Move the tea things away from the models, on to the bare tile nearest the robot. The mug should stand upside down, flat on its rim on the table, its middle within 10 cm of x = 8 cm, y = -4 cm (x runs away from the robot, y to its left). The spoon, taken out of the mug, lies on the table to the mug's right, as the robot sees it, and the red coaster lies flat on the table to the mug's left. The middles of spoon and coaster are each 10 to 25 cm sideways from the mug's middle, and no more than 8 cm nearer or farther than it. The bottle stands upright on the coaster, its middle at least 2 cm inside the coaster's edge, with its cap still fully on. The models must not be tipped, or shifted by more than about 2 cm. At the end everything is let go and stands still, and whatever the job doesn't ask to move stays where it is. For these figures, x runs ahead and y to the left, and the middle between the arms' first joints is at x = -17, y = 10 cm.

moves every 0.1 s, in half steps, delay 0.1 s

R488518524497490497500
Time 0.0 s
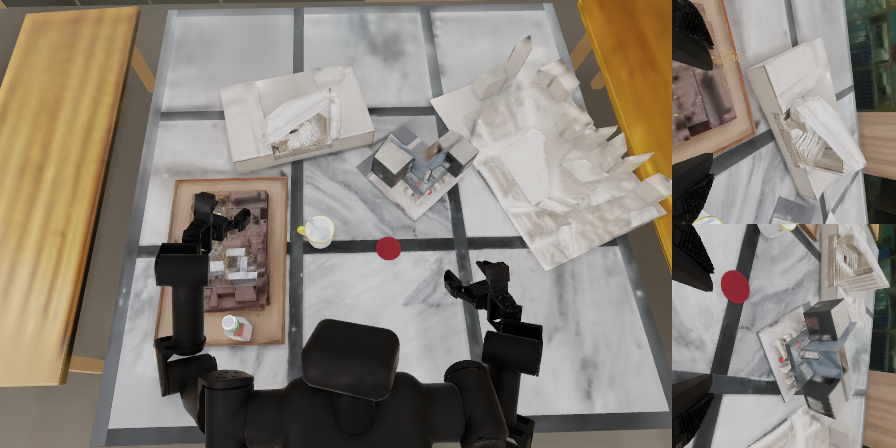C567 R594789340478559578596500526082e596774220 L426786389520559578597501474082e415768264

R475536547494480495500
R458558576490468490500
R449572592488460489500
R442578594484458488500
R439582588483458486500
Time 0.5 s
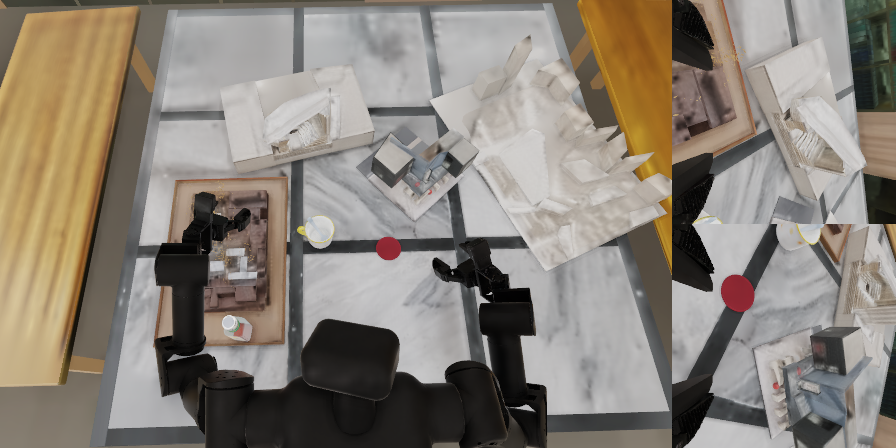C567 R585801356465566566587496550082e609770236 L426786389520559578597501474082e415768264

R429578576483456484500
R424578563481458479500
R415574546479460475490
R410572534478460474490
R404568523479460472491
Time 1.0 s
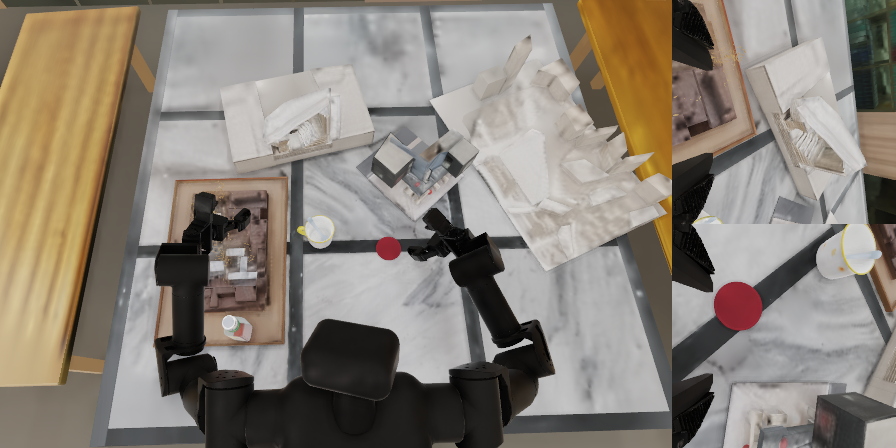C567 R566820371459582539562494578079e612762269 L426786389520559578597501474082e415768264

R404566517479462472495
R406570510479462472506
R413574511481464471508
R451574506487476479507
R487574502493488490500
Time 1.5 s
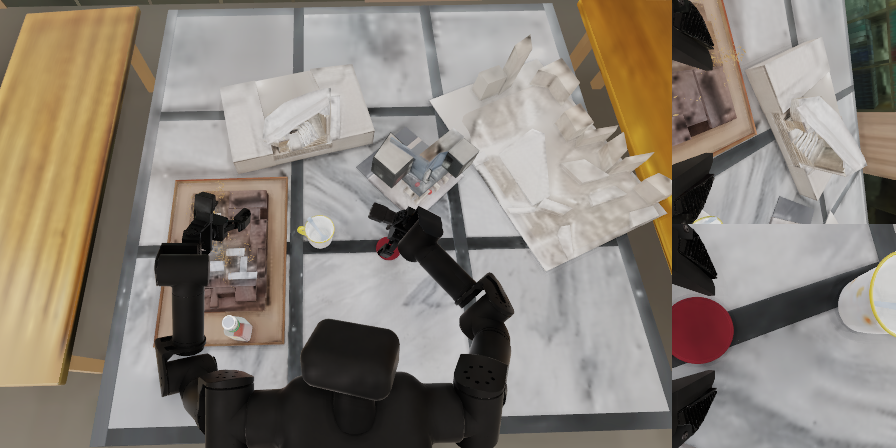C567 R542838374470595511532499595077e594757294 L426786389520559578597501474082e415768264

R516562498497498494500
R510542498
R504518498
R504508498
R501502501
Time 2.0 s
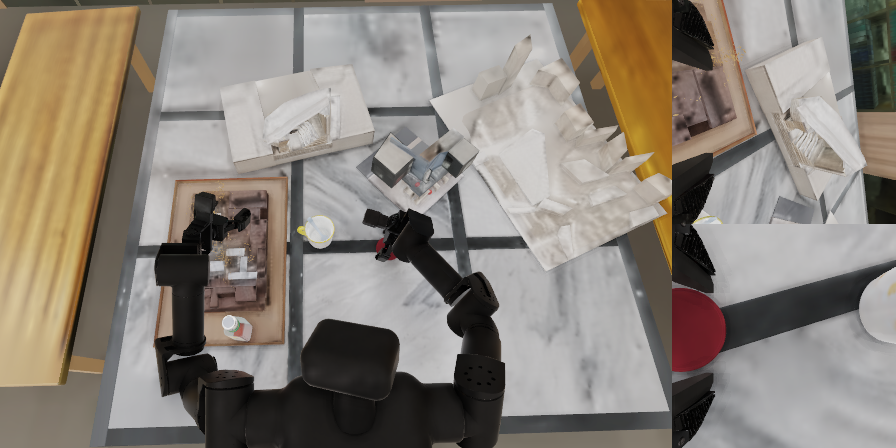C567 R542849374473596508529500596080e587758296 L426786389520559578597501474082e415768264

hold
hold
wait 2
R497504500
R497508500
R497512497
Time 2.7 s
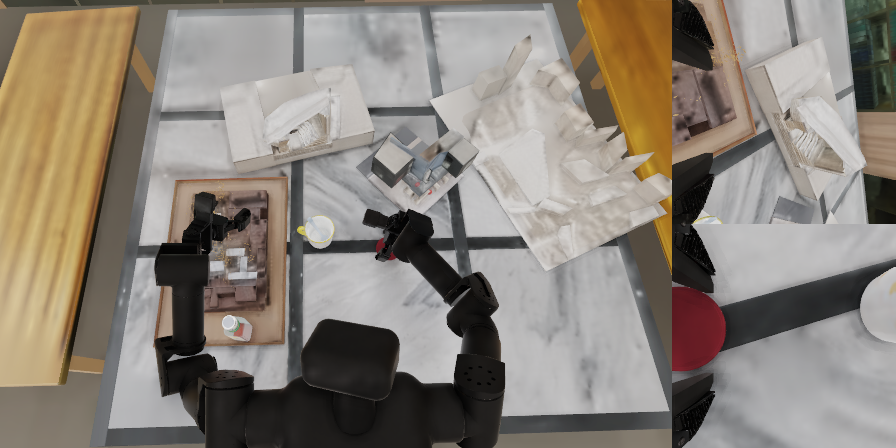C567 R542849375473596509529499596080e586758296 L426786389520559578597501474082e415768264

R498514496
R498514496
R499512499
R499510499
R501508499
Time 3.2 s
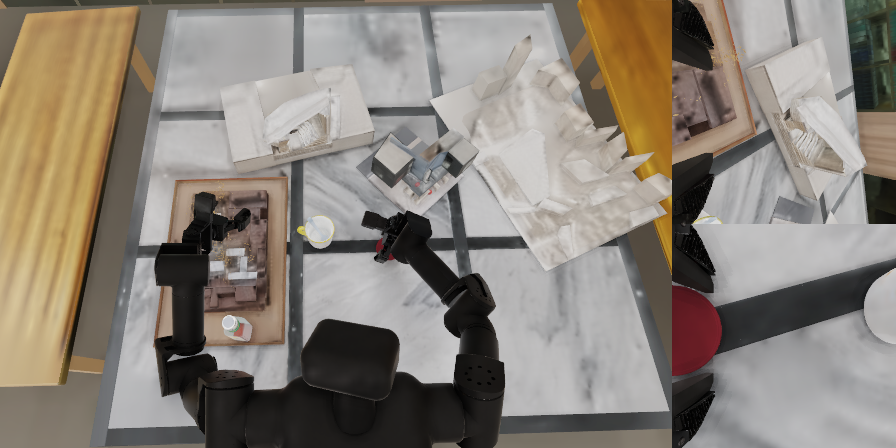C567 R542852374473596509529499596080e585759296 L426786389520559578597501474082e415768264

R501508499
R501510499
R500500500
R500500500
hold
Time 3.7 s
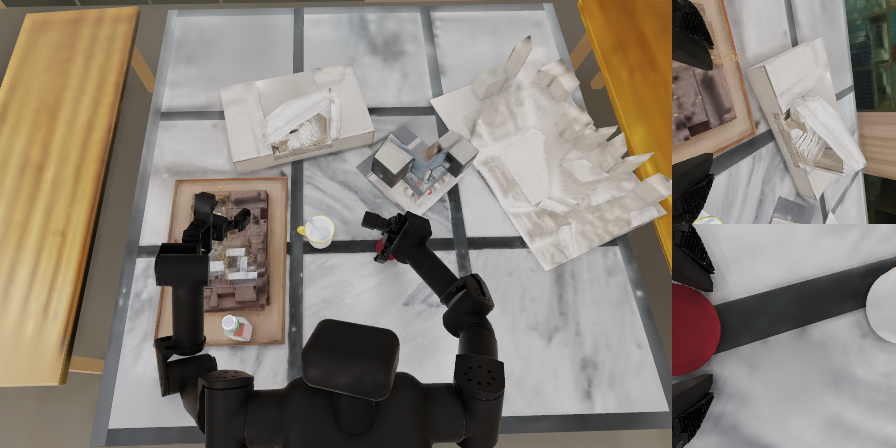C567 R542853374473596509529499596081e585759296 L426786389520559578597501474082e415768264

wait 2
R507502496
R514502491
R517502491
R517502491
R513502493
R510502493
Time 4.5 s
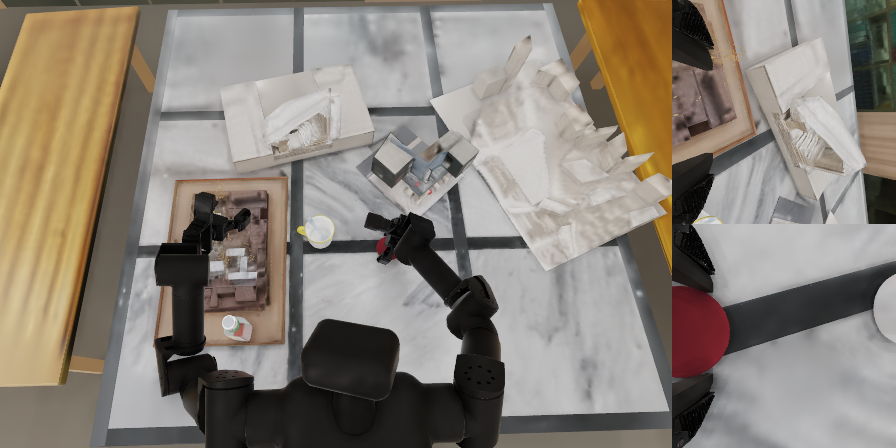C567 R544853373473596509528499596081e587759295 L426786389520559578597501474082e415768264

R504502496497502500494
R503502497497502500494
R504502498500500500494
R504502498500500500504
R503504497
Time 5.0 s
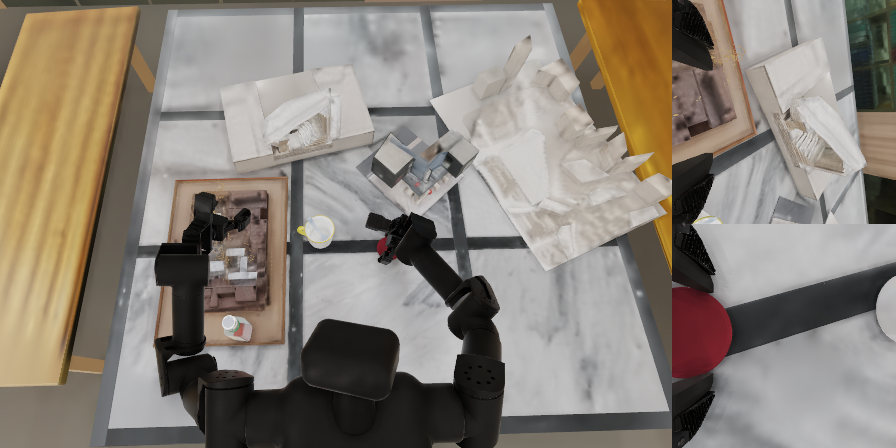C567 R545853373473596508528499596080e587759295 L426786389520559578597501474082e415768264

R503500497
R503498497
R503494497
R501490499
R499484501
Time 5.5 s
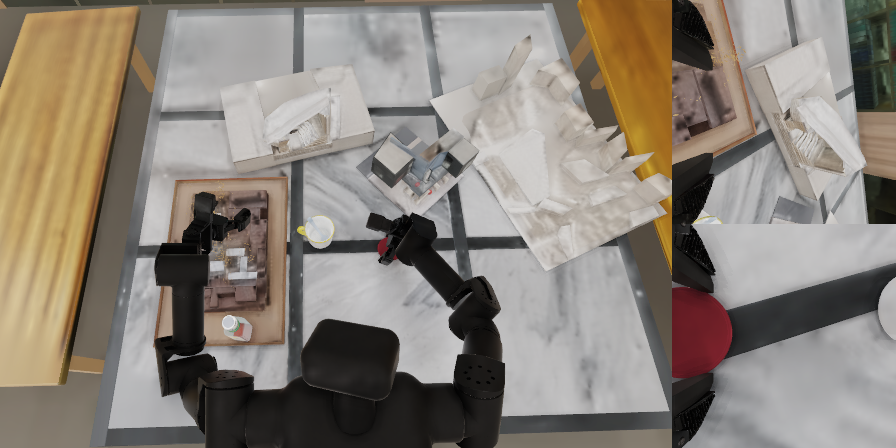C567 R546852372474596508529500596080e588759294 L426786389520559578597501474082e415768264

R497478503
R499484504
R499490504
R500496503
R499496501
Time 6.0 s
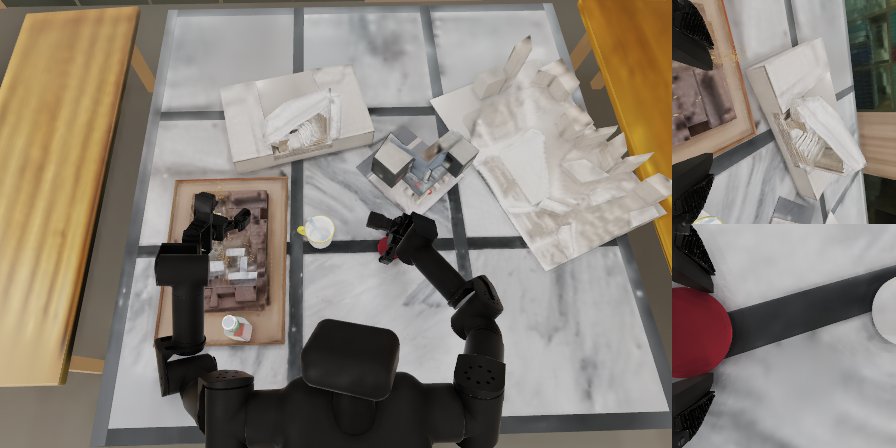C567 R545850372474596508529500596080e589759294 L426786389520559578597501474082e415768264

hold
hold
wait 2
R491478486500496500506
R482456472500492500500
R454462438500480500500
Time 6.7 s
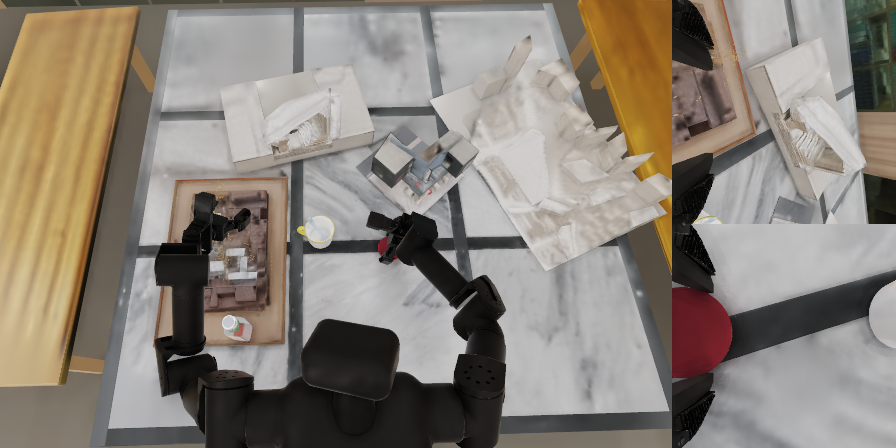C567 R545847371474596508528500596080e591759293 L426786389520559578597501474082e415768264

R433478404500470500500
R423498381499466501500
R423506381499466501500
R424510379499466501500
R426508381500466500500
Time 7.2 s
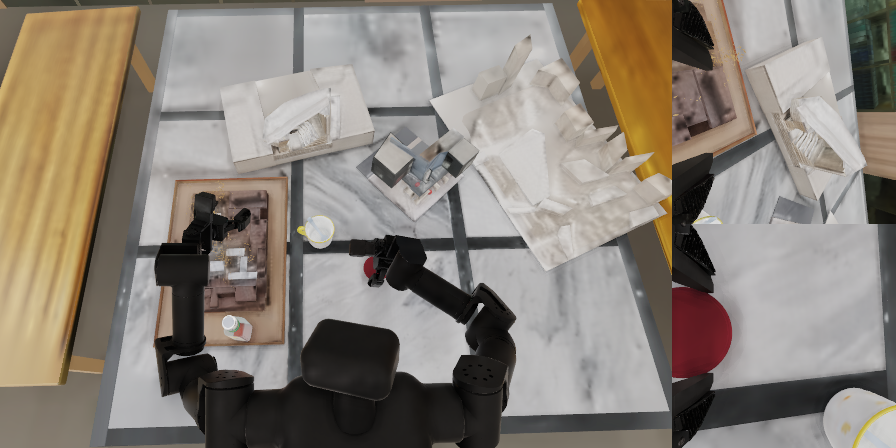C567 R529843347472596501503500600080e598762286 L426786389520559578597501474082e415768264

R427508379500466500500
R426508381499466501500
R426508381497466500500
R426508381499466501500
R435518394499470501500
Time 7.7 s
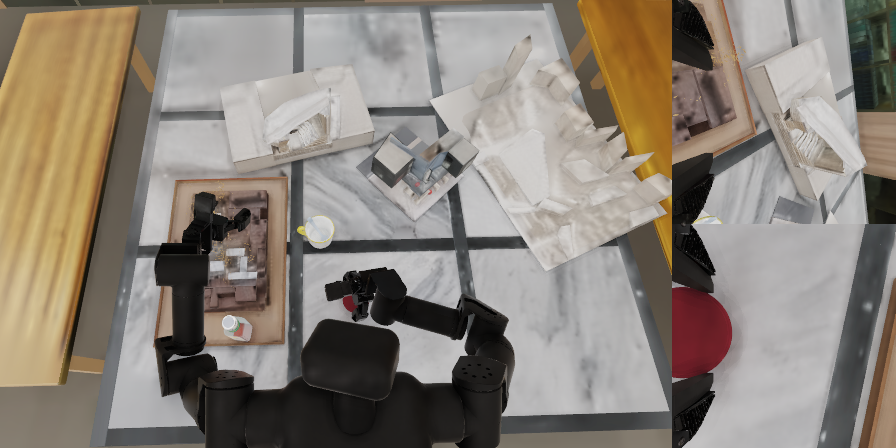C567 R512845318473596494474499596080e596766282 L426786389520559578597501474082e415768264

R448528407497476500500
R472534449499486499500
R491538480
R501528501
R500514497
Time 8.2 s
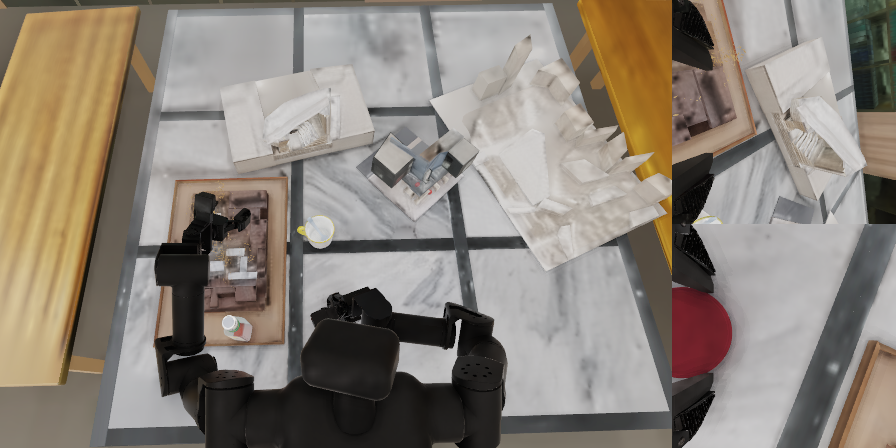C567 R503851304475596489460500592080e591769280 L426786389520559578597501474082e415768264

R497504497
hold
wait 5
R500500500500500500514
hold
hold
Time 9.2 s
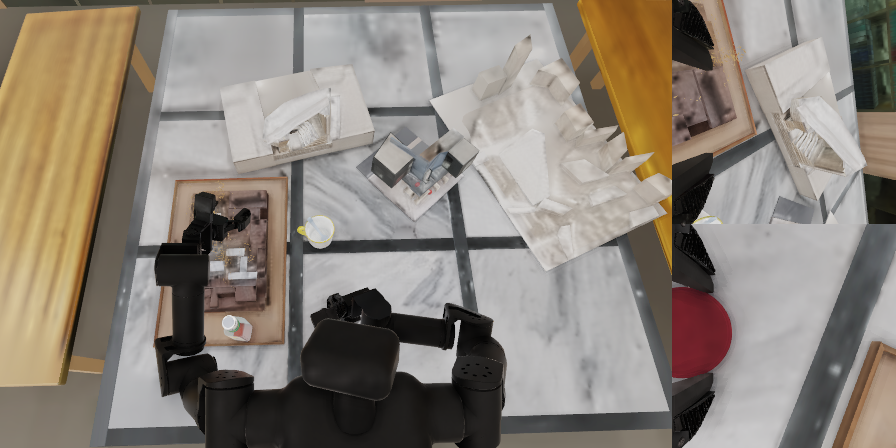C567 R503852304475596489460500592081e591769280 L426786389520559578597501474082e415768264

hold
R500496500
R497492500
R493480499
R490468499
R483454547502518510500
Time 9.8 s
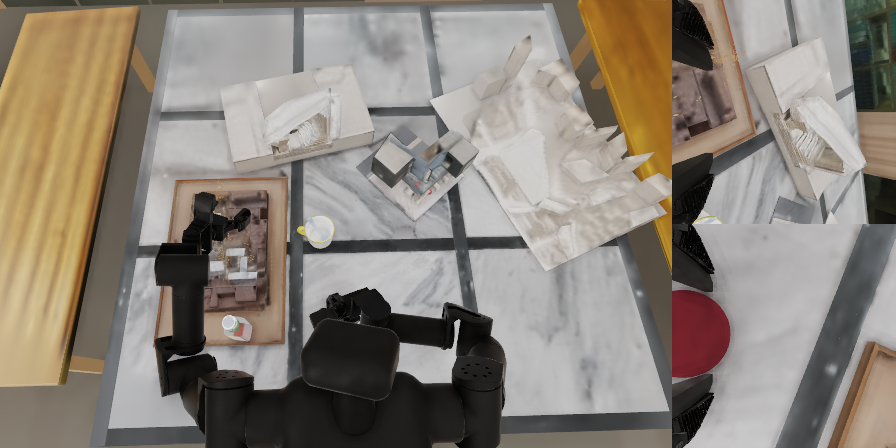C567 R502850304475596489461500592082e590769280 L426786389520559578597501474082e415768264

R479446593505536518500
R483444624505544521494
R481446619504544523494
R484448625505546521491
R484448622502546521494
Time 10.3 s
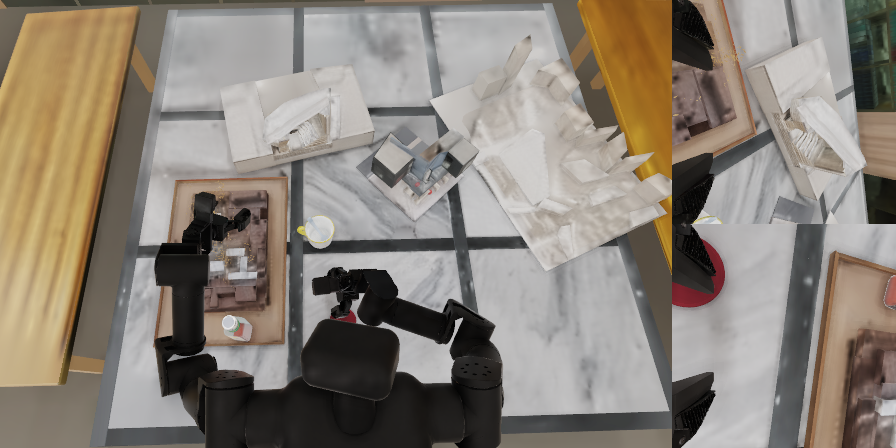C567 R496837327458591502491493599078e587770280 L426786389520559578597501474082e415768264

R484448622502546521493
R487448622502546521495
R487450619502544521494
R488450621502544521495
R488450621502546521493
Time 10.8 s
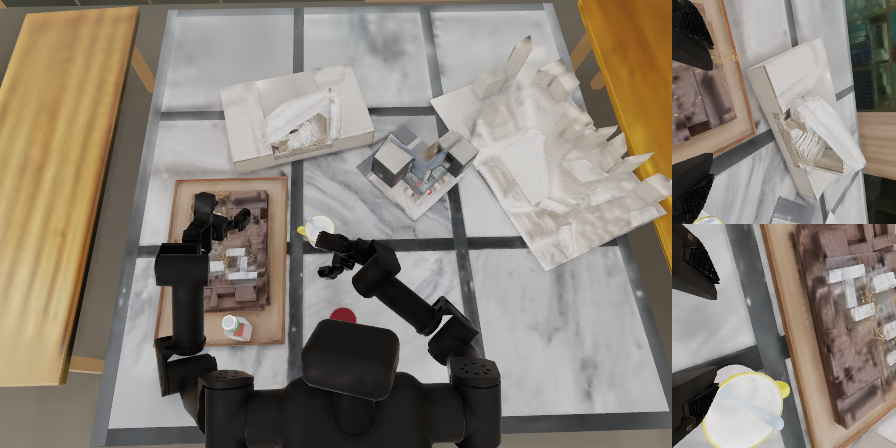C567 R491824358446581524532493595068e575772282 L426786389520559578597501474082e415768264

R487448622502546521495e444482530
R489458605501540520495e456478532
R497464596503534514500
R498492558502520510500
R501512528502508504500
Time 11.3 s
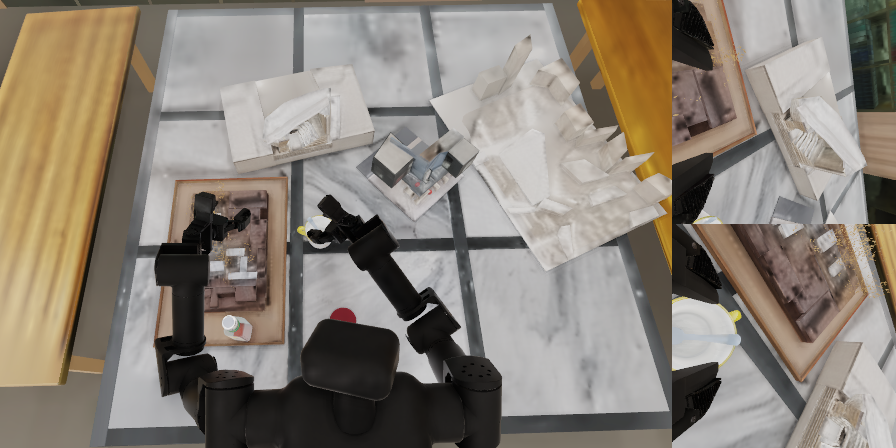C567 R487814384445571544562499578062e563768288 L426786389520559578597501474082e415768264

R506516508
R504506501e510496507
Re510496507
R504498504
R502496504
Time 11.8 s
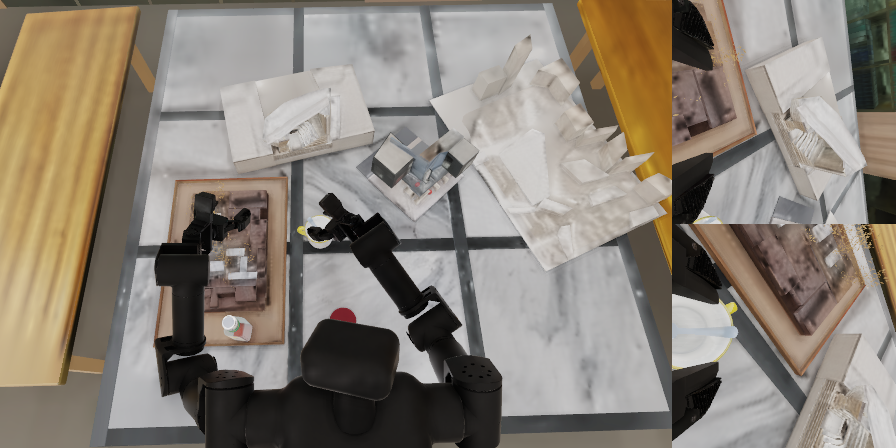C567 R487816386446571545564500577061e564768289 L426786389520559578597501474082e415768264

R501496501
R500498500
hold
hold
hold
R493510504500502500487
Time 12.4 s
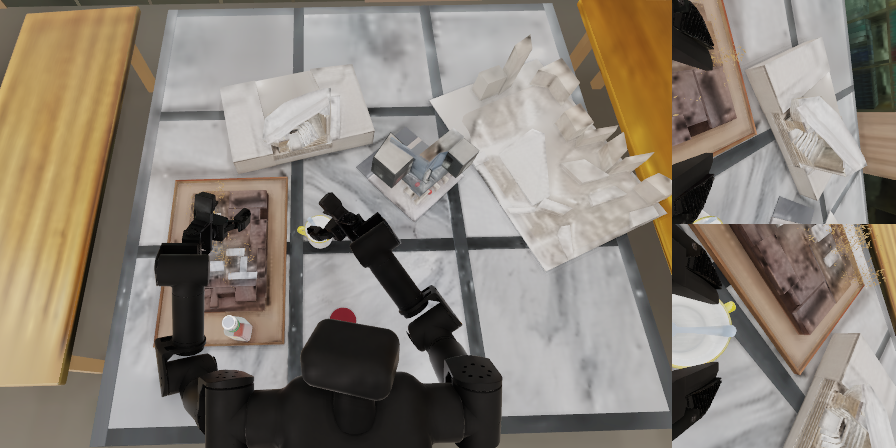C567 R487815386446570546564500577061e563767289 L426786389520559578597501474082e415768264

R485520510500502500487
R475530515500502500473
R475536521499502499478
R482532516499502499482
R489524514501502499491
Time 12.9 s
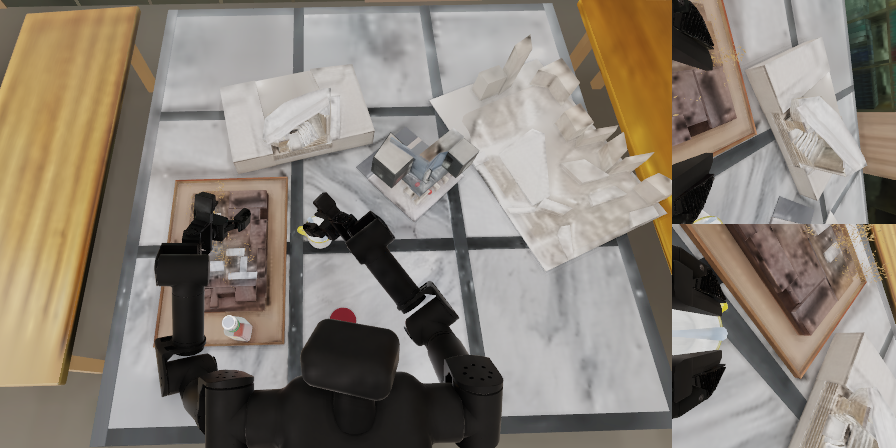C567 R482821389446570546565501576034e562764293 L426786389520559578597501474082e415768264

R492516506501500499495
R496512504
R496504504500500500472e506490511
R499500501500500500472e507492510
R503500503501500499481
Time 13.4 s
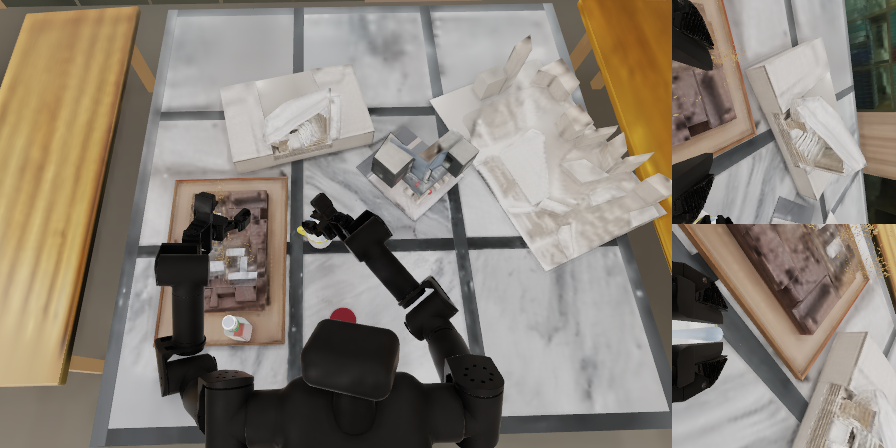C567 R481824391446570546565501576017e561762295 L426786389520559578597501474082e415768264

R501502501501500499486
R500500500501500499486
R500500500500500500486
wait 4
R496482504
R492464509
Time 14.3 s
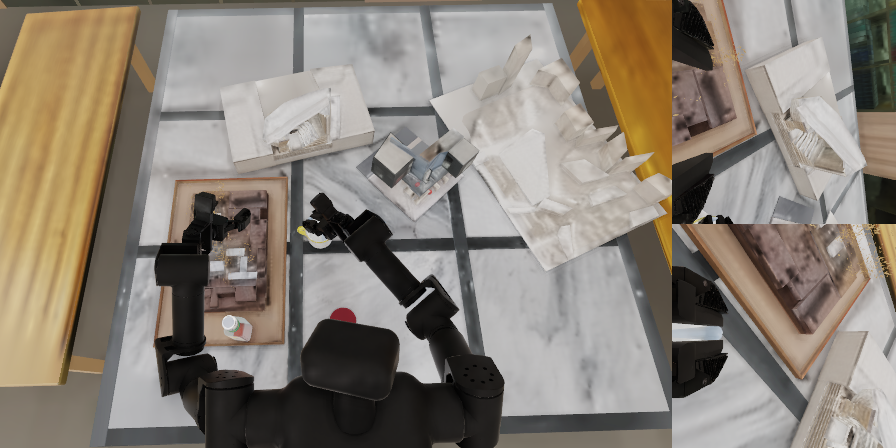C567 R481824391447571546565500576015e562761296 L426786389520559578597501474082e415768264

R485418513
R481382512
R498366514e521456539
R517372511503500500490e532454539
R578430505503502494490
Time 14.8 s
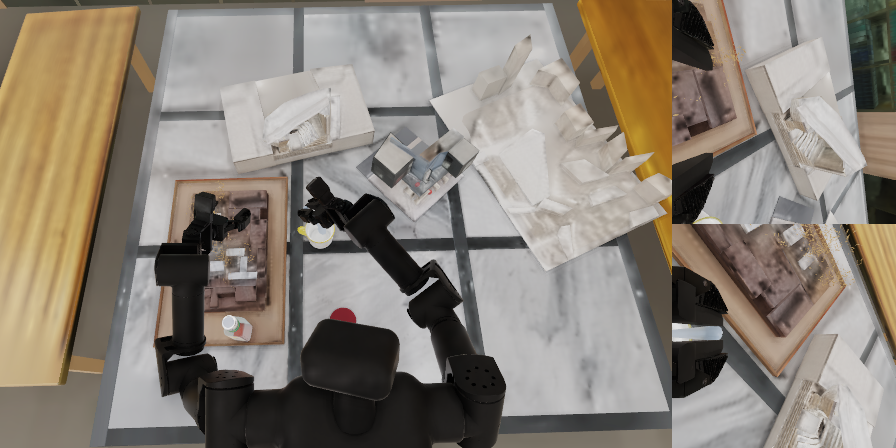C567 R480802392446571545565501576015e565755301 L426786389520559578597501474082e415768264

R607476491500504497490
R635512482496506496490
R627508479496502499490
R625504481497502497490e600496473
R627506479497504494490
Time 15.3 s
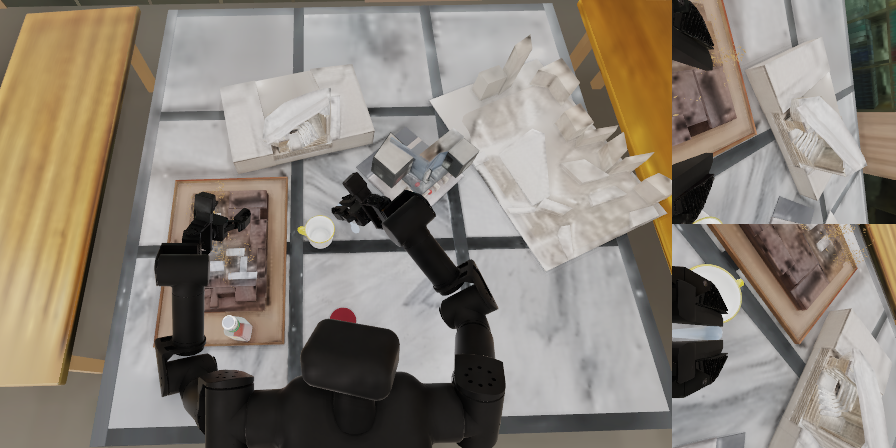C567 R509798390450574545568501574015e585755299 L426786389520559578597501474082e415768264

R624512468496504493490
R619518458493504493490
R613526444491504492490
R608528434491504492490
R598534422488502489490
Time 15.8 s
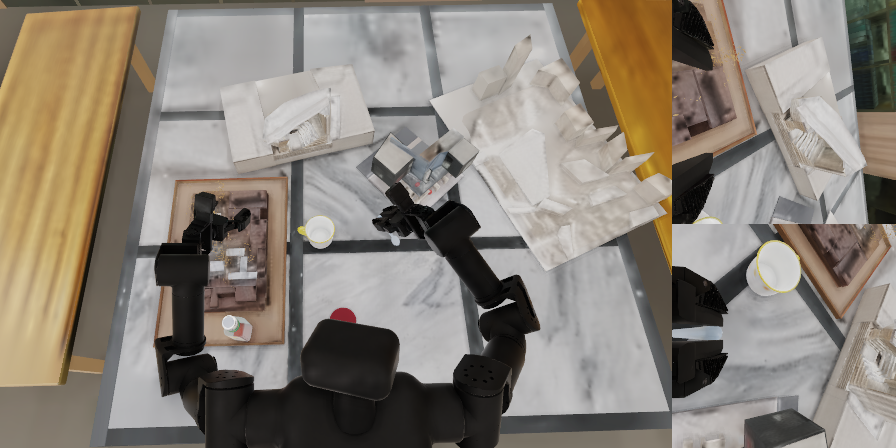C567 R541802380457579543571500571015e607753288 L426786389520559578597501474082e415768264

R591538415487502488490
R578542406485502486490
R572548397485504486490
R562548393485504486490e545486441
R562550391484504485490e544482445
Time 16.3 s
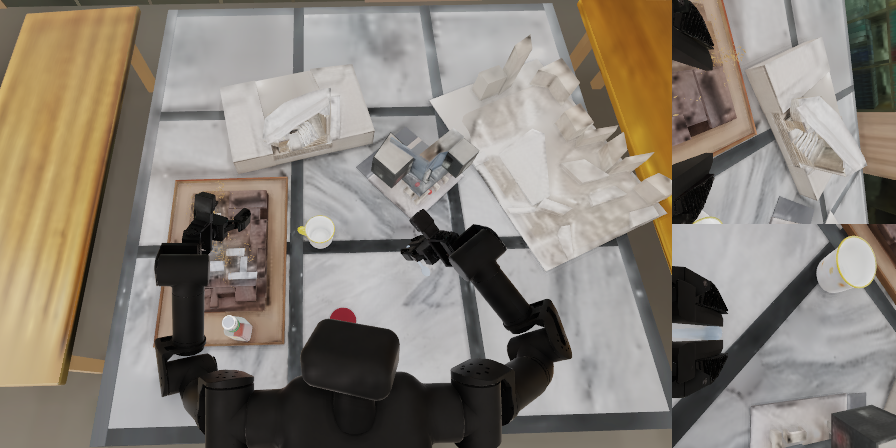C567 R563813356468589534573500569015e621752273 L426786389520559578597501474082e415768264

R562550393483502484490
R557552389483502484490
R555552389484502485490
R553554391484502485490
R536564427490502490490e522476468
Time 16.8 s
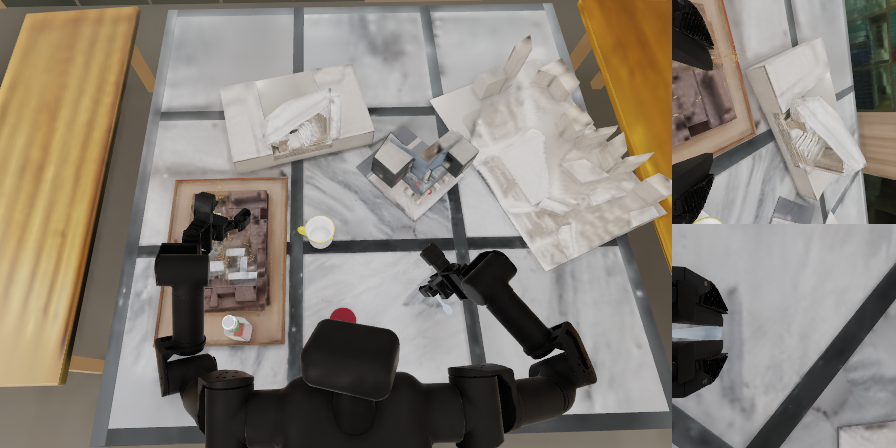C567 R578826329482596521575500566015e629748259 L426786389520559578597501474082e415768264

R517574461493502496490e514482488
R509568481
R501556490
R494544497
R497540497
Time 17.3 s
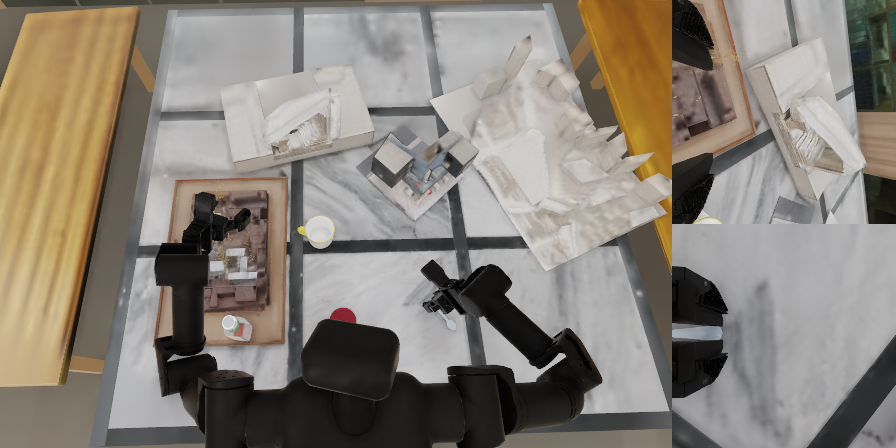C567 R582841322486597517576499566015e631747256 L426786389520559578597501474082e415768264

R498530496
R500522494
R498512496
R497506497e503494503
R497502497e504492504
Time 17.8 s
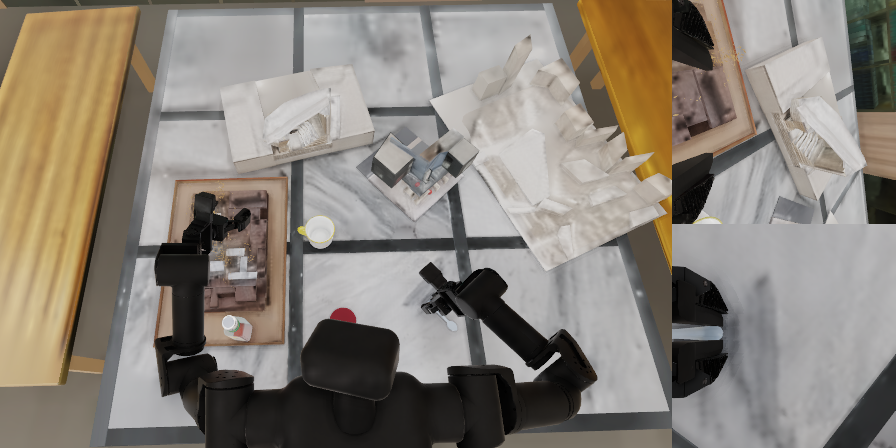C567 R582847322485597517576500565015e630749256 L426786389520559578597501474082e415768264

hold
hold
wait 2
R500500500501500499520 L530510506497510503500
R500500500500500500520 L561522511495520506500
R496500499499498501517 L595532518493532510500
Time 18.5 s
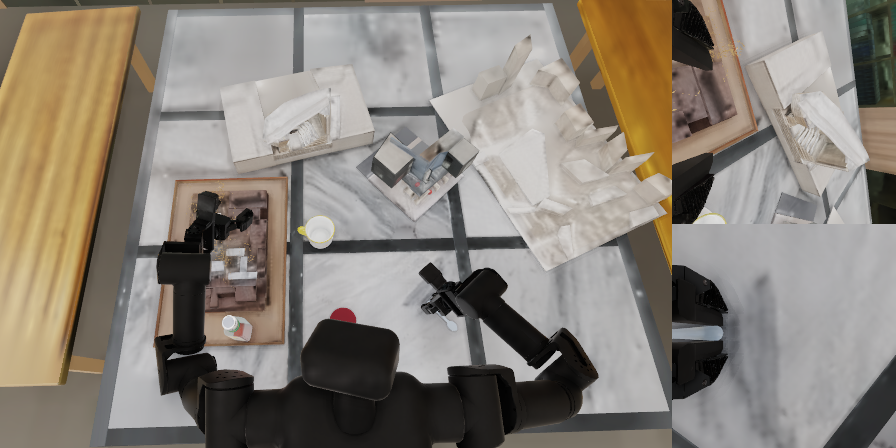C567 R582847322486597517576499566021e630748256 L430788389523560576595502470082e415767265

R500498500500500500508 L614538522492540512500
R501496501 L622544513489544514500
R500494500 L619544505489544517500
R500486500 L616544485491542522490
R503478500e511480502 L611544470491542524490
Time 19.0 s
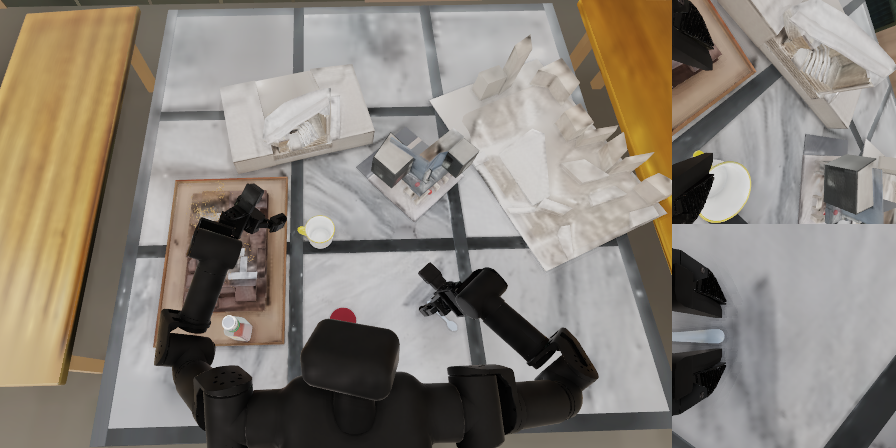C567 R582846322485597517576500566034e631747256 L459798391540570559578508438082e414761276

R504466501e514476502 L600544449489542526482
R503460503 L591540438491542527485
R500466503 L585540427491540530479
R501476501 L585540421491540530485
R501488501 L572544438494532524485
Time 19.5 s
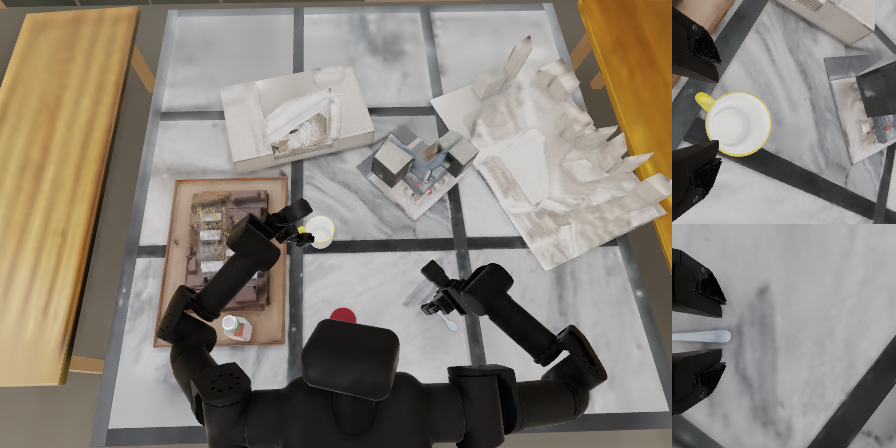C567 R582839321485597517576500565034e633744257 L483810376540584537547516413058e417756285

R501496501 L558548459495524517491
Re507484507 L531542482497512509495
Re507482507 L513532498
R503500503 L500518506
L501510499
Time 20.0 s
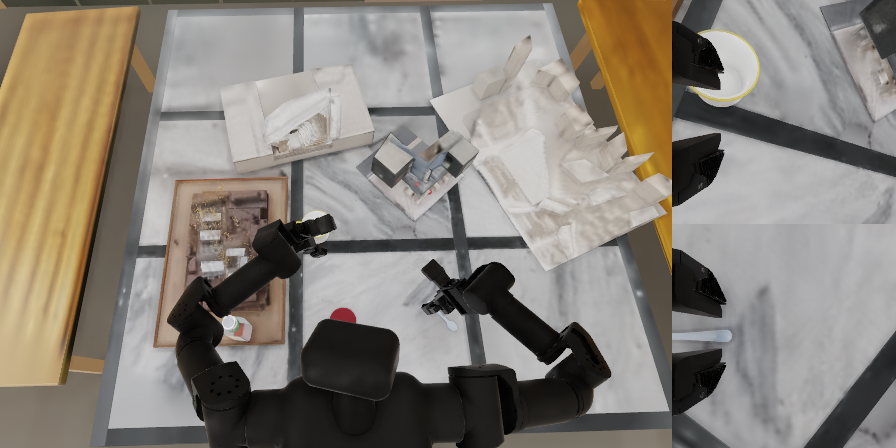C567 R582838321486597517575500566034e634741258 L493819369536589530533518407047e421755289

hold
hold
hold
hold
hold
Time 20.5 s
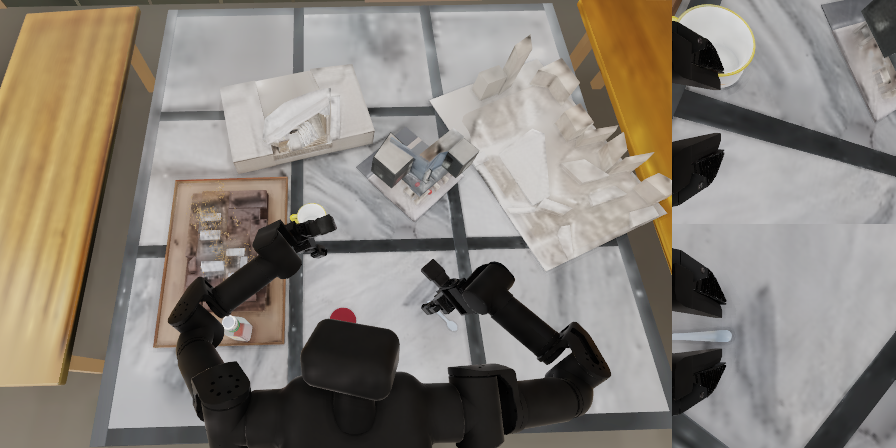C567 R582838321486597517575500566034e634741258 L493819369536589529533518407047e421755289

hold
L488502519
L474502539
L461506562500498500495
L460514572501498501495
L483534550501498501488
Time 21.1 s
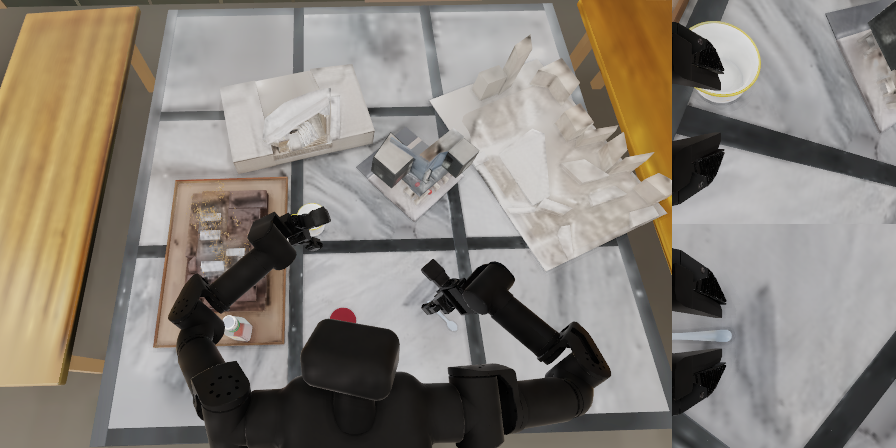C567 R582838322486597517575500566034e634741258 L488822378536589529533517407045e423754291

L508550527500500500490
L520552511499502499488
L514546508499500501492
L509532508500498500493
L509522505
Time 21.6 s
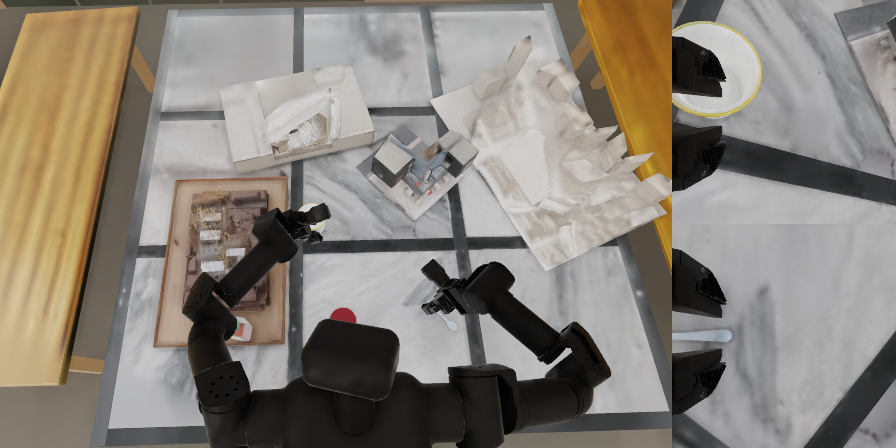C567 R582838322486597517575500566034e634741258 L489832384536589529533518407031e429755294

L501512501500500500470
L501502501500500500472
L500500500500500500481
L500500500500500500493
L500500500500500500493
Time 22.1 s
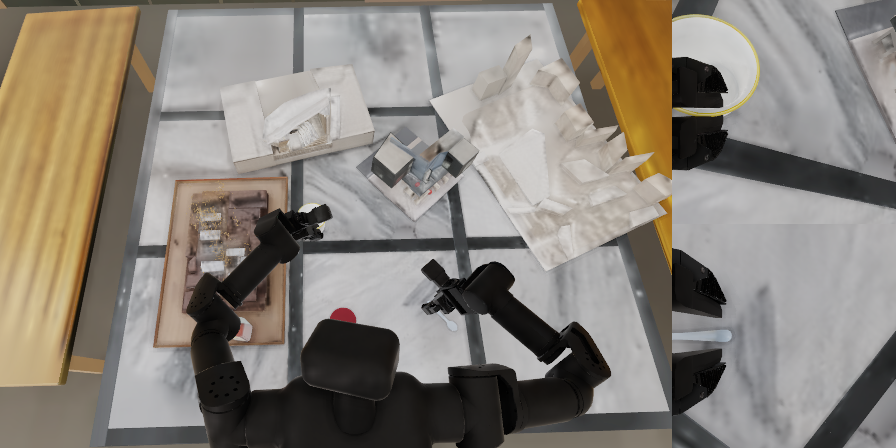C567 R582838322486597517575500566034e634741258 L490834385536589530533518407008e431755294

L499500499499500501493
hold
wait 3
L500476500
L500452500
L519420485498498484493
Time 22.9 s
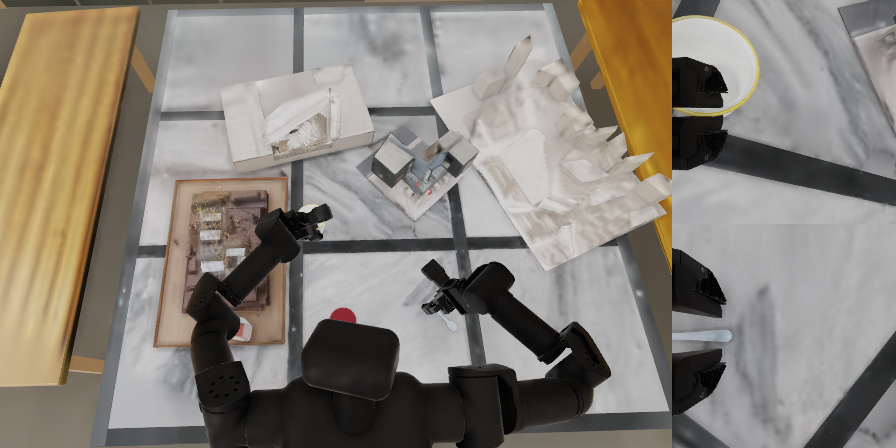C567 R582838322486597517575500566034e634741258 L490833383535590528533516407008e430755294

L535398472496496472493
L547410453492494462493
Re506488503 L551426443489494459493
R519486488505498513500e535430478 L552436436486492457493
R539472476511494524500 L550434438487492455493
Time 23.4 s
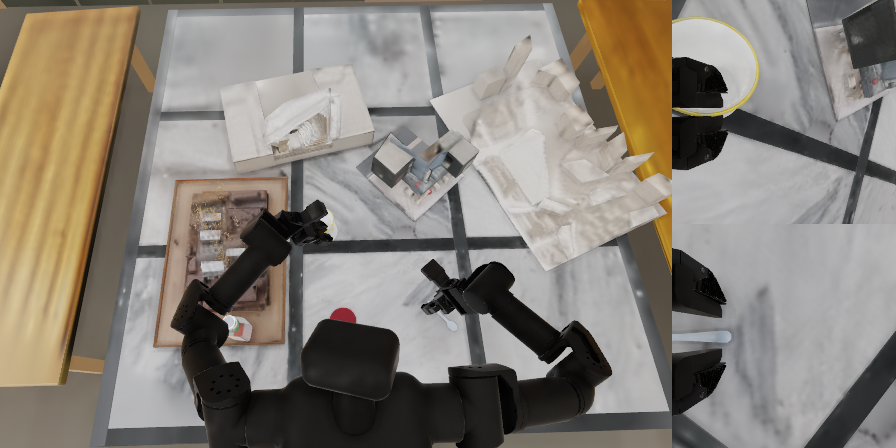C567 R582837321483597518575501566034e635737258 L500814371557579522539497408008e423757288

R550468465511494527500 L550434438489492456493
R530474465506496522500 L527458465494494475493
R531476464506496522500 L530458465493494472493
R526478467505496521500 L523464481498496479493
R526470464508496527500 L536456462493496472493
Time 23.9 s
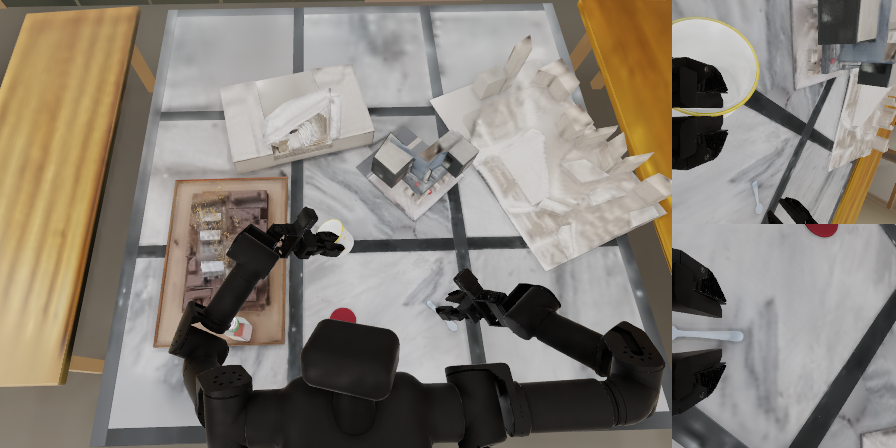C567 R590828317461588526570511570034e643705254 L509803358577562518540476412007e422766276

R507454463513494539500 L545440449490492464493
R504450460514494543500 L556430432487494455493
R498450465514496543500 L552434433487492455493
R489448471517496543500 L550434438487490455493
R482446475517496543500 L552432433486492454493
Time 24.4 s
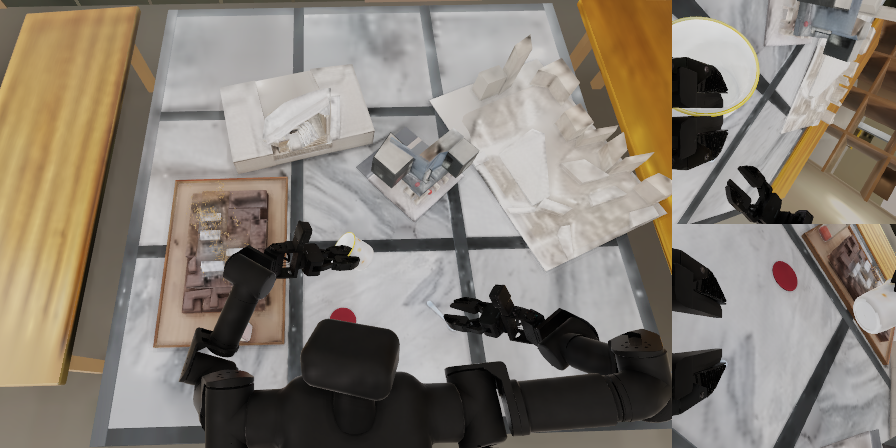C567 R588814309430563532558526577034e642698253 L521789343592535518534453418007e428775261

R477446475516494545500 L552432433486492454493
R474446478517494543500 L550432435487492455493
R472446480517494543500 L549432433487492455493
R470444480518494545500 L549432433486490454493e528506409
R464446483518496545500 L549434433484490455493e518498410
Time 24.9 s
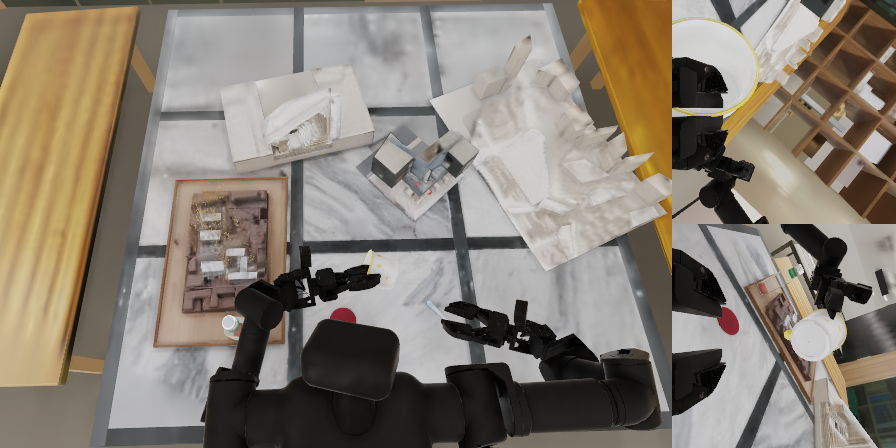C567 R580798303409523533540533586034e643712248 L535774326598500522516433428007e441782239

R458448483516494545500 L550438426484494455493
R450458494514494538511 L548440435486494459493
R444466510514496532511 L541442442488494464493e521488434
R454476517509498522514 L528454458492496473493e496488461
R467488515506500514509 L520470467495498482493
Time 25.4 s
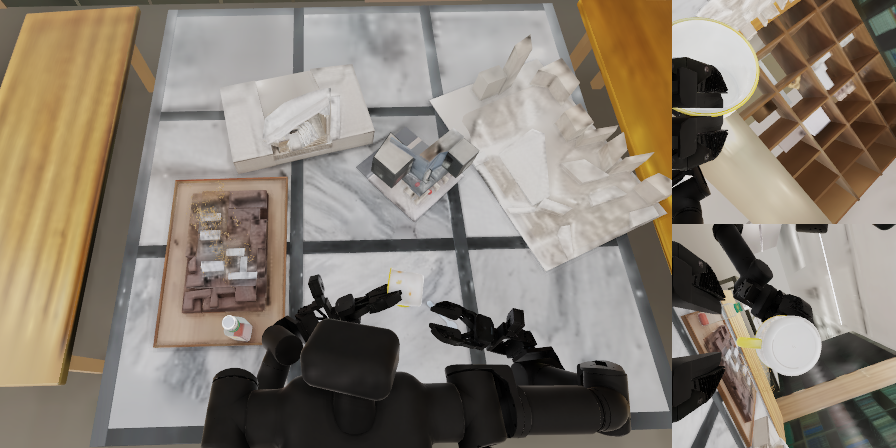C567 R567787300405486529523533591043e641728245 L546761311591471530495422437007e447780220

R483492509503500506505 L508484486498498490493
R496496504 L501490496e493500499
R502498504 L497492503e489500506
L499492501
L497490503
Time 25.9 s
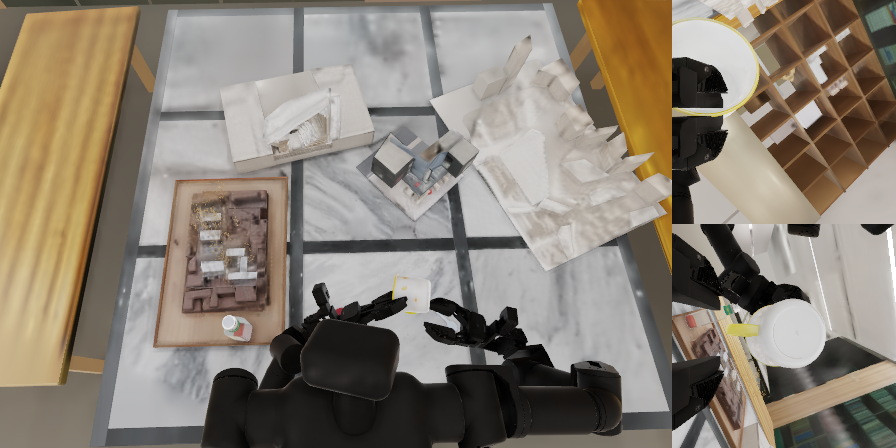C567 R564786301406482528521533592049e639732245 L548759308589466531491421439007e446779217

L496490504
L497490503
L499492501
L499496501
hold
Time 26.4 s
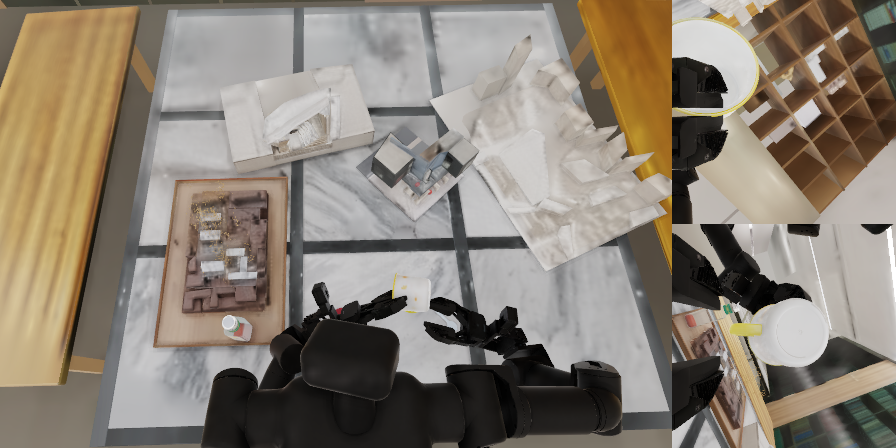C567 R564786302406482528521533592049e639732245 L548758308589466531491422439007e446779217

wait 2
R487496502497502497495
R472492504493502496495
R455488504493498499490
R448490509496498499492
R452490513499500499491
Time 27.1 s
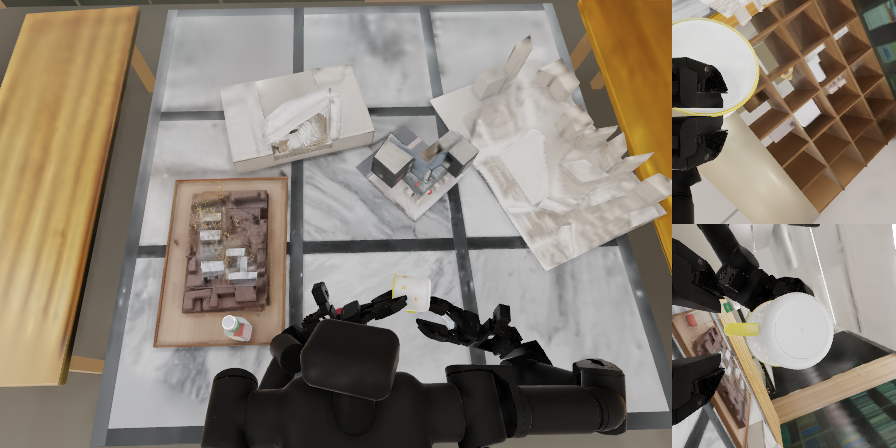C567 R558785303406486530523536590042e640730246 L548758308589465531491422438007e446779218

R458490513500500500494
R468492508501498501494
R478494506
R489496503500500500465
R496498502500500500466
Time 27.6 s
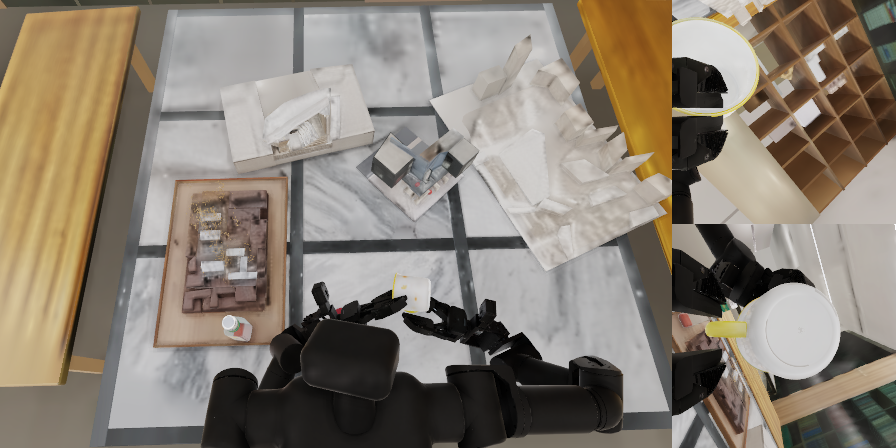C567 R550783306406486530523536590029e640731246 L548758308589465531491422438007e446779218

R499500499500500500476
R500502500500500500487
R501502499500500500487
R501500499500500500487
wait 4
L500500500500500500521
L500500500500500500521
L501502501500500500518
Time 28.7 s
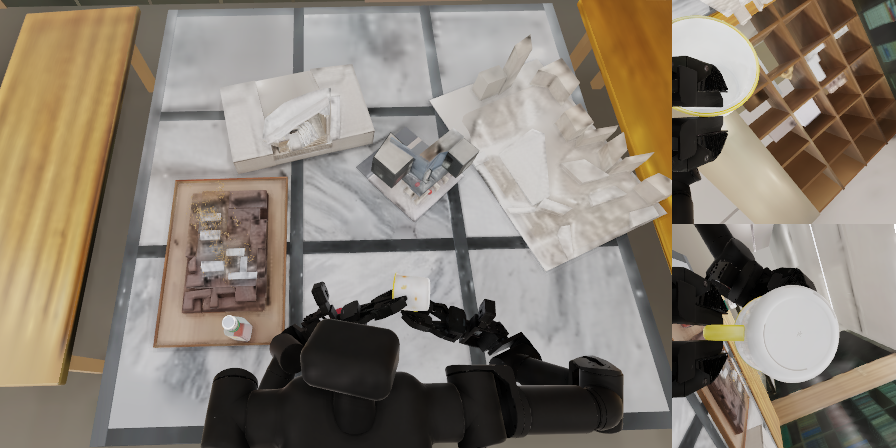C567 R549783305406486530523536590014e640731246 L548757308588465531490422438015e446779218

L501506501499500501508
L501508501
L501508501
L500506500
hold
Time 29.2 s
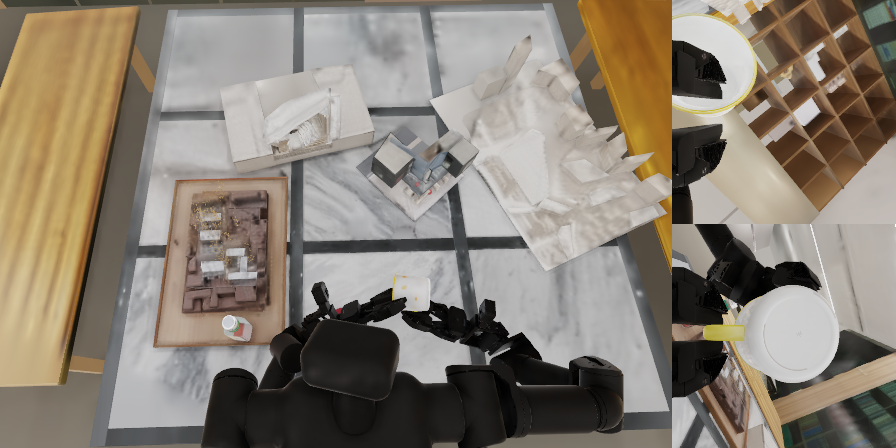C567 R549783305406486530523536590014e640731246 L548757308588465531490422438027e445779218

L481508496
L462514494
L436524489e429484491
L420526488503498503500e416476487
L395524483509496517505
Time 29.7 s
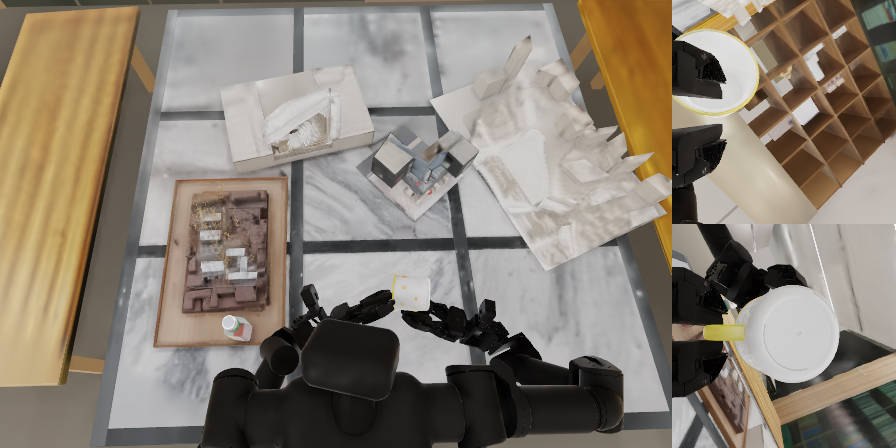C567 R549783305406486530523536590014e640730246 L539760307588465531490422438027e437776216

L375512481515494528505
R503516500500498489490 L365506480521494533509
R507530498496498477490 L365506480521494536507
R514546497495500465490 L364506479521494536509
R515554495494500456490 L364506479519494535506
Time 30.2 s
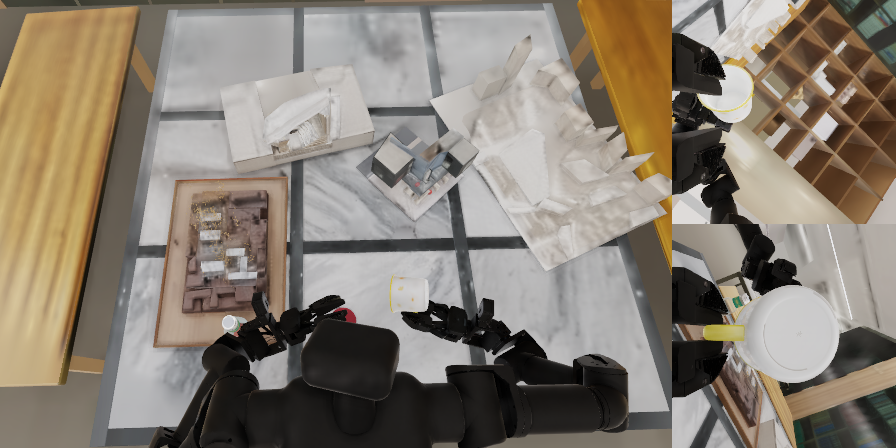C567 R550788305405497530527535590014e641726247 L507763303594483531512433427036e412760207

R517556494494498453490 L364510479519492535509e466406437
R515554495496498455490 L364510479521492536507e490420435
R514552497494500456490 L362510480520492538509
R514552497493500455490 L361512482518492536507
R514552494494498456490 L361520482519492535509
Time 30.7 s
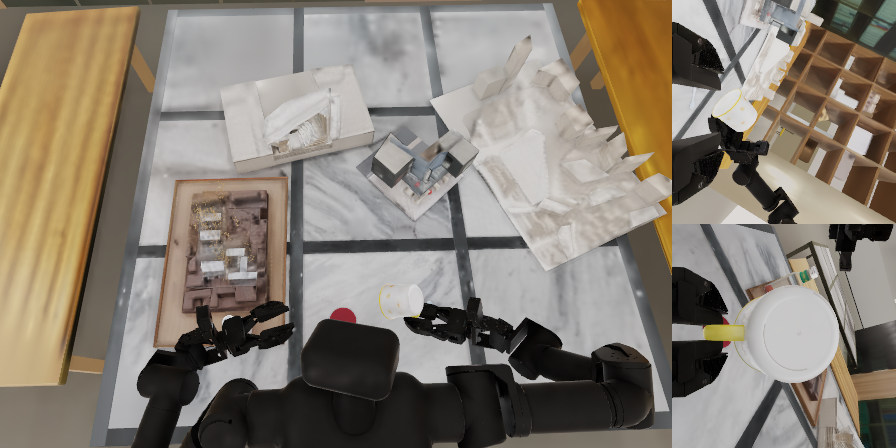C567 R555804304412539529540525588014e643712249 L473764297594506534533455417047e405740193

R513550495494498456490 L361524484519492535507e529484464
R514552497494498453490 L364530484518492533510e529502475
R513548498496498455490 L365534486518490531507
R511548497496498458490 L371550486518492528510
R511550497494498456490 L378564487516494526507
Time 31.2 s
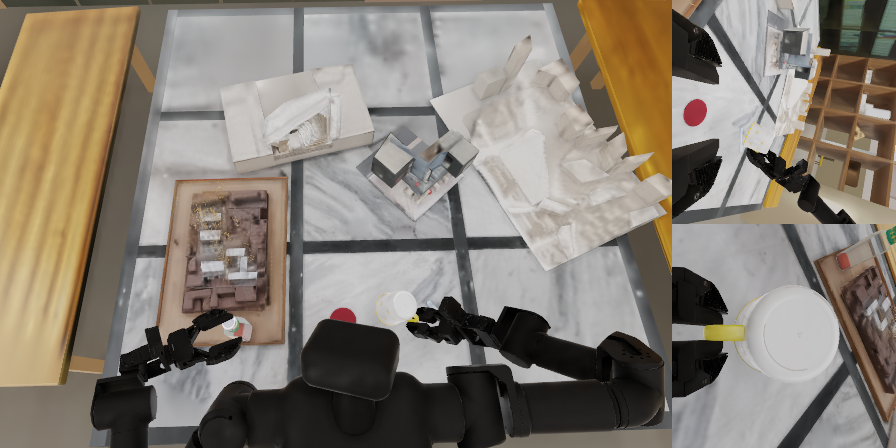C567 R560819302436573525548512587014e643707251 L438772292587526542547482414060e410737187

R511560497494498456490 L394582488512494519510
R508568500496498458490 L408594490510496515507
R503566503499498475490 L438592499509496511508
R500556506501498493490 L464582510506498508505
R507548501 L496556513
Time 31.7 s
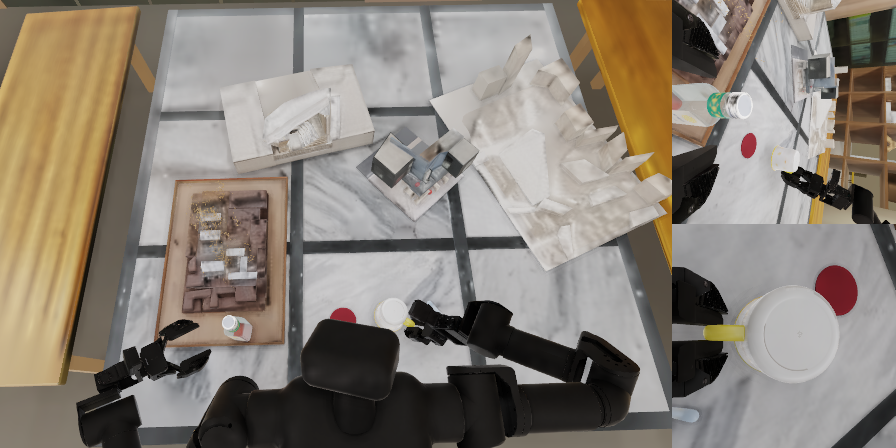C567 R562836302462590521548500588014e641725252 L416794289580535549552498415071e411746192

R507538493e491532489 L517532516
R501518496 L516512512
R504508498 L507502504
R504502501
R504502498
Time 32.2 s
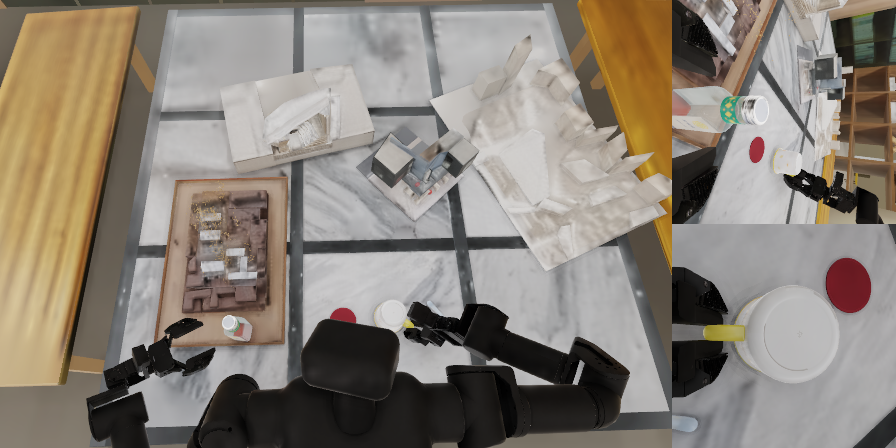C567 R562841301462590521548500588014e639731250 L417800291580535549552499415073e411750195

R504502498
hold
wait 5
R500504500
R500510500
R499512499
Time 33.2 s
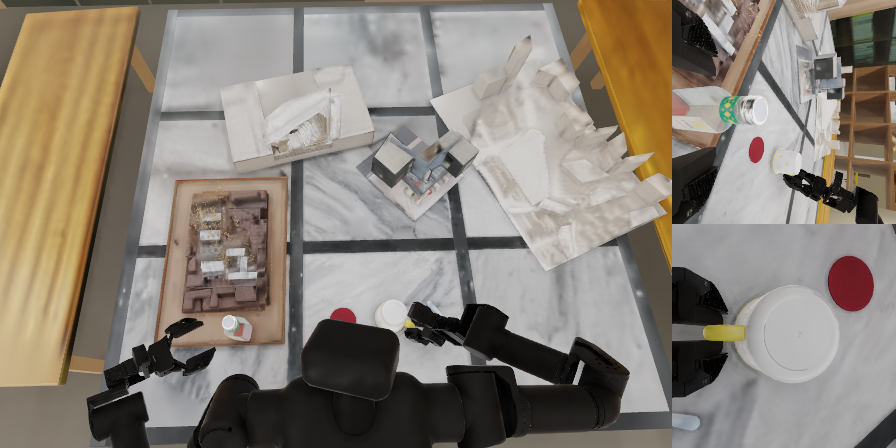C567 R563842301463590521548499588014e639731250 L417800291580535548552499415073e411750195

R497514497
R496512499
R496512496
R497512497
R500500500
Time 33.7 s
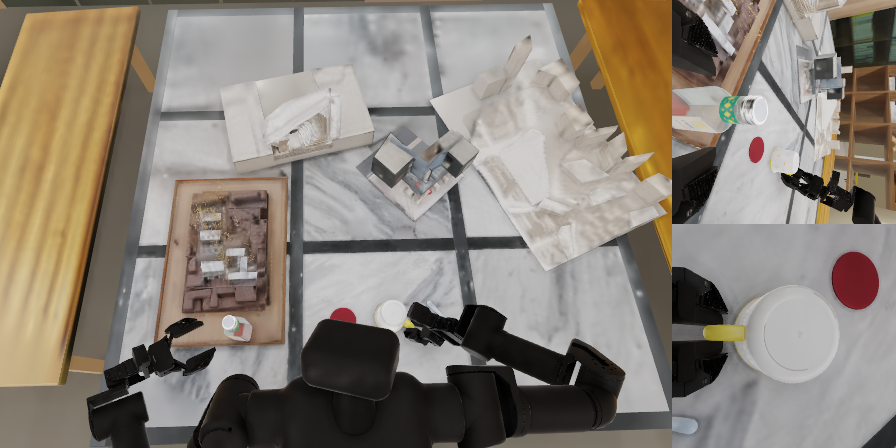C567 R563845302462590521548499588014e639733250 L417800291580535548552499415073e411750195

R500500500500500500490
hold
hold
hold
hold
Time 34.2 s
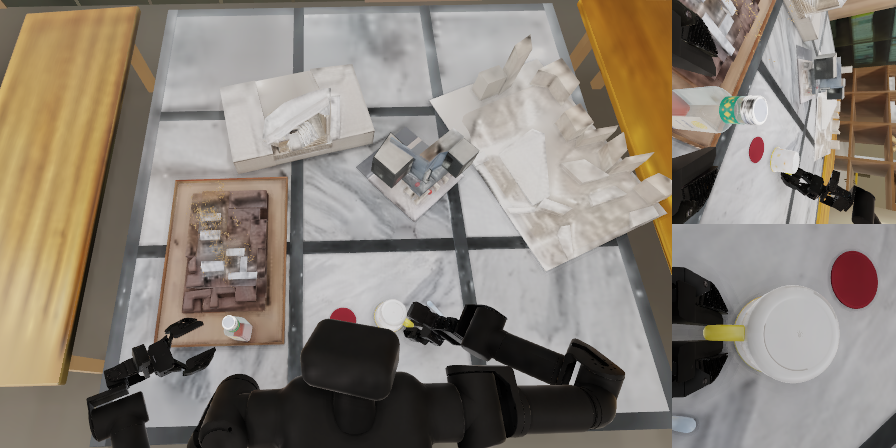C567 R563845302462590521548499588014e639733250 L417800291580535548552499415073e411750195

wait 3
R499500499500500500525 L514508511
R500500500500500500525 L529514519
R501500499500500500521 L546520527500500500495
R501500499500500500509 L553524534500500500495
R506496497 L552522530501502499489
R507490496 L545518526501502499490
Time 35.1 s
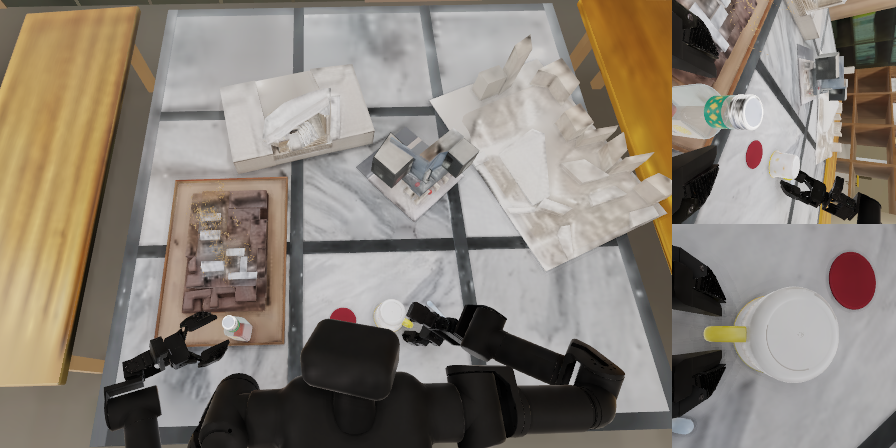C567 R563845302462590522548499588037e639732250 L426804297580535549552500415070e413753196

R511474494 L532512519500500500490
R514460494 L523508513500500500494
R522444491 L510504507
R526434486 L503502503
R522446491
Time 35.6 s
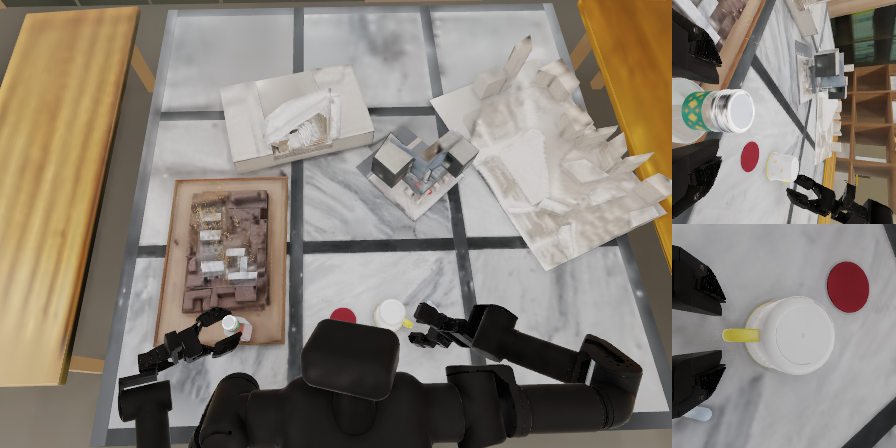C567 R567835300462590521548499588037e642721251 L432807301580535549552500415059e414755198

R513462493
R505480494 L500500500499500499460
R503494497 L500500500499500499460
L500500500500500500460
L500500500500500500462
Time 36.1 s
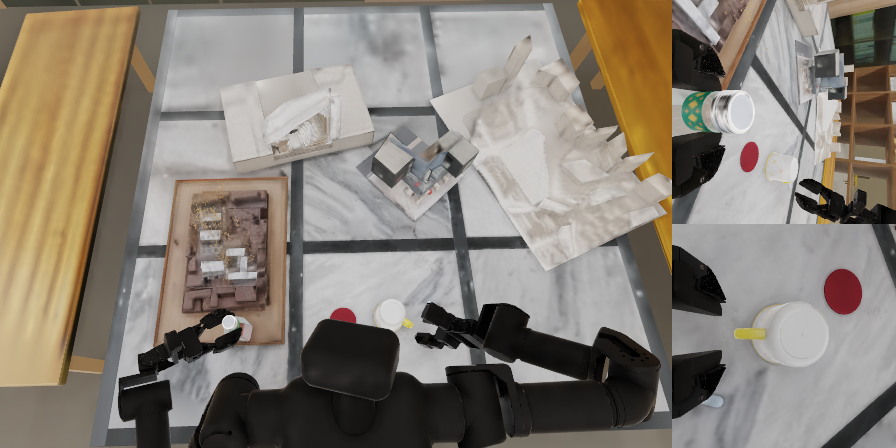C567 R570829298462590522548499588037e643709252 L432807301580535549552500415039e414755198

L500500500500500500462
L500500500500500500462
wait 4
L500480500
L500460500
L506434500
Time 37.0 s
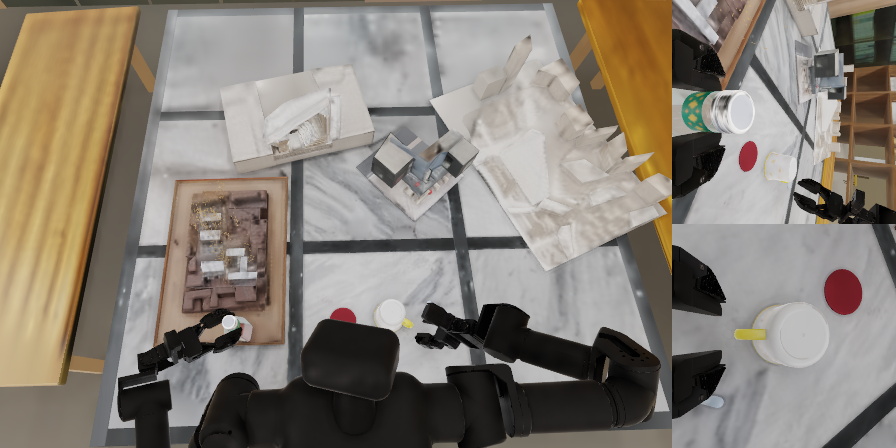C567 R570829298462590522548499588037e643709252 L433804301580535549552499415039e414754197

L514420500
L562444501501504501490
L605476502
L632494500499506499490
L633498502499506499490
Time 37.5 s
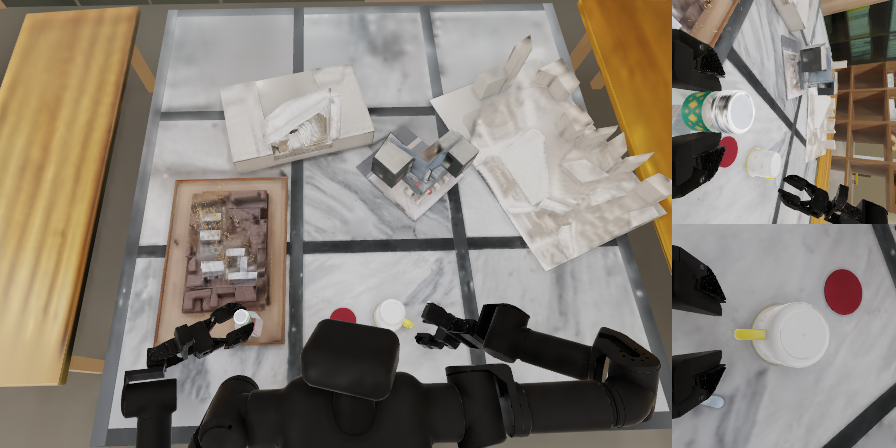C567 R570829298462590522548499588037e643709252 L447793302580535548551500414039e414750192

L633500504
L633502504500506497490e524524504
L633504507500506497490e522534515
L631502516503504497490
L633504516501506496490
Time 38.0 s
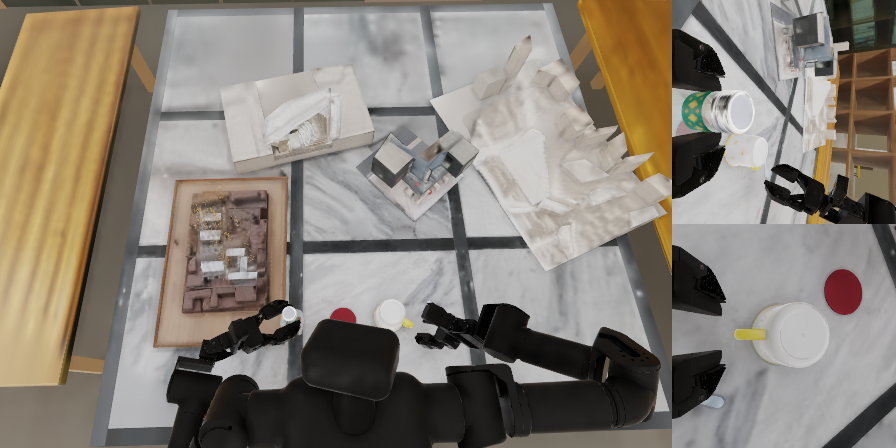C567 R570829298462590522548499588037e643709252 L479795305581536545549500413039e419754193

L635506517500506497490
L631508519501506499490
L629508517503506497490
L590526513
L550546506
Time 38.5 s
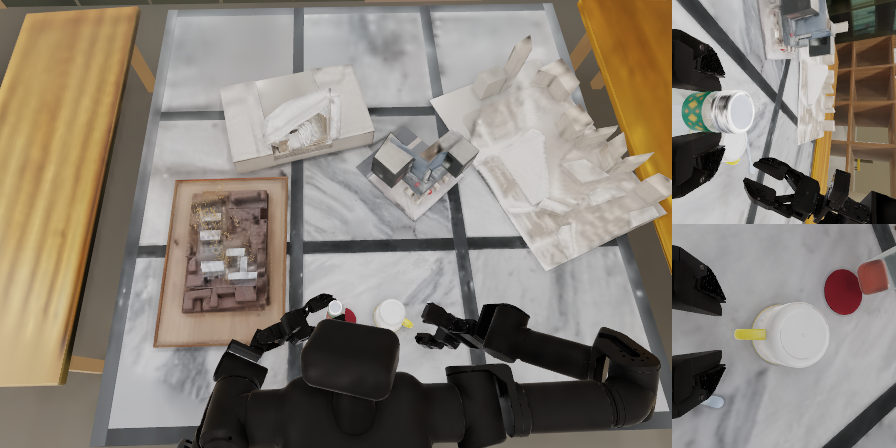C567 R570829298462590522548499588037e643709252 L510799309583536543546500411039e424766202

L517542502
L507524501
L502510504
L500508503
L501500501
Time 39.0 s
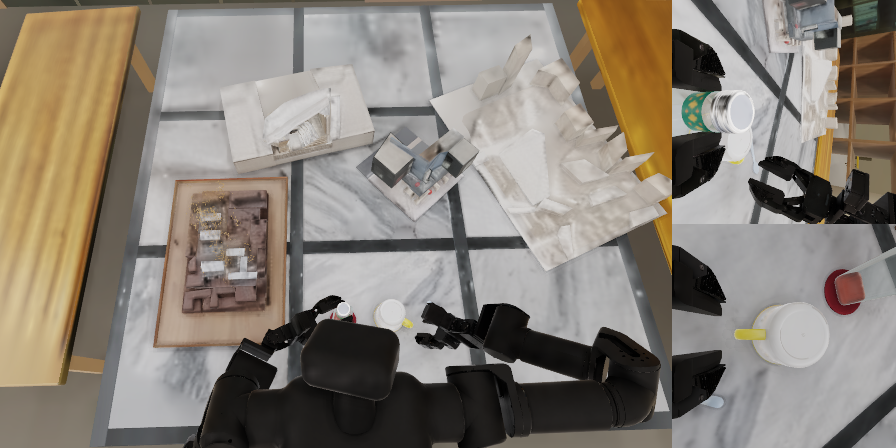C567 R570829298462590522548499588037e643709252 L514807309584535542545500411039e427769205

hold
L503496503
L503496503
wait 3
L500498500500502500526
L500500500500502500526
L500500500500500500523
L499502499500500500511
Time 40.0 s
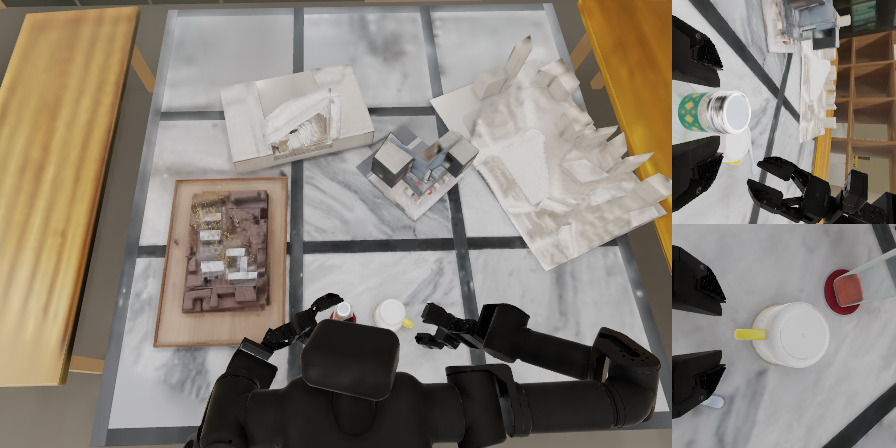C567 R570829298462590522548499588037e643709252 L514807310584535542545500411057e427769206

hold
L499504499
L499504499
hold
L481494491
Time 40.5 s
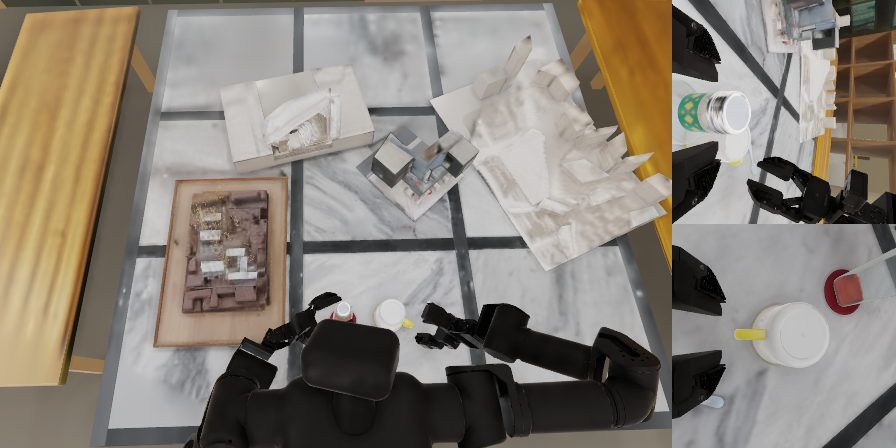C567 R570829298462590522548499588037e643709252 L514807310584535542545500411063e426768205

L467488483
L445476473
L431466465
L428460465
L432458467
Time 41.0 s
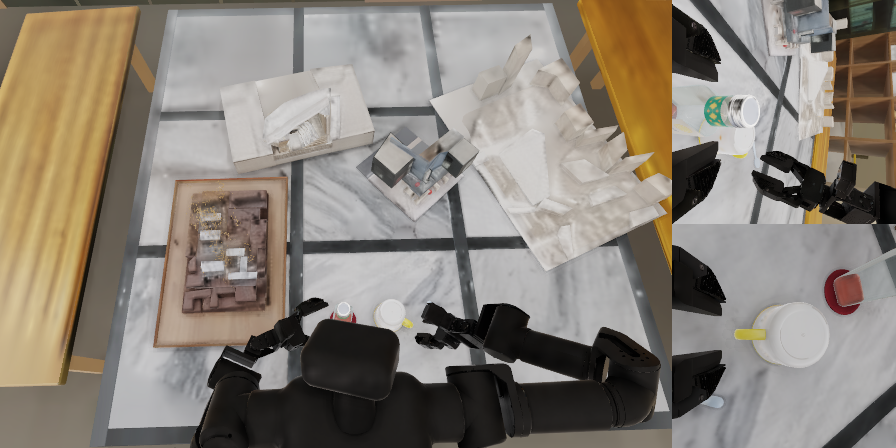C567 R570829298462590522548499588037e643709252 L503801304584534542544500410063e421761199

L448466476
L463476484
L483486492
L494494497
hold
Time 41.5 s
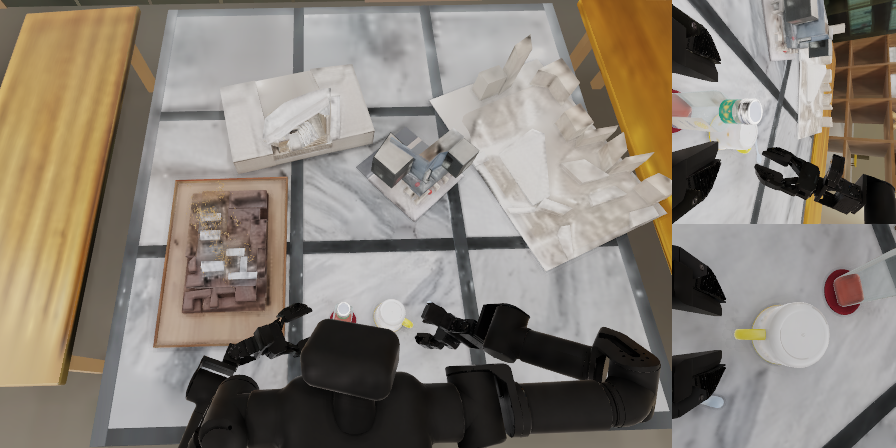C567 R570829298462590522548499588037e643709252 L493795299584535542545500411063e417753192

hold
hold
hold
hold
hold
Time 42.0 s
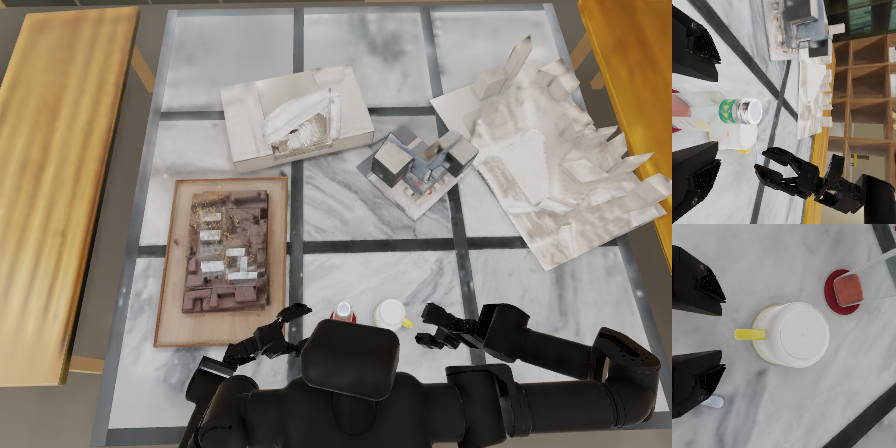C567 R570829298462590522548499588037e643709252 L493795299584535542545500411063e417753192

hold
hold
hold
hold
hold
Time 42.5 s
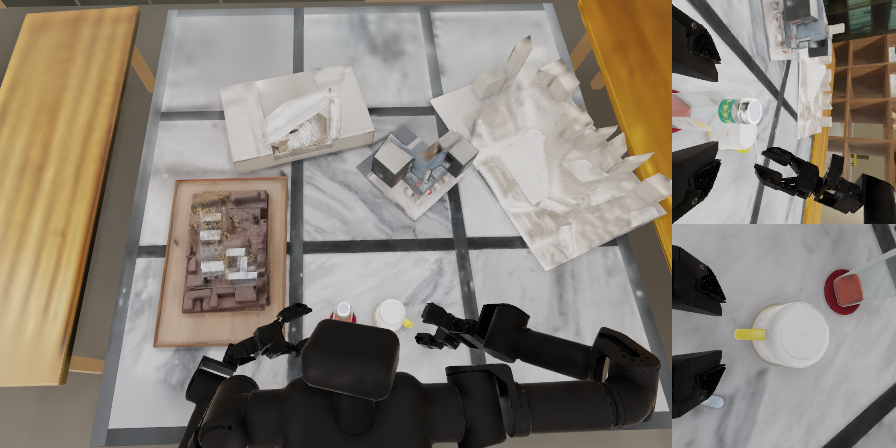C567 R570829298462590522548499588037e643709252 L493795299584535542545500411063e417753192

hold
hold
hold
hold
hold
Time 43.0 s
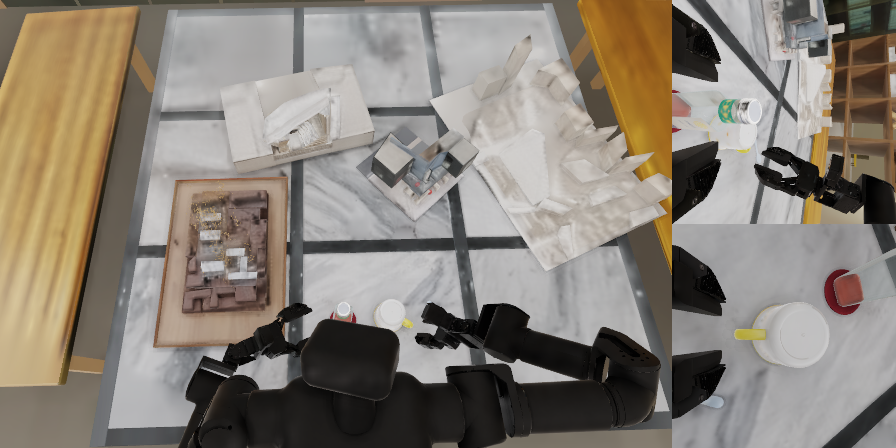C567 R570829298462590522548499588037e643709252 L493795299584535542545500411063e417753192

done
